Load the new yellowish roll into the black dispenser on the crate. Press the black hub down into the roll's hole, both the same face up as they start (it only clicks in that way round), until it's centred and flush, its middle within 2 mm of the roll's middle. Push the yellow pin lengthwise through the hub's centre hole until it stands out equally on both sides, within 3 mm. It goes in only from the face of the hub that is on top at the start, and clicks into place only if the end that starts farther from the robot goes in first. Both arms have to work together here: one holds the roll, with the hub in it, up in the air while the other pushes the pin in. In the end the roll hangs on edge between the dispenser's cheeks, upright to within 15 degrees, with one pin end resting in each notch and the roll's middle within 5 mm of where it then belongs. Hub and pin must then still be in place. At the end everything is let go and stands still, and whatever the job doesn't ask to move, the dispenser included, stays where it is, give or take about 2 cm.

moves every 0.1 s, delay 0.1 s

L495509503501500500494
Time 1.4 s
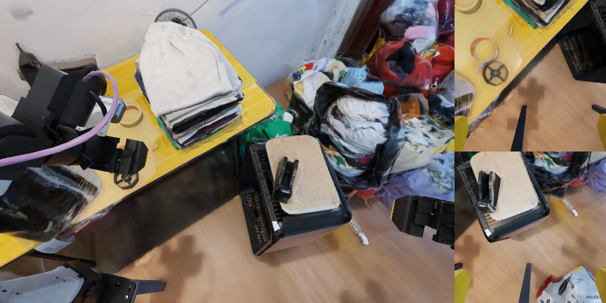C562 R588614278508588546598502478093 L442615312510590543598500478093

L489518505502499500494
L479536509503499500485
L472543514507499498487
L470549519510501497480
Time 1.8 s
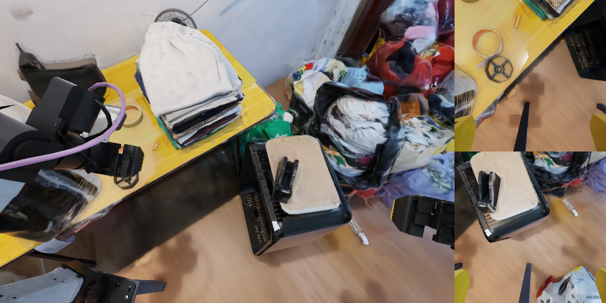C562 R588614278508588546598502478093 L437626313506591541598502482079

L471550524513502496486
L473551529515504496479
L473550532516505497485
L476549535516505497479
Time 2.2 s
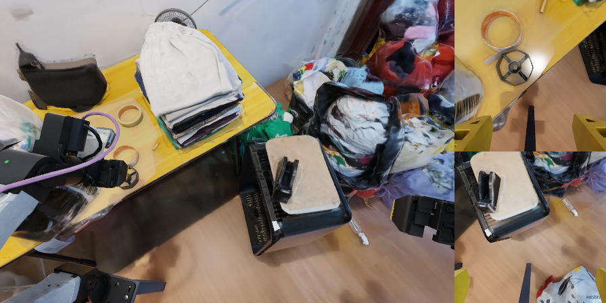C562 R588614278508588546598502478093 L424649315505591542599501487052

L477548537517505498486
L488547537516506498490
L497548535514506499500
L507535532513506499500
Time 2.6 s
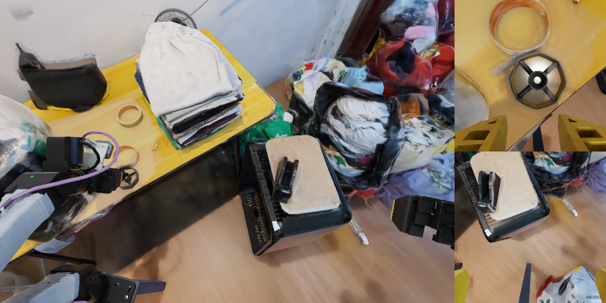C562 R588614278508588546598502478093 L415670320505588547599500488033

L511521529512505499500
L510504525512504499500
L509496519510504499500
L507494512507503499500
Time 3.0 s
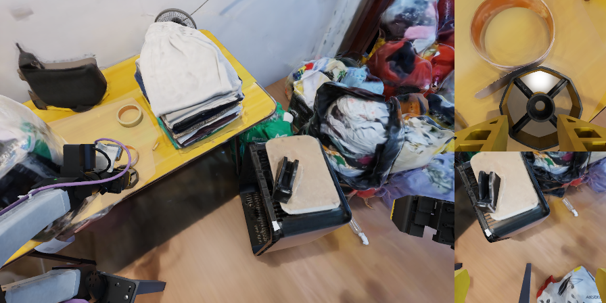C562 R588614278508588546598502478093 L416680326507585552599501485032

L506497506504502499500
L506499503502502499500
L506500502
L505500501
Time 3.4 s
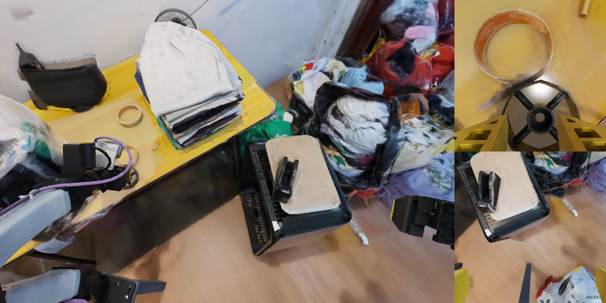C562 R588614278508588546598502478093 L417678328507583556599502485032

L503501500
L502501499
hold
hold
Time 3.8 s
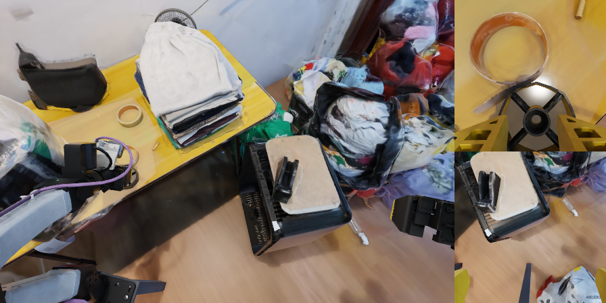C562 R588614278508588546598502478093 L417678328508582556599501484032

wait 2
L501505500500501500500
L502509500500502500500
L502512499
L502511500
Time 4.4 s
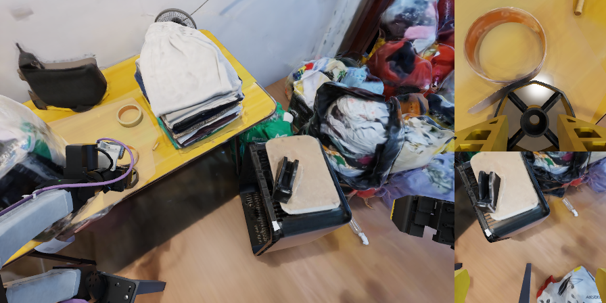C562 R588614278508588546598502478093 L418681327509583555599501483032

L502508502
L501507504
L500507504
L500507504
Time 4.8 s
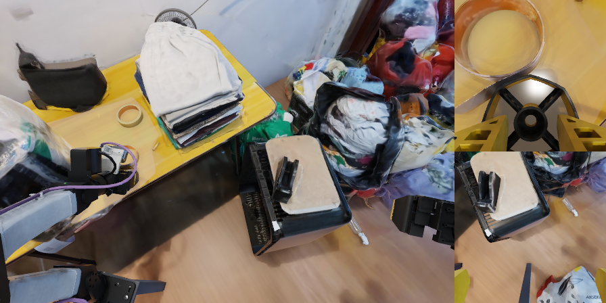C562 R588614278508588546598502478093 L418684327510583555598500482032

L500504503
L500501502
hold
hold
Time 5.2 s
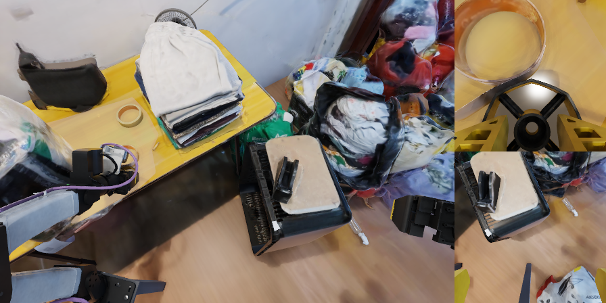C562 R588614278508588546598502478093 L418686328510582556598501482032

L499501500500501500468
L499501500499501500468
L499501500500501500476
L499501500499501500476
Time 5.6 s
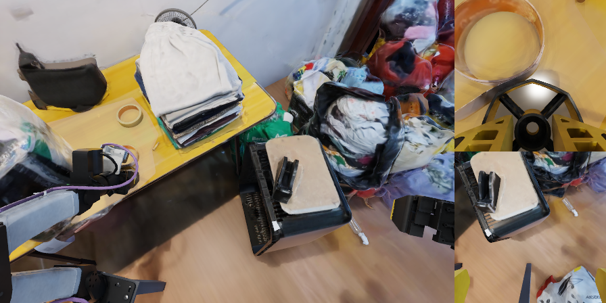C562 R588614278508588546598502478093 L419686328510582556598501482025

L499501500499500500476
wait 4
L500490500
L501480499
L502462500
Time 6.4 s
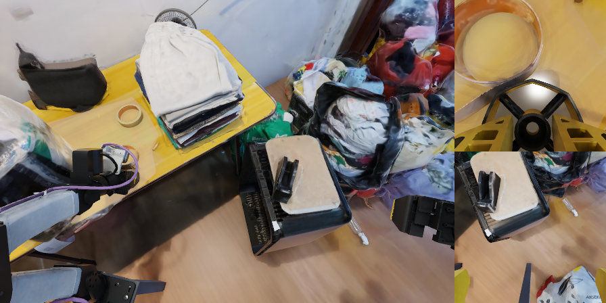C562 R588614278508588546598502478093 L419686328510582556598500481025

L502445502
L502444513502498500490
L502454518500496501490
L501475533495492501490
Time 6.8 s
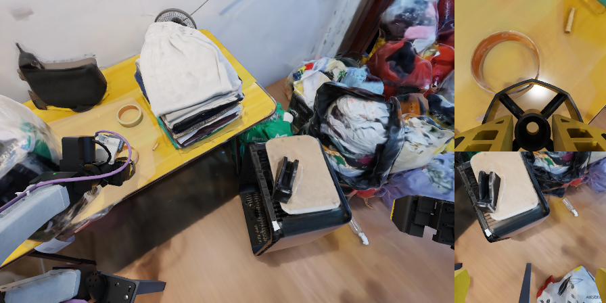C562 R588614278508588546598502478093 L419672331511581557598501481022

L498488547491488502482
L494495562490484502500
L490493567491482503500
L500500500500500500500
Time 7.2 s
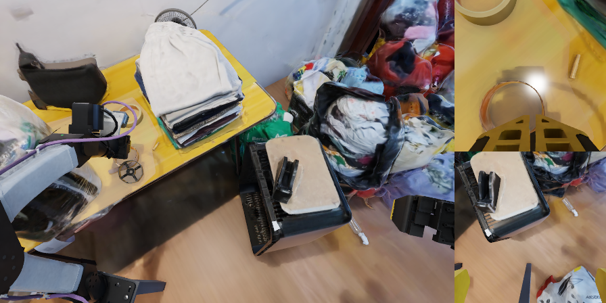C562 R588614278508588546598502478093 L420670349507586551599499488000

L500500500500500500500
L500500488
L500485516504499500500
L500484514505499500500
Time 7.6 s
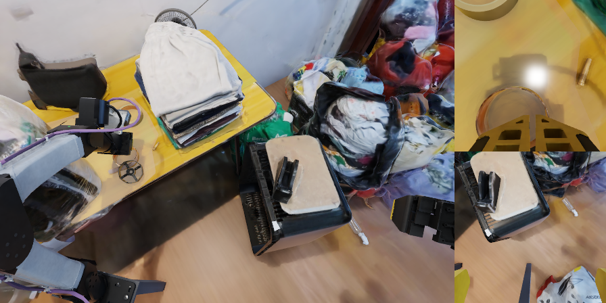C562 R588614278508588546598502478093 L420674350506589546599499489000

L499487509504499500500
L499488508504499500500
L500488508504499500500
L500489507504499500500
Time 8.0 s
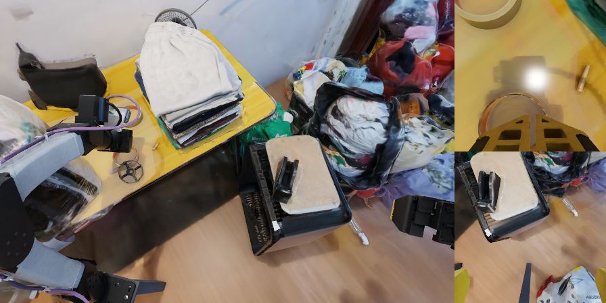C562 R588614278508588546598502478093 L420672351506588547599499489000

L499491505503499500500
L499494503
L499494502
L499495502
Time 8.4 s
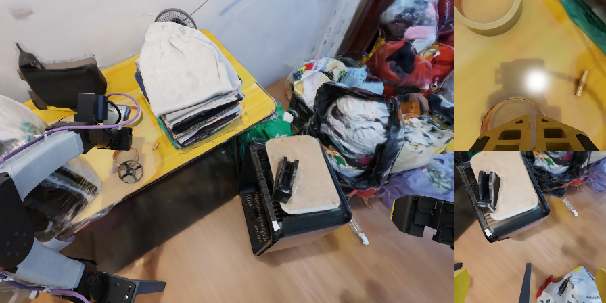C562 R588614278508588546598502478093 L420671352506587548599499489000

L499495501
L499496501
L499496501
L499496501
L499496501
L500496501
L500497501
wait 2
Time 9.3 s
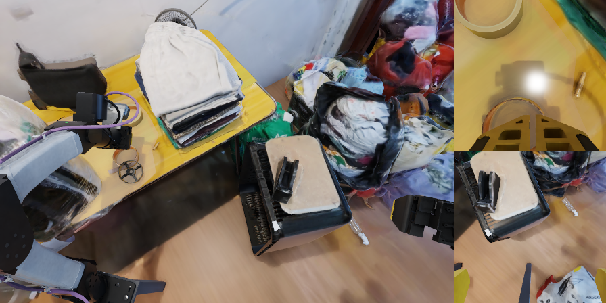C562 R588614278508588546598502478093 L420670352506587549599499490000

hold
L502492495502501502514
L505484489505502503508
L507474478509502506516
L509474465511503508509
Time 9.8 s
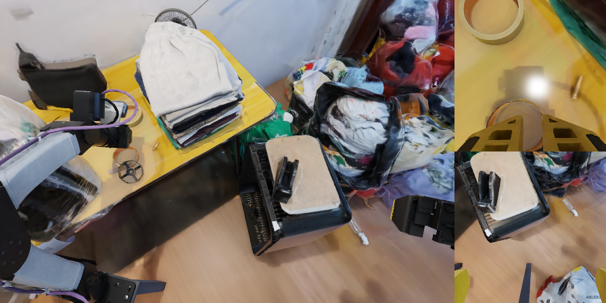C562 R588614278508588546598502478093 L420665352506584554599500489011

L510490453513503511513
L508503448516503513507
L507518448518502514509
L505522453520502515506
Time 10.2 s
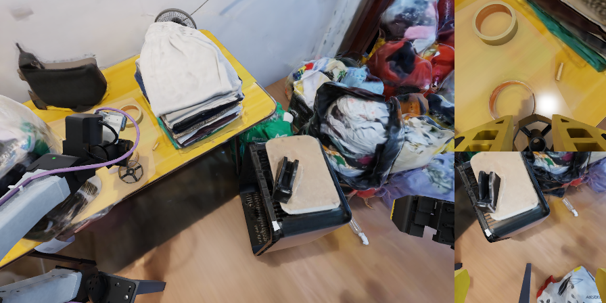C562 R588614278508588546598502478093 L425657337503573568598510486026

L501523471517500512500
L497523487514499510500
L491526501509498507500
L490532505506498506500
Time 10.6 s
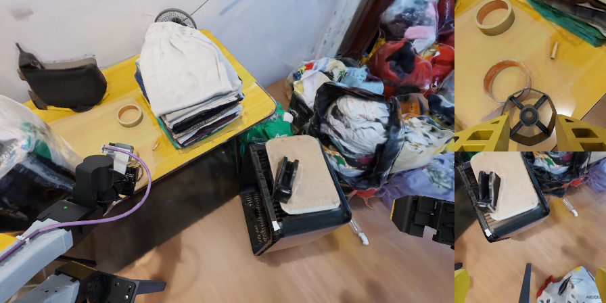C562 R588614278508588546598502478093 L427664326498562579597520486030

L491534506503499505500
L492533505502499504500
L492522503502499504500
L494513501502500503500
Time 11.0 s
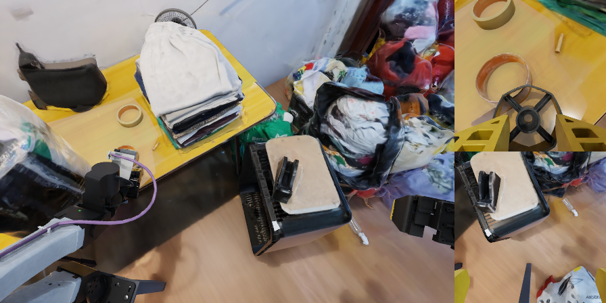C562 R588614278508588546598502478093 L426673327497559580597523487030

L495509499501500503500
L495511496499500504500
L494515493497500504500
L494517492496500504500
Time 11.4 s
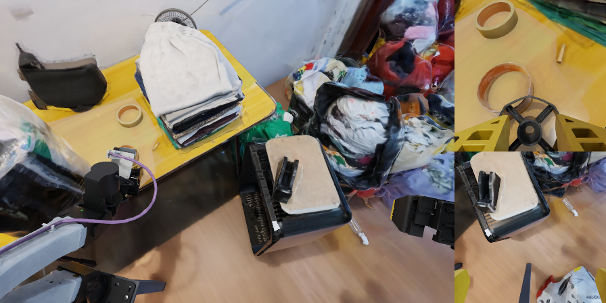C562 R588614278508588546598502478093 L426671329497555583597523488030

L495515493496500504500
L496509495497500503500
L498503499
hold
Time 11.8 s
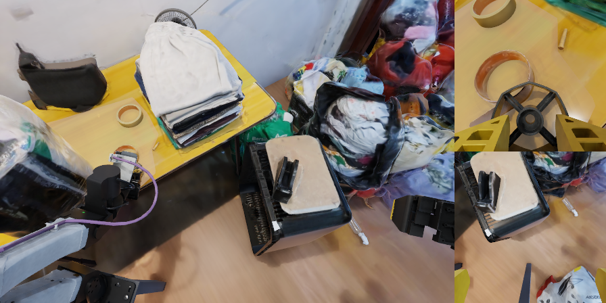C562 R588614278508588546598502478093 L425675327496558581596525487030

hold
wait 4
L498505501500500499500
L497509504501500498500
L497511505
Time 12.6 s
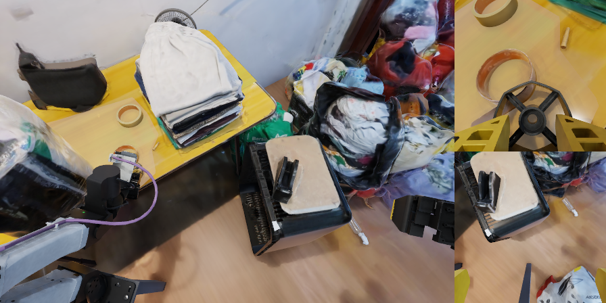C562 R588614278508588546598502478093 L424676328494558581596526488030

L501508507503502498500
L505503509504503497500
L506501509504503497500
L505503508503503497500
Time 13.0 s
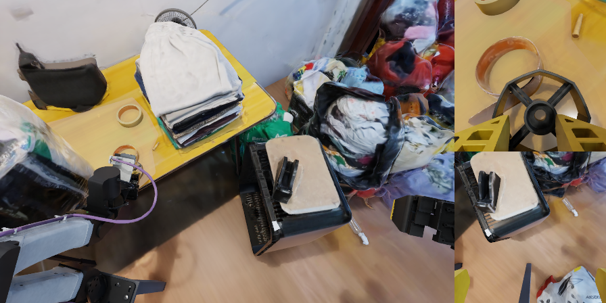C562 R588614278508588546598502478093 L422680329492558581596527490030

L505506505501503498500
L505506503500503498500
L505506499498504499500
L505506497498504499500
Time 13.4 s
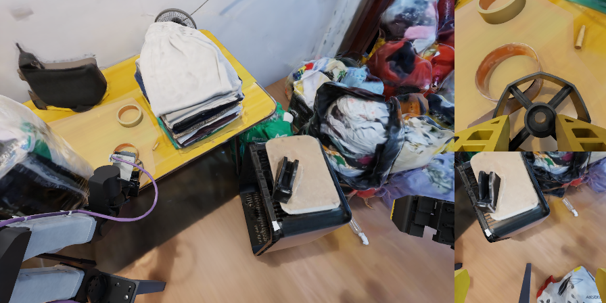C562 R588614278508588546598502478093 L422680331492555583596526492030

L505507496497503499500
L505507497497503499500
L505507497497503499500
L505506497497503499500
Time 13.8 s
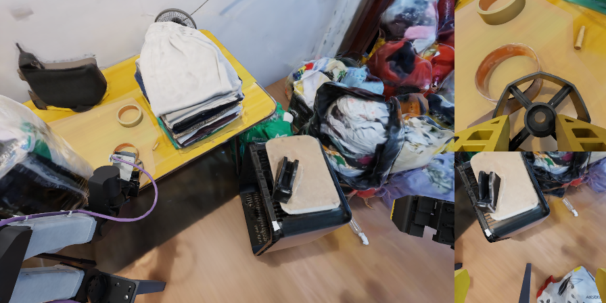C562 R588614278508588546598502478093 L422680331493555584596526491030

L504506496497503499500
L503506496497502499500
L501505497
hold
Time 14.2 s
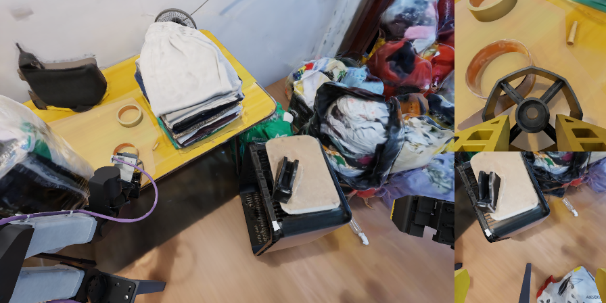C562 R588614278508588546598502478093 L423682330496557582596524488030

hold
hold
L499498501
L499498501
L499498501
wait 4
L500494505502500500500
L502490509503500500500
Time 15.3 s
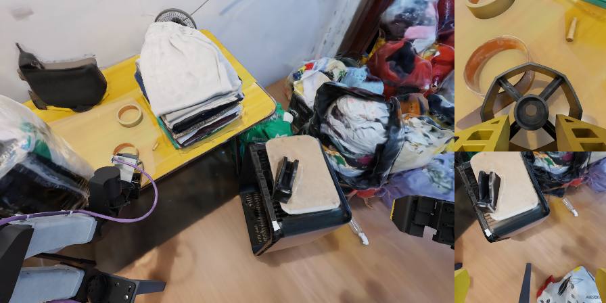C562 R588614278508588546598502478093 L423682330496557582596524488030

L503487513504500499500
L504483516506500499500
L504483515506500499500
L503484513506500499500
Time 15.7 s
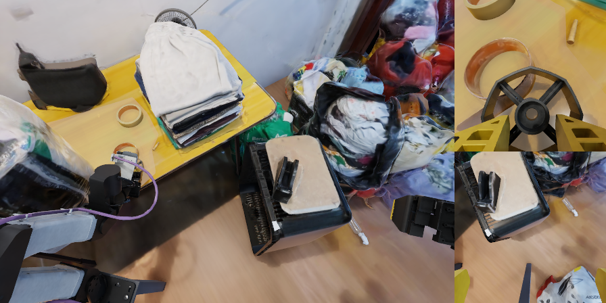C562 R588614278508588546598502478093 L423682331496558582596524488030

L503487511506500499500
L503487510506500499500
L503487510506500499500
L503487510506500499500
L503487510506500499500
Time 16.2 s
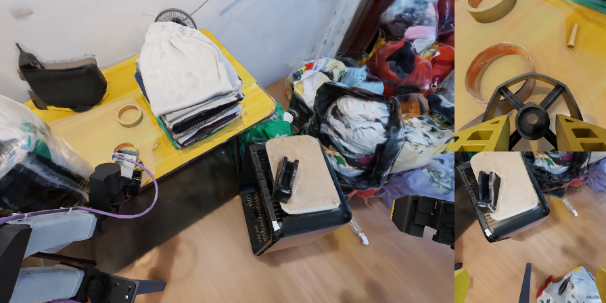C562 R588614278508588546598502478093 L423681332496557582596524488030

L503489508505500499500
L502491506505500499500
L501493504504500499500
L500495503
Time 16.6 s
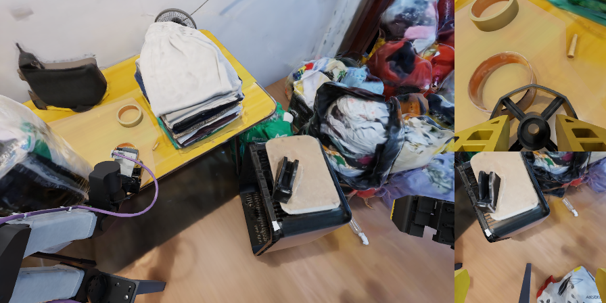C562 R588614278508588546598502478093 L424679334496555583596524489030

L500498501
hold
hold
L499502499
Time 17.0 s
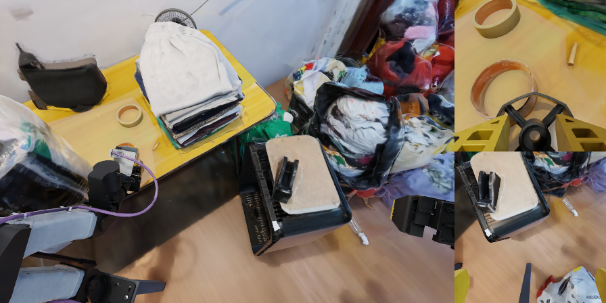C562 R588614278508588546598502478093 L424678335496553585597524489030

L499502499
L500502498
L501502498
L500502498
L499502499
L499502499
L500502498
L500505498498500501500
L499508497
L498510497496500501500
L498513496495499501500
L498515495495500501500
L498517495494500502500
L498514496495500501500
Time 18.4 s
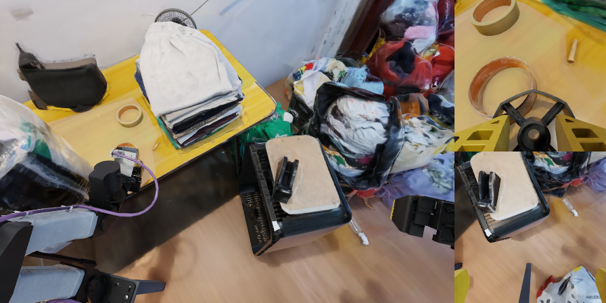C562 R588614278508588546598502478093 L424679334496554584596524489030

L499510496496500501500
L499508497497500501500
L499507497
L499507497497500501500
L499507497
L499507497
L499506497
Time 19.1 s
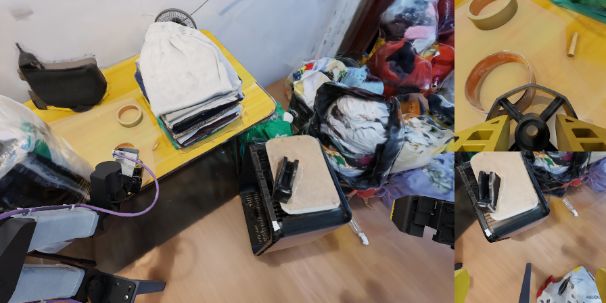C562 R588614278508588546598502478093 L424681334496556583596524488030

L499505498
L499503498
L499503498
L499502499
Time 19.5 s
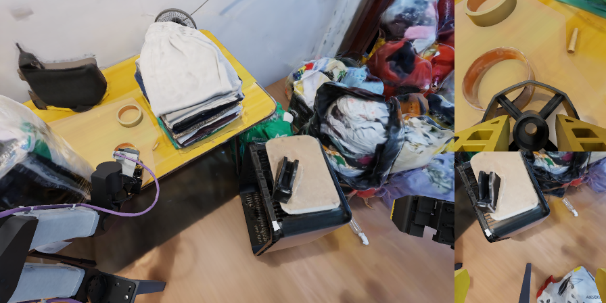C562 R588614278508588546598502478093 L423682334496557582596524488030

hold
hold
L500501499499500500470
L500501499499500500470
L500501499500500500476
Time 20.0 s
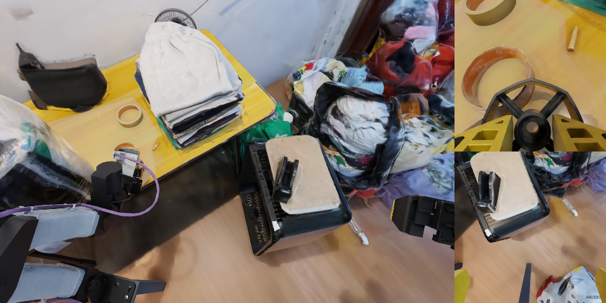C562 R588614278508588546598502478093 L423682334496557582596525488025

L500501499500500500476
L500501499500500500476
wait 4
L500492503502500499490
L501483506505500499490
L502473511505499498490
L502462516505499497490
L501450526499497497490
L499445534493495496490
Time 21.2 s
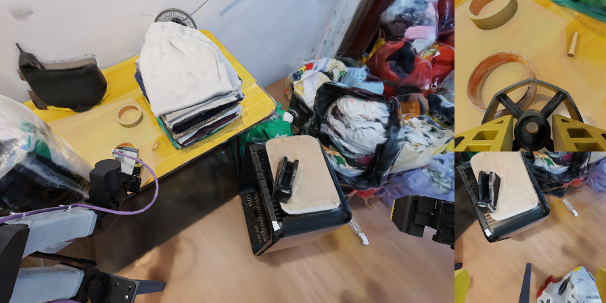C562 R588614278508588546598502478093 L423678335495557582596525488025

L493456539484492494490
L486474537477489491490
L482499539470487489490
L483515539466486488490
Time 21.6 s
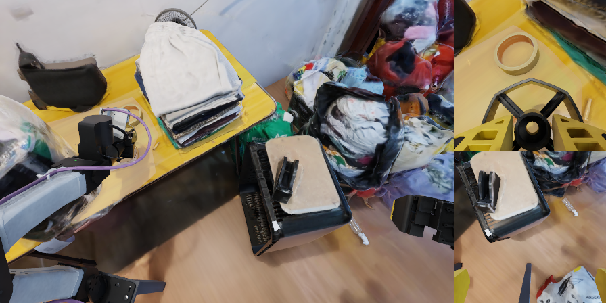C562 R588614278508588546598502478093 L420660353491563577598520496025

L488522541468487487490
L492521542472487487490
L495521537476489488490
L496520531479490490490
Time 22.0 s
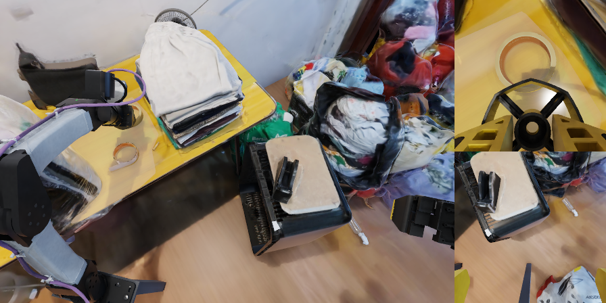C562 R588614278508588546598502478093 L415665373488582556599511505025

L496519520484493492490
L496517513488494494490
L496515507492496495490
L496513509495497496490
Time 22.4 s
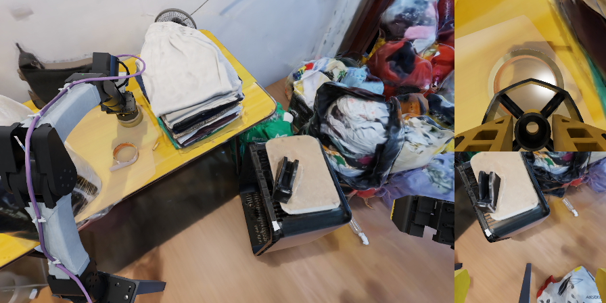C562 R588614278508588546598502478093 L413672383490590543599507510025

L498508506497498497490
L500503504498499497490
L502498502499499497490
L503496502
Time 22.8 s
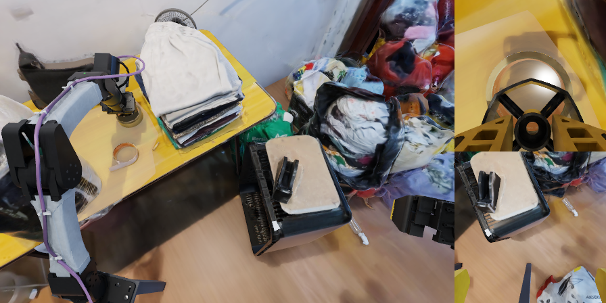C562 R588614278508588546598502478093 L412675385490591540599506511025

L502497502
L502498501
L501499501
hold
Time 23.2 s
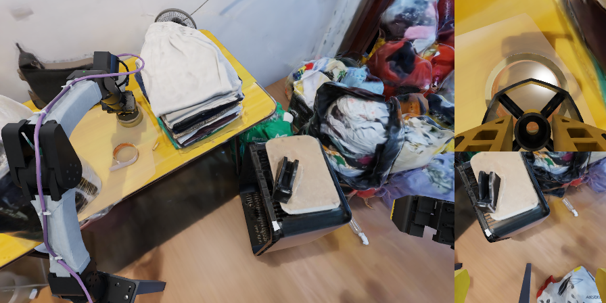C562 R588614278508588546598502478093 L412674385491591540599505511025

hold
hold
hold
hold
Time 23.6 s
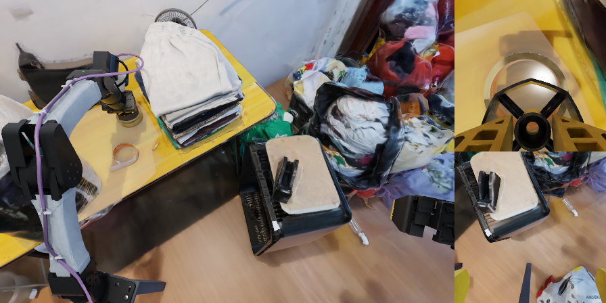C562 R588614278508588546598502478093 L412674385492591540599503512025

hold
L499502503
L497505505
L495507506
L494509506
L494508507
L495507509
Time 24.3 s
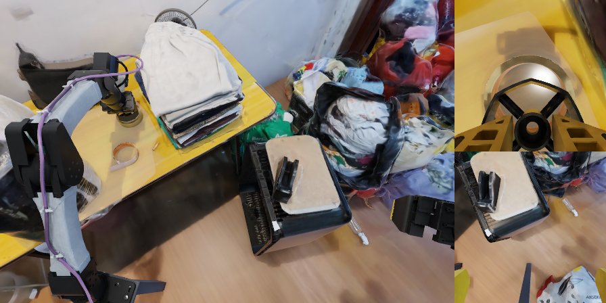C562 R588614278508588546598502478093 L411677386492592538599503513025

L497504508
L499501506
L500499504
L500498504
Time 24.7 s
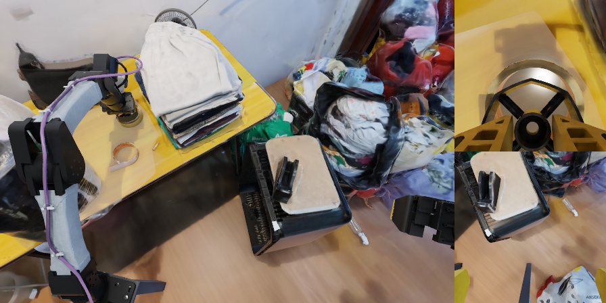C562 R588614278508588546598502478093 L410679387492592538599503514025

L500498504
L500498504
L500498504
L500498504
L500498503
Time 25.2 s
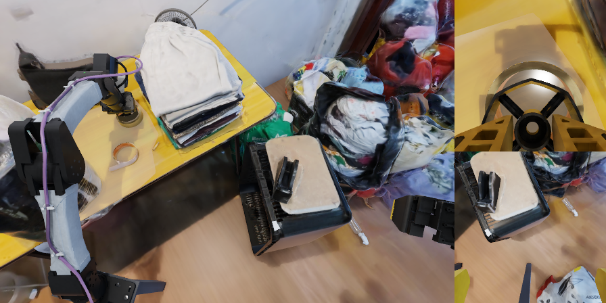C562 R588614278508588546598502478093 L410679388492592539599503512025

L500499501
hold
hold
hold
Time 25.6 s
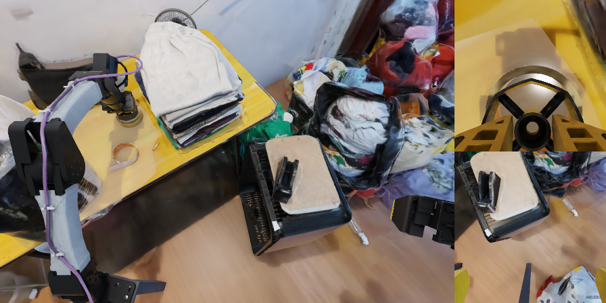C562 R588614278508588546598502478093 L410679388492591540599503512025

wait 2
L500502501
L500503503
L500504504
L500505506
L500506506501500500490
L500507505502500500490
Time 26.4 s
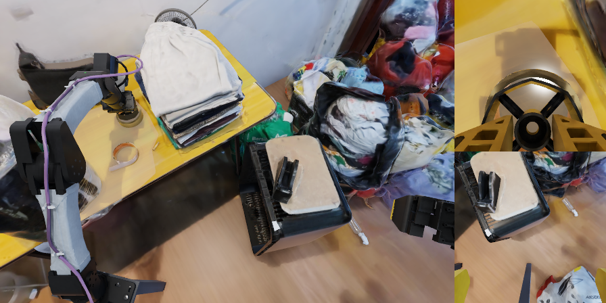C562 R588614278508588546598502478093 L410679389492591540599503512025

L500508504505500500490
L500511502506500500490
L500509499504500500490
L500495502504500500490
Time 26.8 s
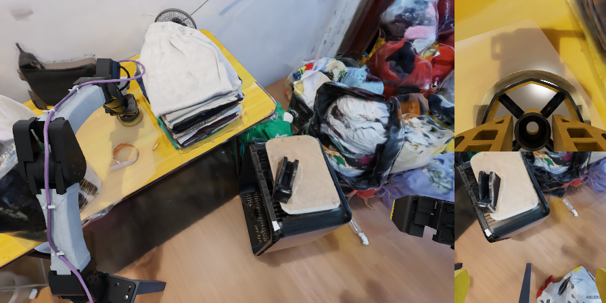C562 R588614278508588546598502478093 L410683390492590543599503512025

L500495501
L500494499
L500494499
L500494499
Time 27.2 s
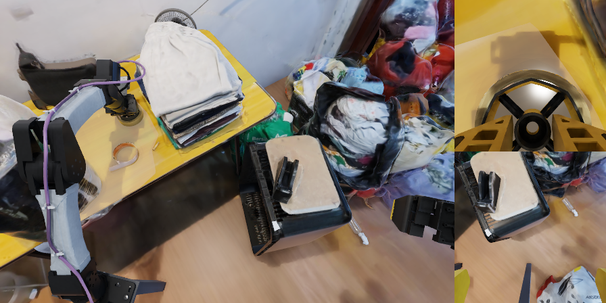C562 R588614278508588546598502478093 L410684391492589544599503512025

L500494499
L500494499
L500494498
L500494499
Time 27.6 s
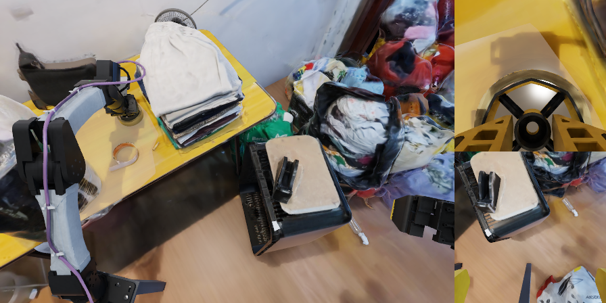C562 R588614278508588546598502478093 L410684391492589545599503512025

L500494499
L500496500
hold
hold
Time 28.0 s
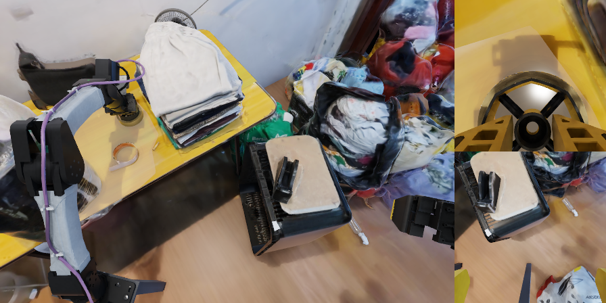C562 R588614278508588546598502478093 L410682391492589546599503512025

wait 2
L500503499505500501490
L500505498510500501490
L500506500512500501490
L500502509514500500490
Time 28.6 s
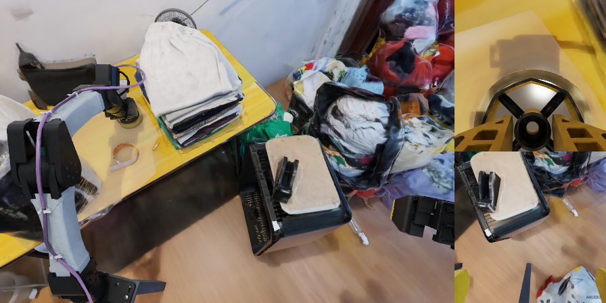C562 R588614278508588546598502478093 L410684387492588547599502512025

L499505514511500500490
L500508512508500500490
L500508510505500500490
L500509507503500500490
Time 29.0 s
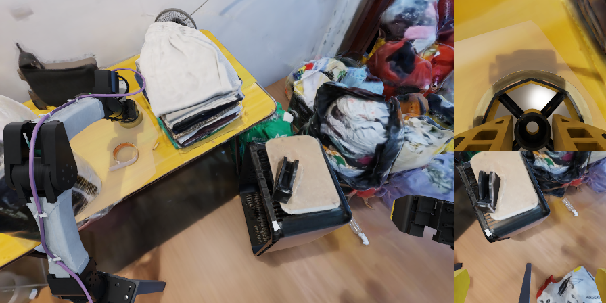C562 R588614278508588546598502478093 L410684388492584554599501512025

L500509505
L500509504
L500509504
L500509503
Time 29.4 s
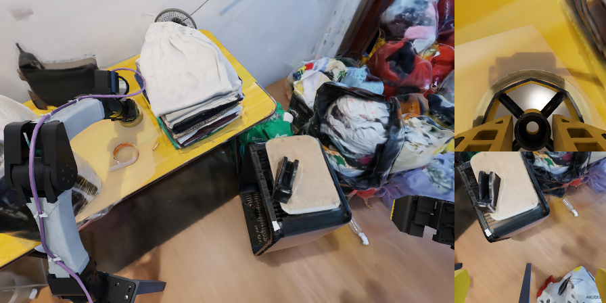C562 R588614278508588546598502478093 L410684389492583556599501512025

L500509502
L500510500
L500511499
L500510498
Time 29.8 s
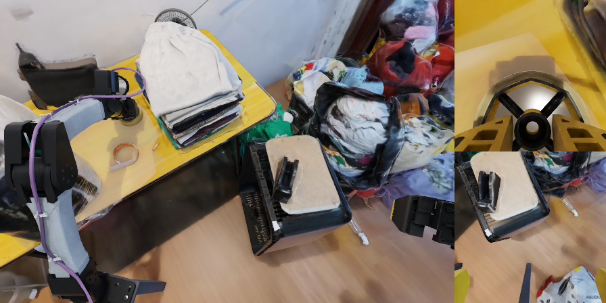C562 R588614278508588546598502478093 L410684390492581558599501512025

L500509498
L500507497
L500507497
L500506496
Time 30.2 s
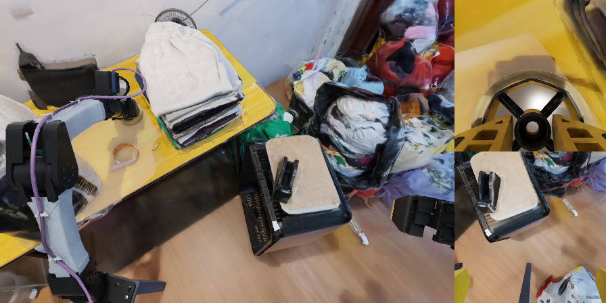C562 R588614278508588546598502478093 L410684391492581558599501512025

L500506497
L500505497
L500502497
L500502497
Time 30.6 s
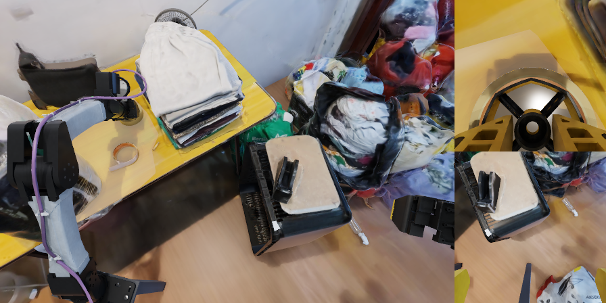C562 R588614278508588546598502478093 L410686391492581557599501512025

L500502497
L500502497
L500502497
L500502497
L500501497
L500501497
L500501497
L500502497
L500491496
L500480495
L500461493
L500442490
L507432484502502500490
L513423483507504500490
R490503503500498503500 L526422474513509499490
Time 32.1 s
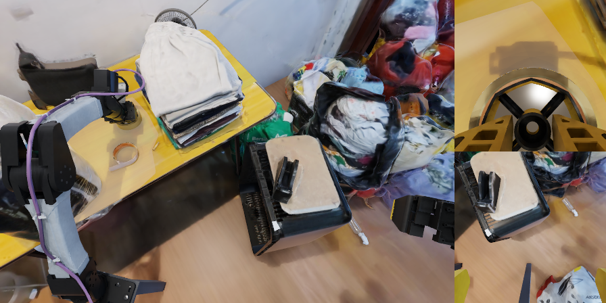C562 R588614278508588546598502478093 L410682384492587549599502512025

R481506506501497507500 L535430462515512498490
R462512512501495514492 L547440453516516497490
R446517517502493521492 L554443456519518496490
R433519521503491527490 L554442461522519495490
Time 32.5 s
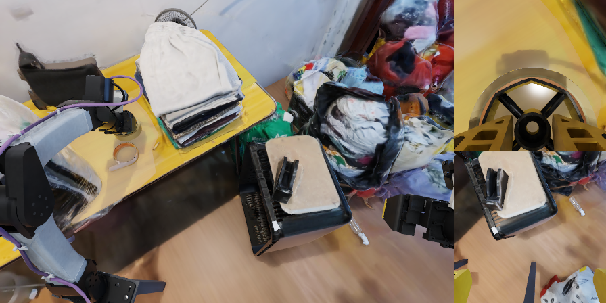C562 R582617279501589545598508482088 L418673364499588547600500502025

R428518524504492530494 L553440464524518494490
R424516525506492532491 L554440467525519493490
R422513527506492533493 L557442467525521492490
R422510527507492534490 L561444469525524490490
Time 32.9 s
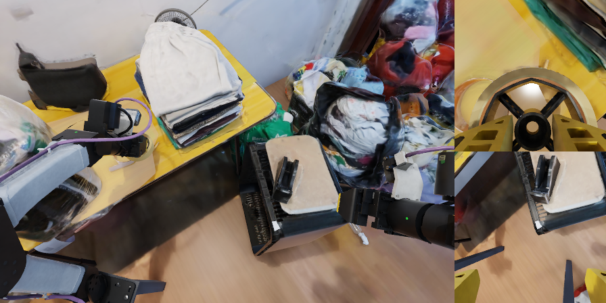C562 R561626286473586543594533493076 L432666343512585552598497483025

R422507529508492535493 L563446469525526489490
R422508529507492535491 L567447472526529488490
R421507530507492535494 L570447474526532487490
R421506532506491536490 L574446476526535486490
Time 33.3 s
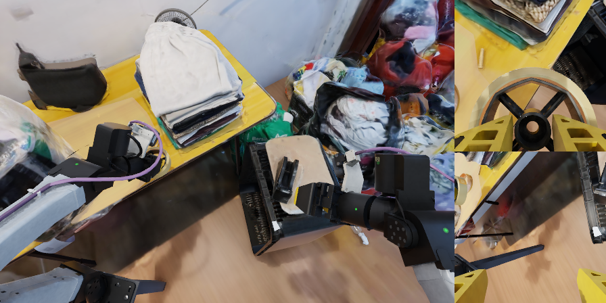C562 R538633292445573541580559502063 L450661327532578553590493456025

R421507533506490536493 L577445477527537484490
R426505531506491534492 L577445478527537483490
R430501529507491533495 L575444478526537482490
R445493523508492528495 L562445484524530482490
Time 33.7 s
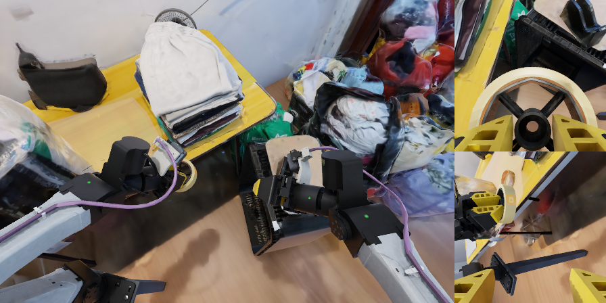C562 R516642300423553536559580508052 L470657316556570544568493427025

R458488519508494523500 L551448490522524483490
R475484511507496516500 L535454498519515486490
R484484505506496511500 L525459503516509487490
R491490501504497507500 L519461506514506488490
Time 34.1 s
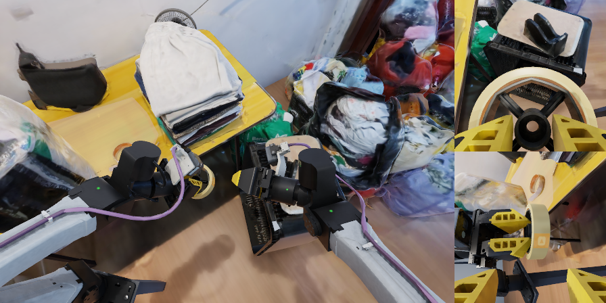C562 R504642306414536535543589514049 L480653311569563536550495414025

R494496498501497504500 L516462507513504489490
R495500497500497503500 L516463507513504489490
R495502496500497502500 L515463507513503489490
R495503497500497502500 L514464507512503490490
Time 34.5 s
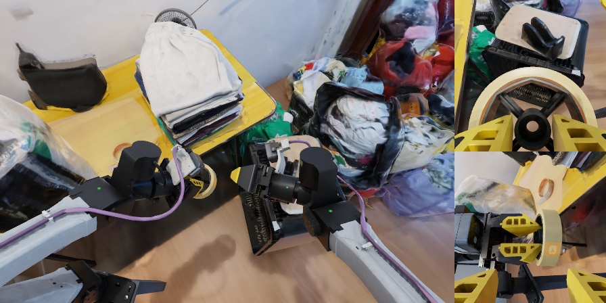C562 R503639306412532536540590517049 L481652310571561536548496412025

R497503497 L511468506510502491490
R498501499 L508472506509501493490
L506476506507500494490
L504483505505500496490
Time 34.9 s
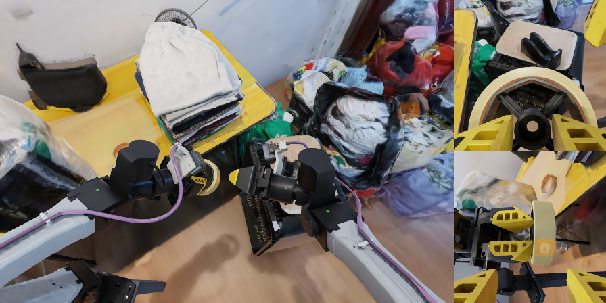C562 R502640306411531534538591517049 L484647311575554538546499411025

L502491504503500498490
L500498502
hold
hold
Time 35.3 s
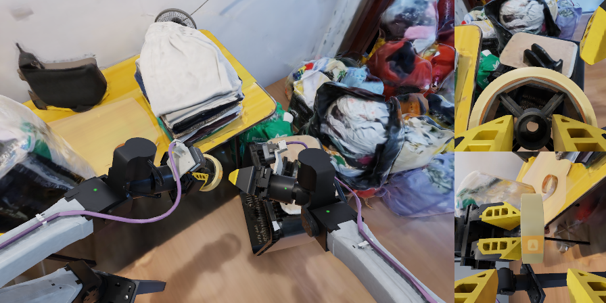C562 R502640306411530534538591518049 L485643312577550540546501411025

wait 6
R492504503
R483507505501500501500
R477508509501500501495
R476506513502502501495
R479501517504504501500
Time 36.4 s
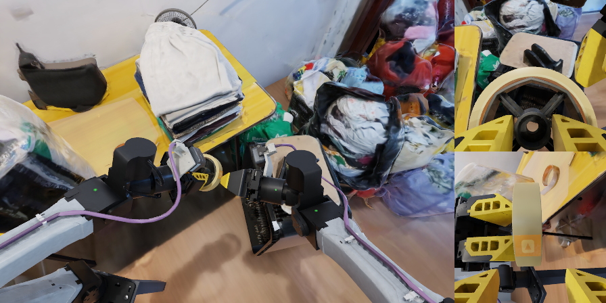C562 R496644304409531529537592516045 L485643312577550540546501411025

R481495520505504501500
R488489519506505501500
R496487517506505501500
R500488514506505501500
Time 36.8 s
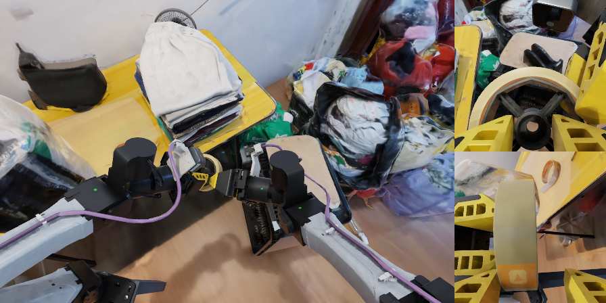C562 R490647306409531528536592516044 L485643312577550540546501411025

R501489513505504501500
R501489512505504501500
R501490511504504500500
R501492510504504500500
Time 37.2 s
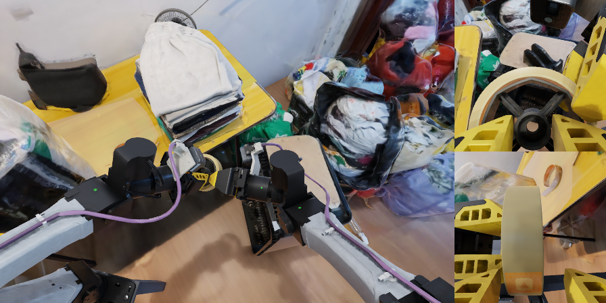C562 R490646307409530530536592517044 L485643312577550540546501411025

R501494507503502500500
R501497504
R501499502
hold
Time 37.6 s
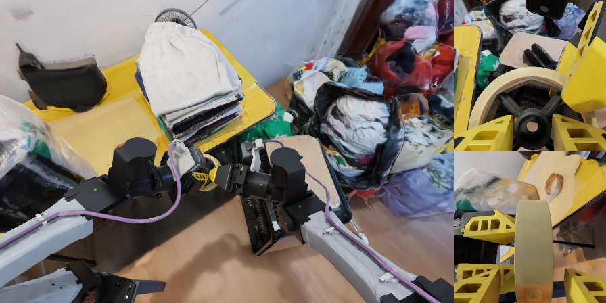C562 R490644309410529533536591519044 L485643312577550540546501411025

hold
R500501500500500500460
R500501499500500500460
R500501499500500500478
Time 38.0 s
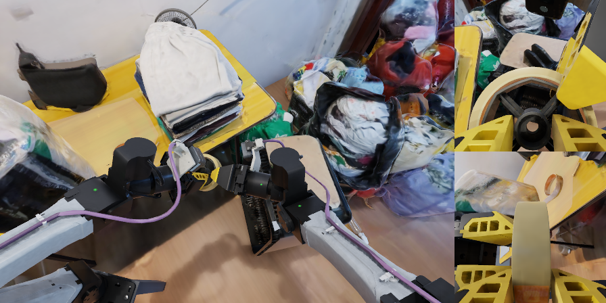C562 R490644309410529533536591519023 L485643312577550540546501411025

R500500499500500500478
R500500499500500500478
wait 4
L500501499499500500514
L500501499499500500509
L500501499499500500508
hold
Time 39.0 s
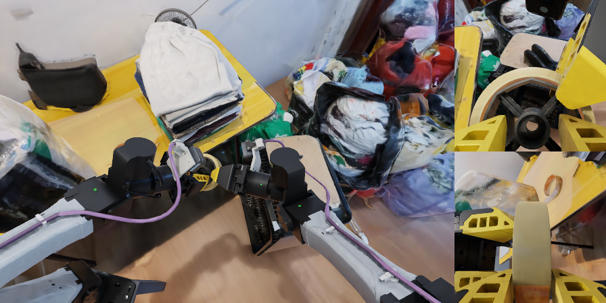C562 R490644310410529533537591519023 L485643312577550540546501411034

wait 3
L495492498
L491483497499499500500
L486478497499498501500
L482476498500496500500
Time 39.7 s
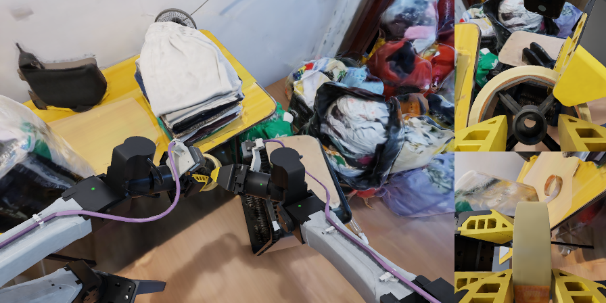C562 R490644310410529533537591519023 L484641311576552539546500411034

L473493507499492502500
L466512514497488504500
L456532524494482506500
L448546528492479508500
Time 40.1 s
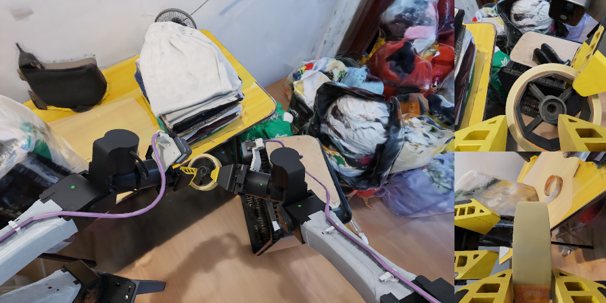C562 R490644310410529533537591519023 L476637315572552545553500415034

R501502498505502498490 L441557531491476509500
R501504497510504497490 L440559534491474510500
R502506496520509494490 L441559536492473510500
R501502495530512491490 L442554538495473509500
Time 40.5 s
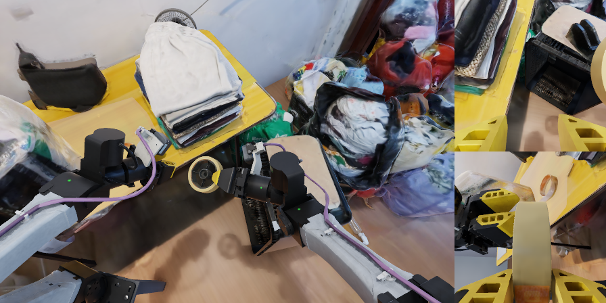C562 R491648308412531536539590518023 L459652325556563554572496430034

R501495496539514490490 L446553542497476508500
R502488501544516490490 L450553544498478507500
R505484505546517490490 L462552546500484505489
R506482507547518490490 L471549546503488504489
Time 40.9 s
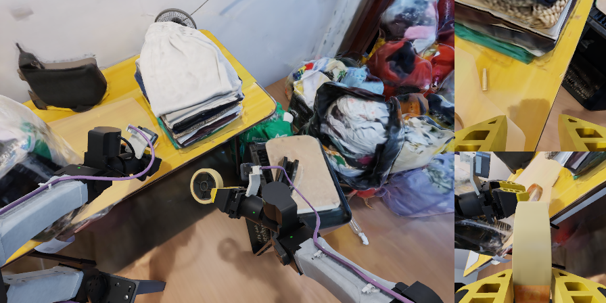C562 R490656303420530552552578536023 L443670336538572558586497449031

R506480509541516492490 L482534541506493503490
R506482510534514494490 L488518539509496502500
R506487511523511496490 L493499532511497501500
R505490509515508497490 L495493524510498501500
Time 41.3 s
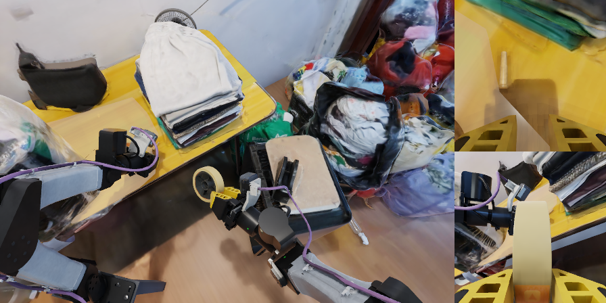C562 R491654303429516568563558552023 L438685345532576557589496455019

R503491507510505498490 L496493515507499502500
R501495504506503498490 L496497511505499502500
R500498502504502498490 L496498509504499502500
R499500502503501498490 L496500507504499502500
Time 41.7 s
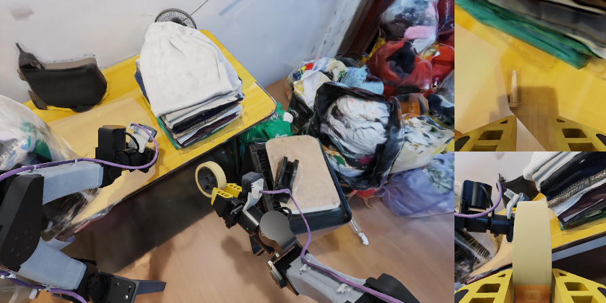C562 R492652304432510572565553554023 L438684348532573561589498455019

R499500501503501498490 L496500506503499502500
L496500504502499502500
L497501502
L498501501
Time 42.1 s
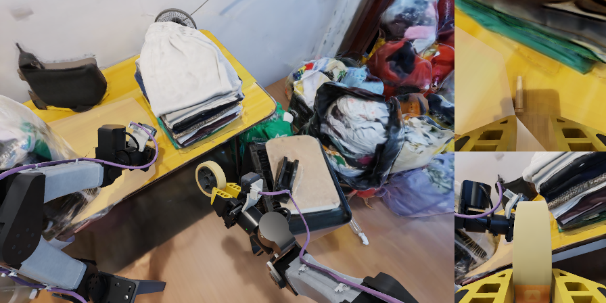C562 R492652304433510573567551555023 L437683349532571563589500455019

hold
hold
hold
hold
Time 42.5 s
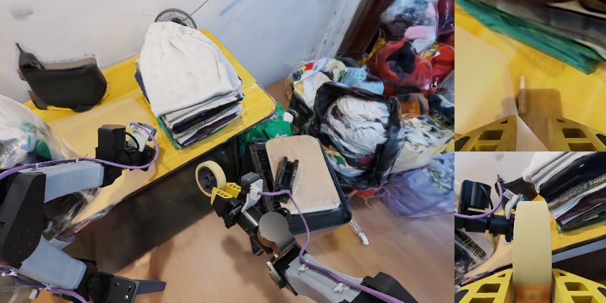C562 R492652305433510574567550555023 L437684350531571563590501455019

L499503503
L497507506
L497509508
L498508508
L501505508
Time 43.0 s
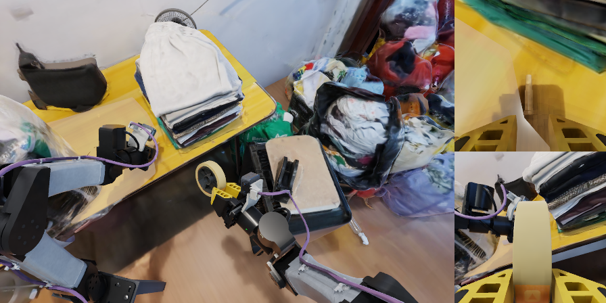C562 R492652305433510574567550555023 L436686351530572562590501456019

L502504508
L503504507
L503505506
L503503504
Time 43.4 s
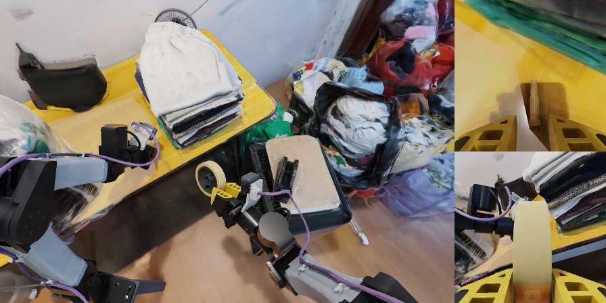C562 R492652305433510574567550555023 L436689353529572563590501456019

L502501502
L502499501
L502499501
L502499500
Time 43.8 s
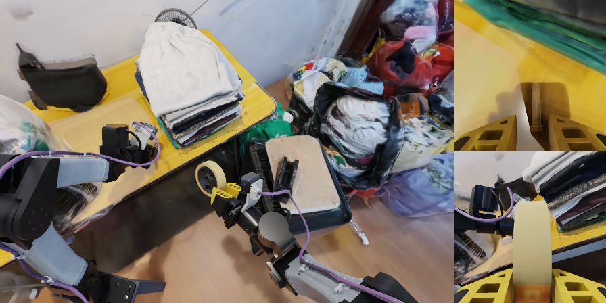C562 R492652305433510574567550555023 L436689354530572563590501456019

L502499500
L502500500
L502500500
L502500500
L502500500
L502499500
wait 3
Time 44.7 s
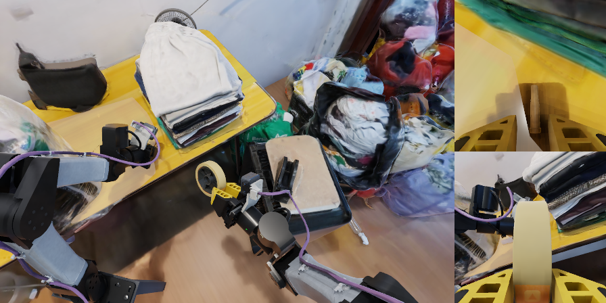C562 R492652305433510574567550555023 L436689354531572563590501456019

hold
L500500500500500500481
L500500500500500500481
L500500500500500500494
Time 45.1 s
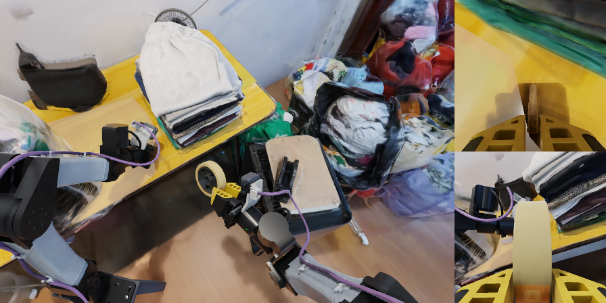C562 R492652305433510574567550555023 L436689354531571563590501456006

L500500500500500500495
L500500500500500500495
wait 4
L500490497
L499479495
L501462488499501500495
L504445483
L513440471495504501495
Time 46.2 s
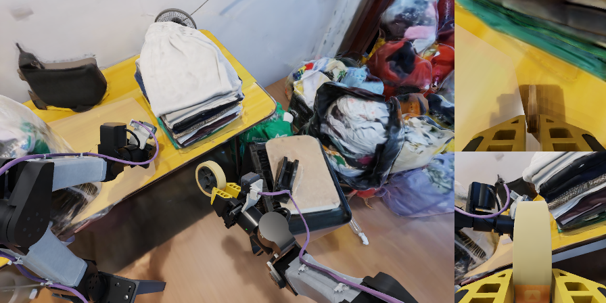C562 R492652305433510574567550555023 L436684353531571563590501455006

L521448458489506502495
L532462440480508504495
L538473427473510506495
L537477420470509508495
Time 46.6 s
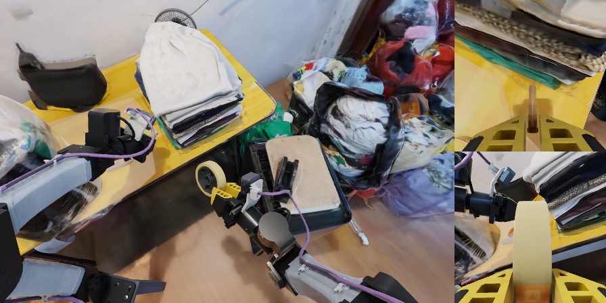C562 R492652305433510574567550555023 L444663346536572559585500448006

L532477418470507509495
L528476416469506510495
L526474416470505511495
L523474418471504512495
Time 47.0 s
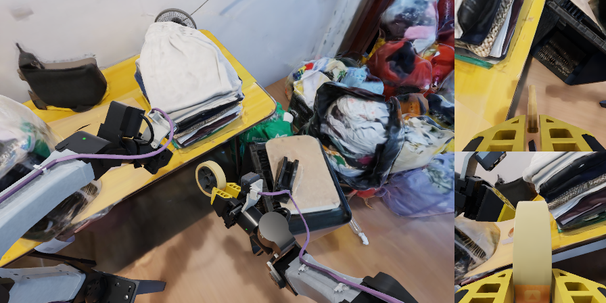C562 R492652305433510574567550555023 L461652327540584537577491436006

L520474419471504513495
L513486434475502513495
L508499449478500513495
L504513465482497512495
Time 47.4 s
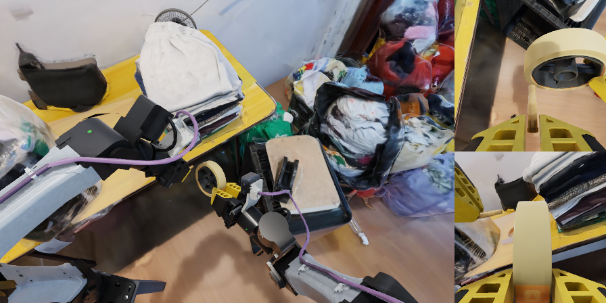C562 R492652305433510574567550555023 L474640310539590518570483431006

L505516476486497510495
L507515486490497508495
L509513493493497506495
L503510493495497506495
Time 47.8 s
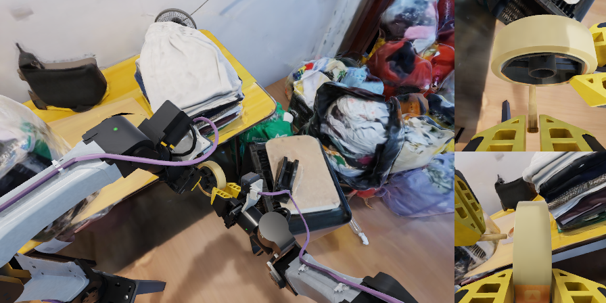C562 R492652305433510574567550555023 L479644306534594508571480433006

L498506492496497505495
L495502492497498504495
L495501492498498504495
L495501492498499504495
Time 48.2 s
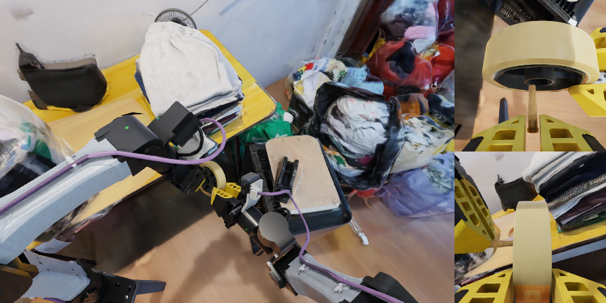C562 R492652305433510574567550555023 L480646306533594506572479434006

L494501492498498504495
L494501493498499504495
L494501495499499504495
L494501496499499503495
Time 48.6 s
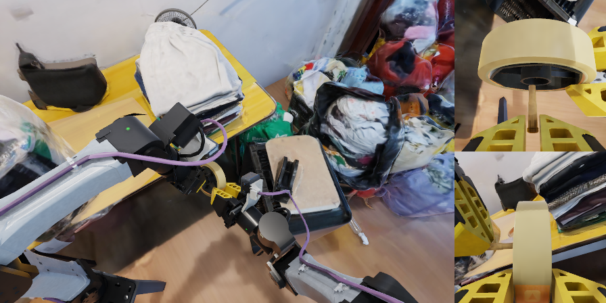C562 R492652305433510574567550555023 L481646306532594506573479435006

L496501497
L497500498
hold
hold
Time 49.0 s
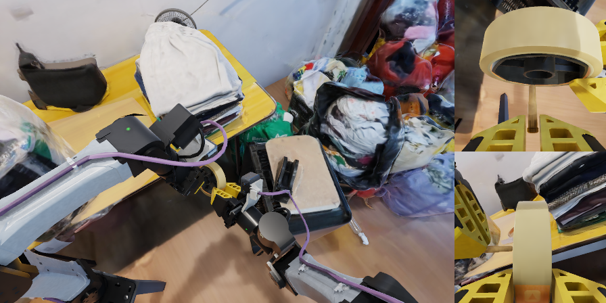C562 R492652305433510574567550555023 L479646305530595505574480435006

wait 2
L503501500
L505502501
L507503502
L508504503
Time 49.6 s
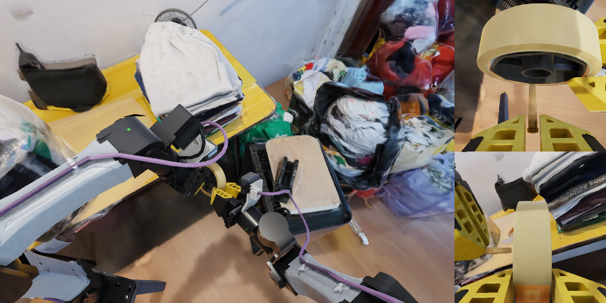C562 R492652305433510574567550555023 L480646304530595505574480435006

L508505505
L508505506
L508505508
L508505508
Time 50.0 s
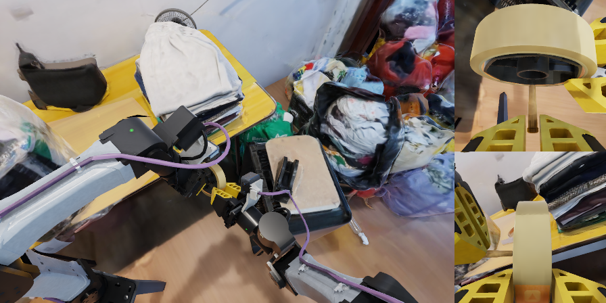C562 R492652305433510574567550555023 L481647304530595504574480435006

L508505507
L508504507
L508503507
L508503508
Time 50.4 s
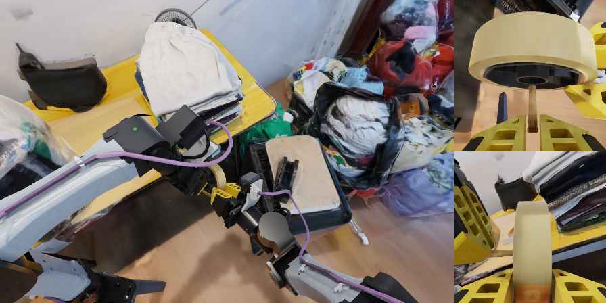C562 R492652305433510574567550555023 L481647305529595504574480435006

L507503507
L507504507
L507503507
L507503507
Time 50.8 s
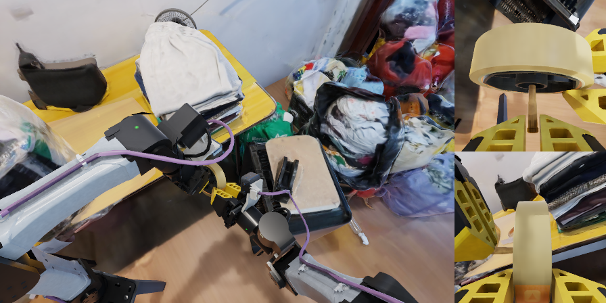C562 R492652305433510574567550555023 L482647306530595505574480435006

L506504506
L504505504
L504505504
L504505504
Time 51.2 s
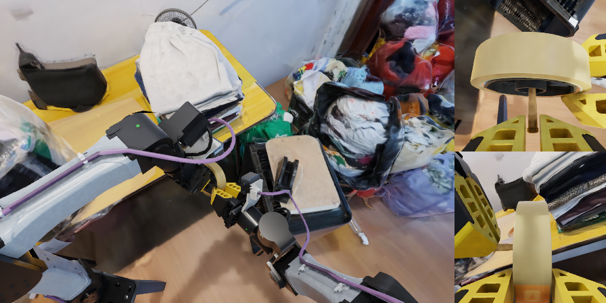C562 R492652305433510574567550555023 L483646306530595505573480435006

L504505504
L504504504
L503502503
R500498500 L503500503
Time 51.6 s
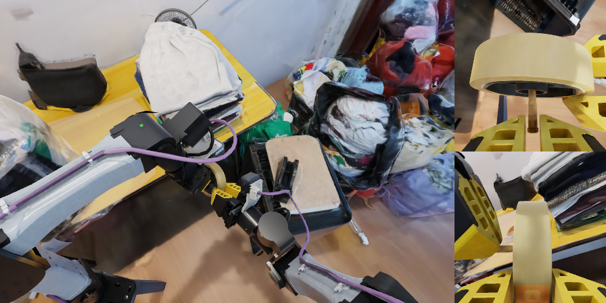C562 R492652305433511574567550554023 L483648306529596504574480435006

R500497501 L503499503
R500497501 L503499503
R500497500 L502499503
R500497500 L502499502
R500497500 L502499502
R500498500 L502499502
R500498500 L502499502
R500498500 L502499502
R500498500 L502499502
R499498500 L502499502
R499498500 L501499502
R499498500 L501500501
R499498500
R499498499
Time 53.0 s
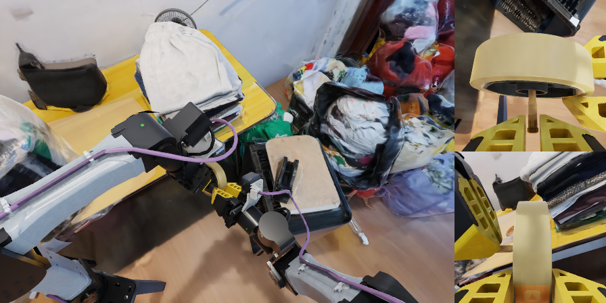C562 R493652305434511574568550554023 L484648307529595504574480435006

R499498499
R499498499
R499498499
R499498499 L501502501
R499498499 L501503501
R499498499 L501503501
R499498499 L500504501
R498499499 L500505501
R498499499 L500505500
R498498499 L500505500
R498499499 L500505500
R498499499 L500505500
R499499499 L500505500
R498499499 L500505500
R498498499 L500504500
R498497498 L500503500
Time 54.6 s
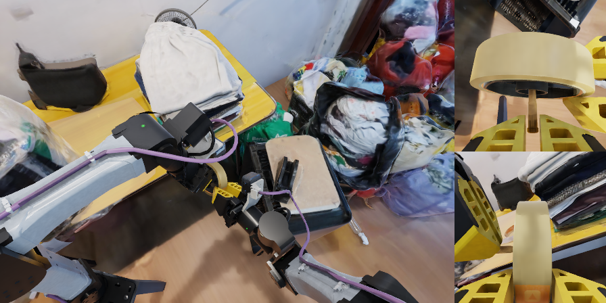C562 R493652305434510574568550554023 L484648308530595505574480435006

L497502497
R503505500 L495502495497500502495
R503505500 L495503495497500502495
R503505500 L495502495497500502495
R503505500 L495502495498500502495
R503505500 L496502495498500502514
R503505500 L496502495498500502507
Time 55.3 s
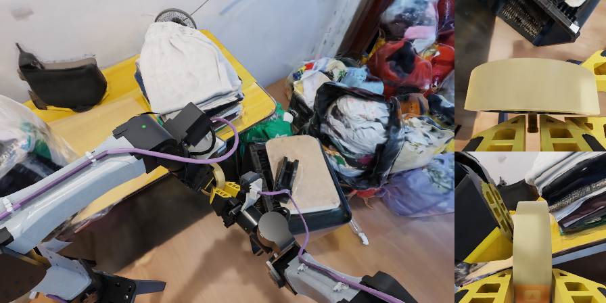C562 R492651305432508573566550556023 L485649308531595507573481435007

R503504501 L496501496
R503504501 L497500496
R503504501 L497501496
R503504500 L497500497
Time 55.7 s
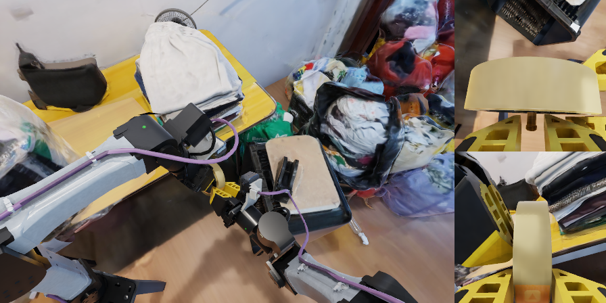C562 R492651305432508573566550556023 L485649308531595507574481435013

R503504500 L498500497
R503504500 L494498496
R503503500 L491496495
R502502500 L491499494
R502502500 L492500495
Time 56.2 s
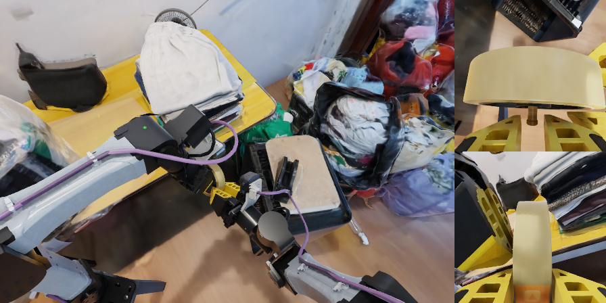C562 R492652305432509573567550555023 L483650307529596505574481435013

L494497497
L497492501503500497500
L500489503503500496500
L500489503503500496500
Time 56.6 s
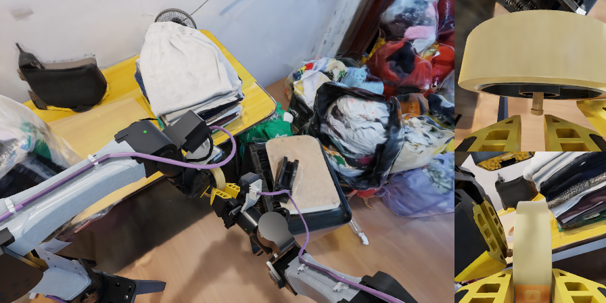C562 R492652304432510573567550555023 L481652305527596502574481436013

L501490503503500496500
L501489503503500496500
L501491502503500497500
L502494502
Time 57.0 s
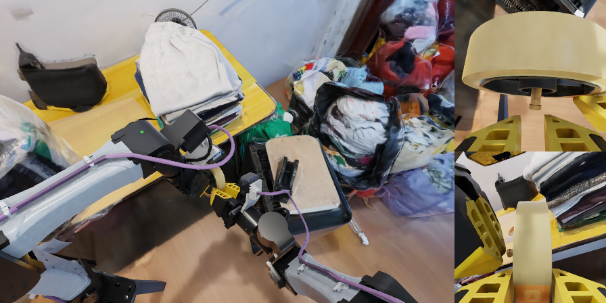C562 R492652304432510573567550555023 L481651305528596504574481436013

L502498502
L502500502
L502500502
L502500502
L502500502
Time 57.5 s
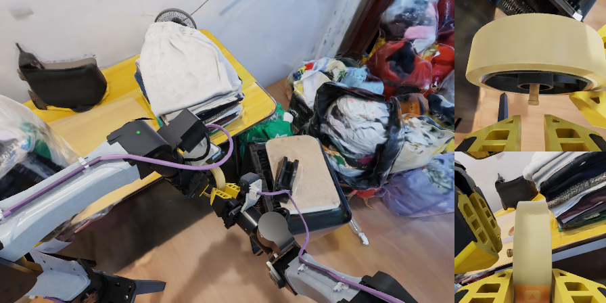C562 R492652304432510573567550555023 L481650305529596505574481435013

hold
hold
hold
hold
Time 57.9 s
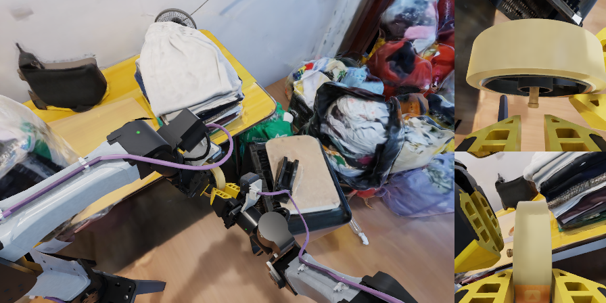C562 R492652304432510573567550555023 L482650305530595505574481435013

hold
L500501500499500500487
L500501500499500500487
hold
hold
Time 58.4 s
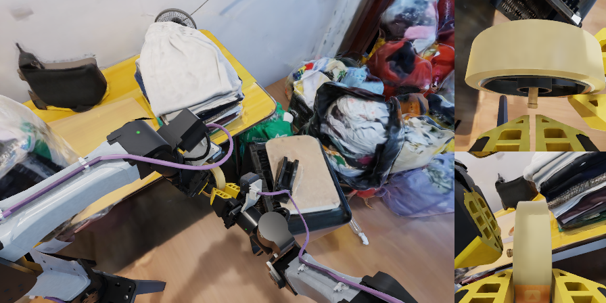C562 R492652304432510573567550555023 L482650305530595505574480435000

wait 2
L501503500
L503506499
L504507500
L505508501
L505508502
L506509503
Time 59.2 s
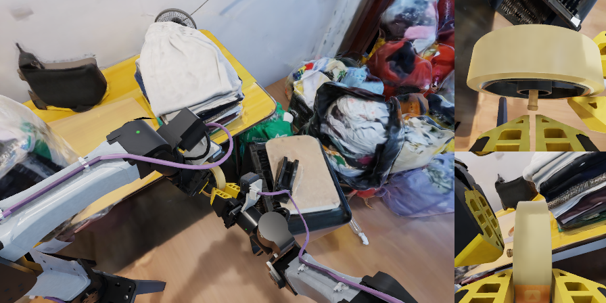C562 R492652304433510573567550555023 L482650306531595506574480435000

L507509504
L508507505
L507504505
R498499499 L507502505
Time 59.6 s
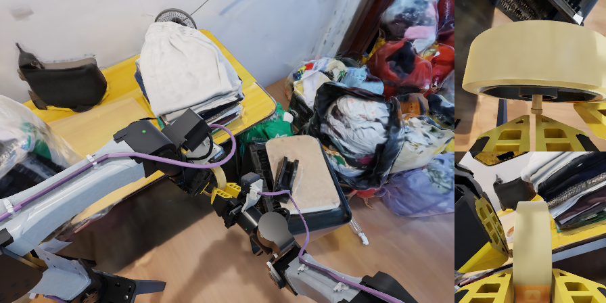C562 R492652305434510574568550554023 L483652306529596504574480436000

R498499499 L507500505
R498499499 L507500505
L507500505
L507499505
L507499505
L506497504
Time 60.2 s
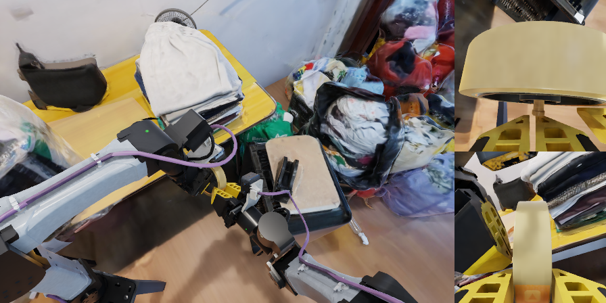C562 R492652305434510574568550554023 L483653307529596503574480436000

L503497502
L503497501
L503497501
L503497501
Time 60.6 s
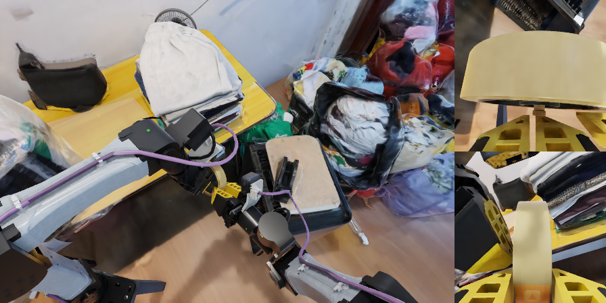C562 R492652305434510574568550554023 L484653307529596504574480436000

L502498501
L502499501
R498499499
R498499499
R508499504497500499490 L496497500
R517498509495502498490 L491494499
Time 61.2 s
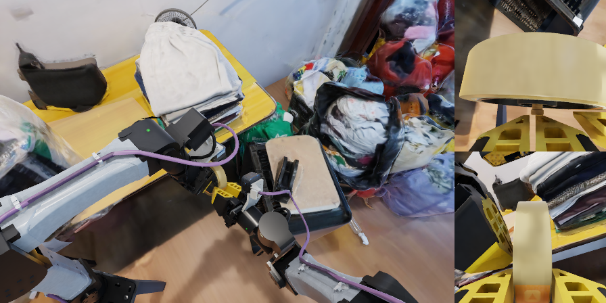C562 R493652305434510574568550553023 L484652307529596504574480436000

R532500517489504494490 L483489495
R544504524483508491490 L474484490
R549515530477511486490 L467480484
R547526529472512483490 L461481480498501502500
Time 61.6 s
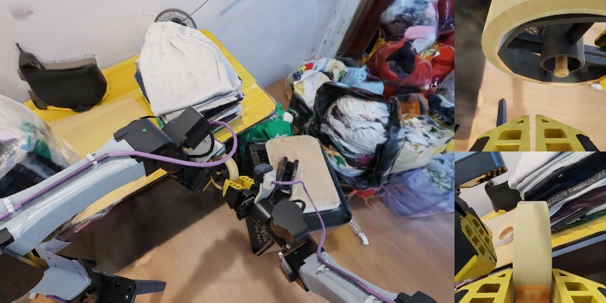C562 R502648310437517576571552548023 L484649308533594508574480435000

R541542524466512480490 L462490477496501505500
R540553520462513478490 L464500475493502507500
R540558517461514476490 L470508475491502508500
R543565517460516475490 L473511478491502508500
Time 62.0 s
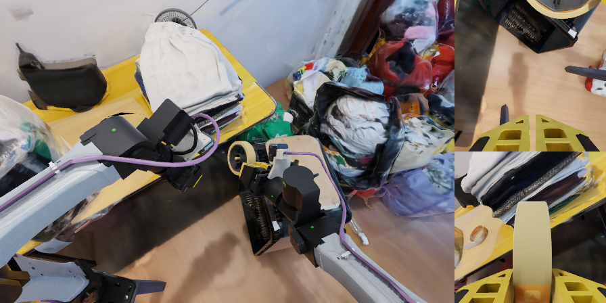C562 R512649320448541575581552527023 L479642307536593512573480435000

R547573516458517472490 L476511480492502507500
R552574513457518471490 L477510481492502506500
R554570510457518471490 L478510481492501506540
R555565507458518471490 L478509481493501506540
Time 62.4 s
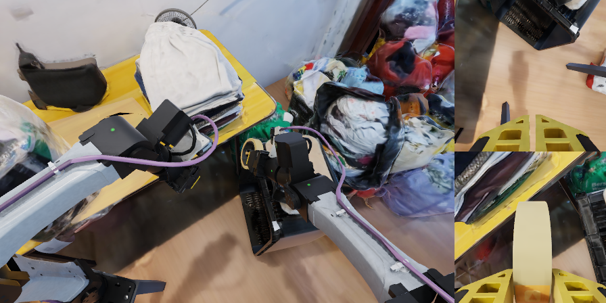C562 R520660330466571562591542501023 L478642307535593511573481435008

R555563502458517471490 L482507483494501505540
R555561497458517472490 L487504487495501504540
R550555488463515475490 L493503492496501503540
R546548481467513478490 L496503496498500502527
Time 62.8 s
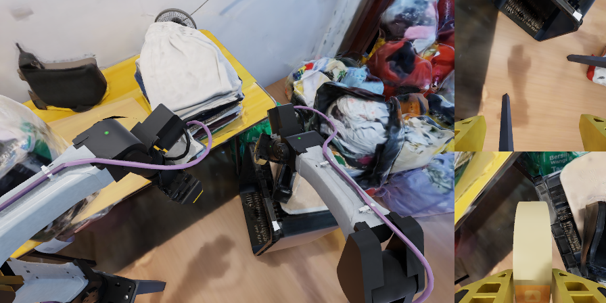C562 R529671341487590542595523480023 L474644303531595507573480435074

R537538473474510482490 L499502498499500501511
R530529474480507485490
R526525475484506488490
R523522481487505489490
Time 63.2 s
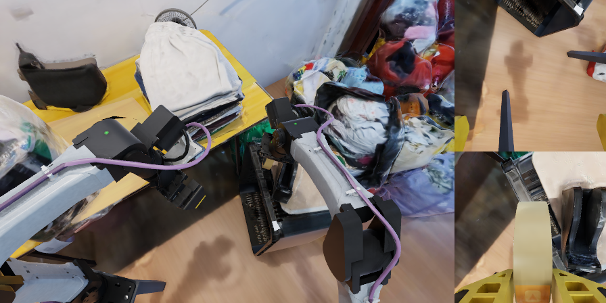C562 R533676339497596529595512472023 L473644302530595505573480435092

R522521484489504490490
R521521486489504490490
R519520486490504491490
R516515488492503493490
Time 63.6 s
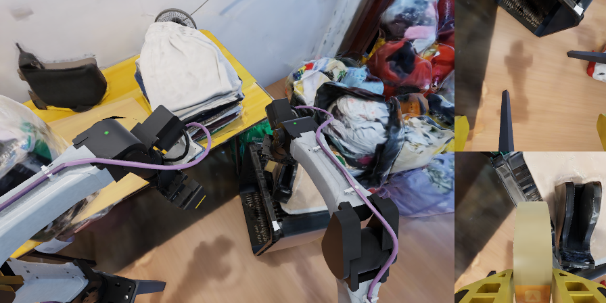C562 R536678338501597525595507469023 L473644302530595505573480435092

R510507490494501495490
R505501494497500497490
R501500497
hold
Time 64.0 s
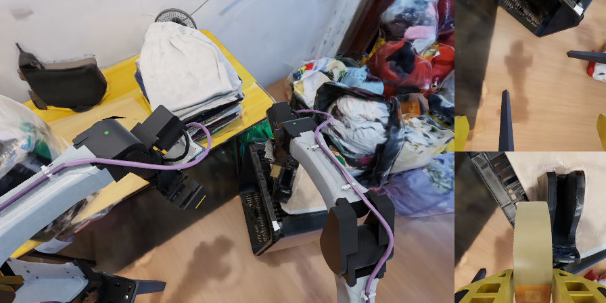C562 R539681336507598519594500467023 L473644302530595505573480435092

hold
R498500501
R498500501
R498501500
R498501500
R498501500
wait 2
R507501504
R516502508
R528503514
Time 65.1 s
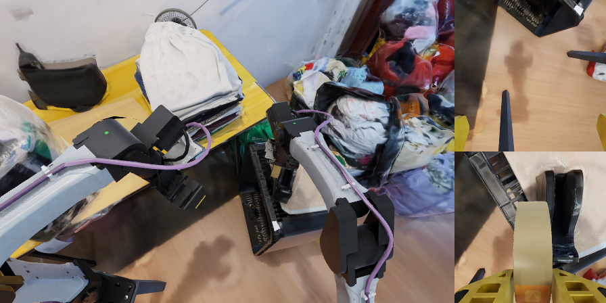C562 R540681336507598518594499467023 L473644302530595505573480435092

R539503518
R535503515
R525505509500497501490
R511507503499495502490
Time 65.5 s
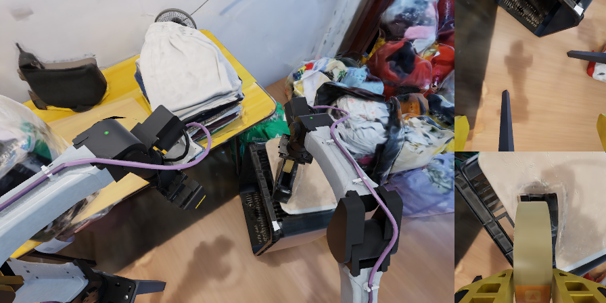C562 R552683341509598519593498464023 L473644302530595505573480435092

R504508502500495502490
R500511501500496503490
R499514500500496503490
R498514499499497503490
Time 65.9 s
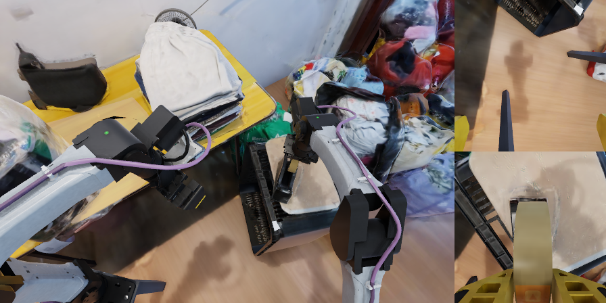C562 R555684341509598519594497466023 L473644302530595505573480435092

R499512499499498503490
R499508499500498503490
R499506500500498503490
R499506499500498503490
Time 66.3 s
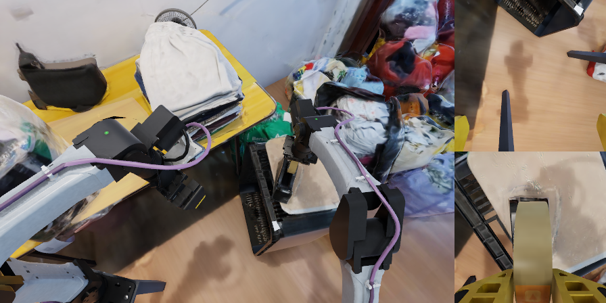C562 R555686341509598518594497467023 L473644302530595505573480435092

R499505499500499503490
R499504499
hold
R498499501
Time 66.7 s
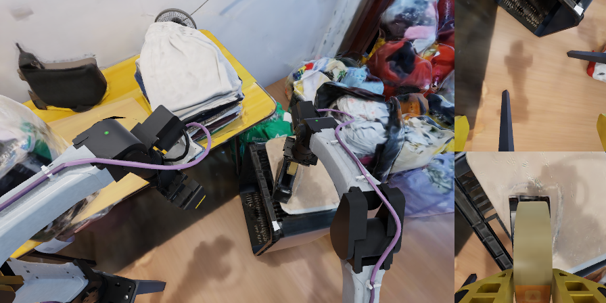C562 R555687341507598518595499467023 L473644302530595505573480435092

hold
hold
R500498500
R500498500
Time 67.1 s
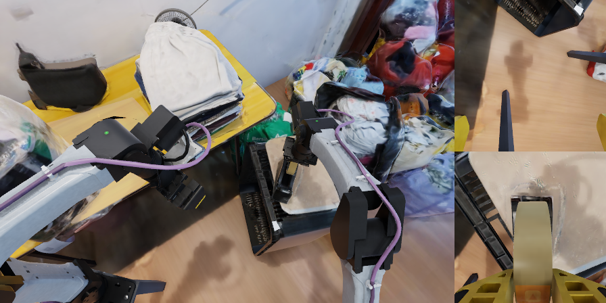C562 R554688341506598518595500468023 L473644302530595505573480435092

R500498500
R500498500
R500498500
R500498500
R501500500
R502502500
R501505501
R501507501
R501510502
R501514501
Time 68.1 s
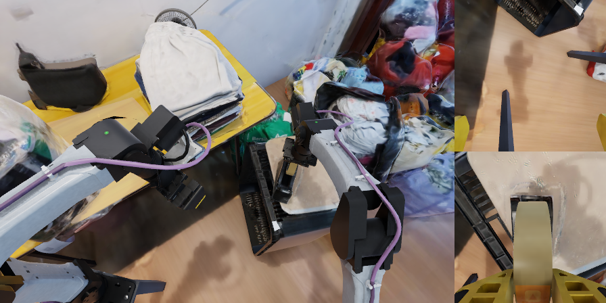C562 R554689341506598518595500468023 L473644302530595505573480435092

R501519502
R501524502
R501526502
R501528501
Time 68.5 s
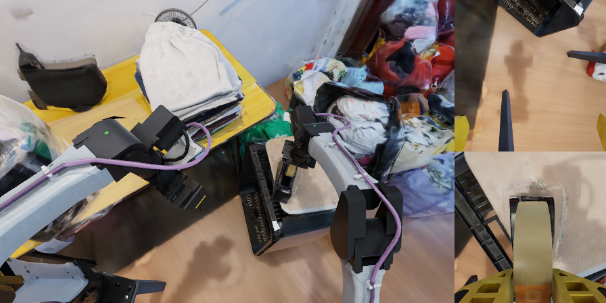C562 R554692341506598519595500468023 L473644302530595505573480435092

R501526501
R501523501
R501520501
R501519501
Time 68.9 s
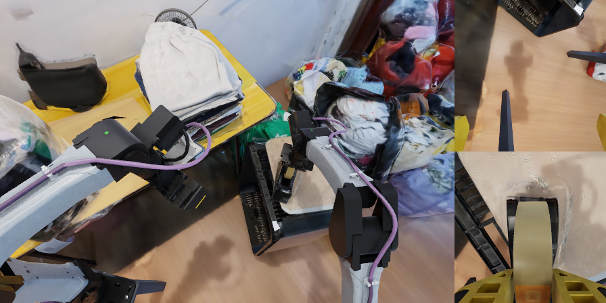C562 R554697341506598519595500468023 L473644302530595505573480435092

R502519499
R502520499
R502518498
R502515499
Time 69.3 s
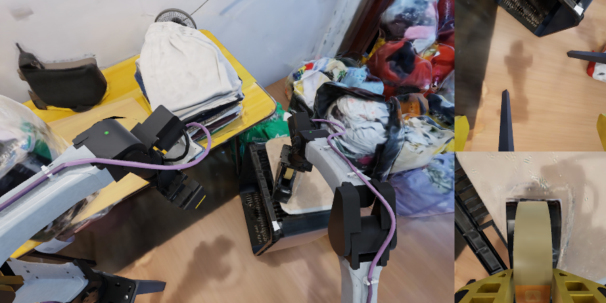C562 R554699341506598520595501468023 L473644302530595505573480435092

R502513498
R502511498
R502512498
R502512498
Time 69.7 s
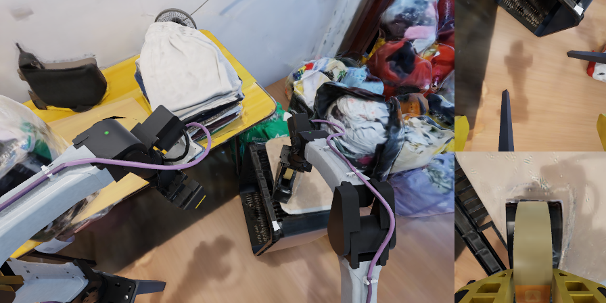C562 R554700341506598520595501468023 L473644302530595505573480435092

R502510498
R501506498
hold
hold
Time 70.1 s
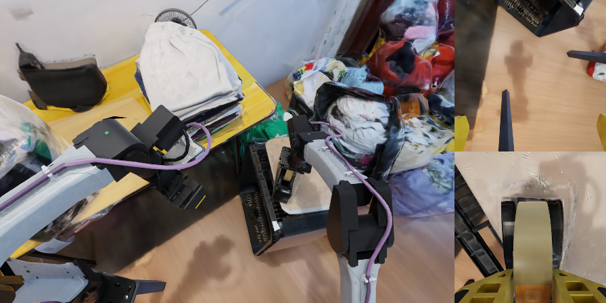C562 R554702341506598519595500468023 L473644302530595505573480435092

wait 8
R501501500500500500526
R500501500500500500526
R501501499499500500521
R500500500
R500498500
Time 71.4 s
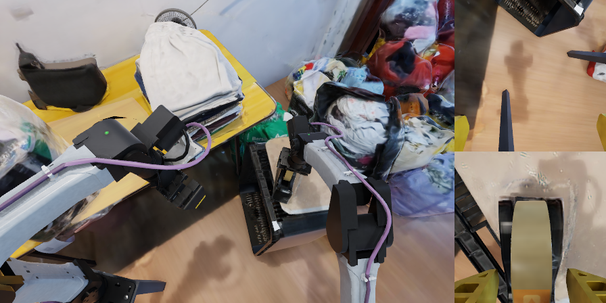C562 R555704341506598518595500468048 L473644302530595505573480435092

R499497501
R497490500501499500508
R496484498501499500508
R495471496501499500521
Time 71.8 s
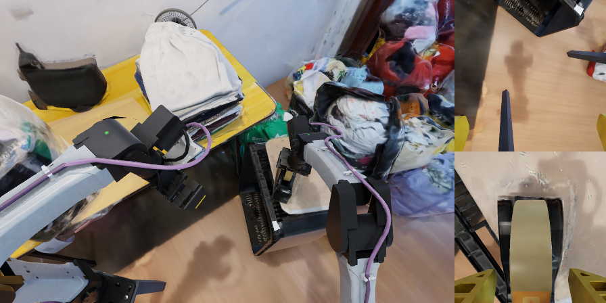C562 R555704341506598518595500468053 L473644302530595505573480435092

R494458494501499500517
R494446493501499500523
R494435494503499500515
R494436498505500500514
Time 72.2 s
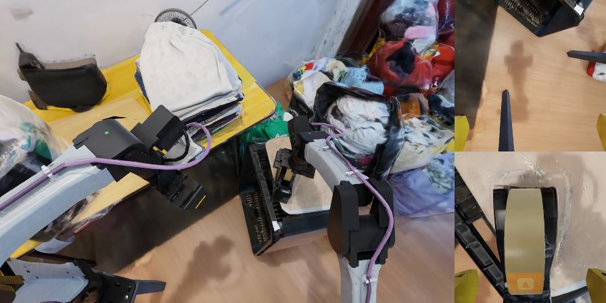C562 R555701338507599514595498468082 L473644302530595505573480435092

R494442500505500501507
R493455501505500500500
R494466501504500500500
R494470501504500500500
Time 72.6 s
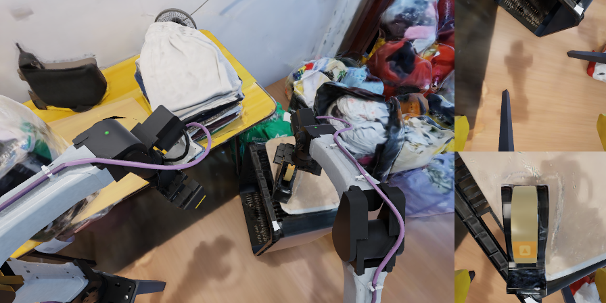C562 R555692337507599515595498468092 L473644302530595505573480435092

R494470503505500500500
R493470503505500500500
R493470504505500500500
R494472504505500500500
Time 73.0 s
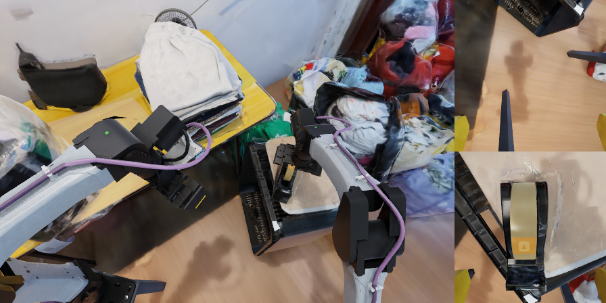C562 R555691336507599514595498468092 L473644302530595505573480435092

R497479505504500500500
R500490503
hold
R502505498
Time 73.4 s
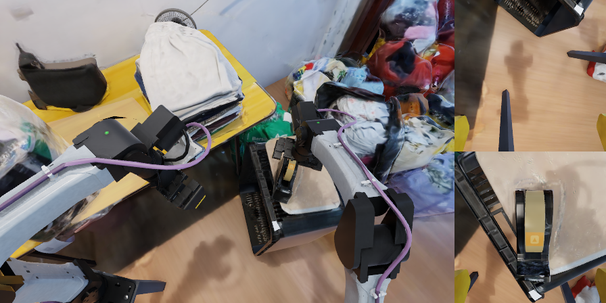C562 R553683338506598519595500469092 L473644302530595505573480435092

R502505499
R502505499
R502505500
R502505500
R502505500
R502505500
R501504500
R500504500
R500504500
R500504500
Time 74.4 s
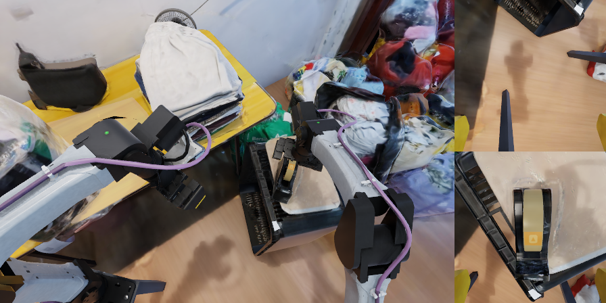C562 R553684338506598519595500469092 L473644302530595505573480435092

R500504500
R500504500
R500504500
R500504500
R500504500
R500503500
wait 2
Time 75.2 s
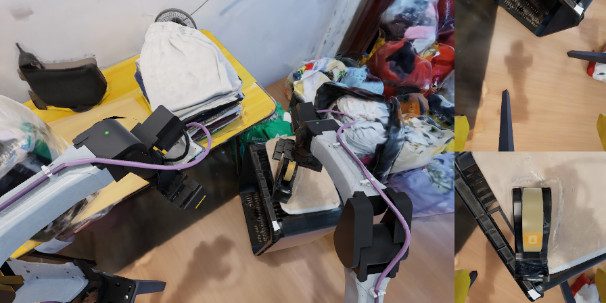C562 R553684338507598518595499469092 L473644302530595505573480435092

done
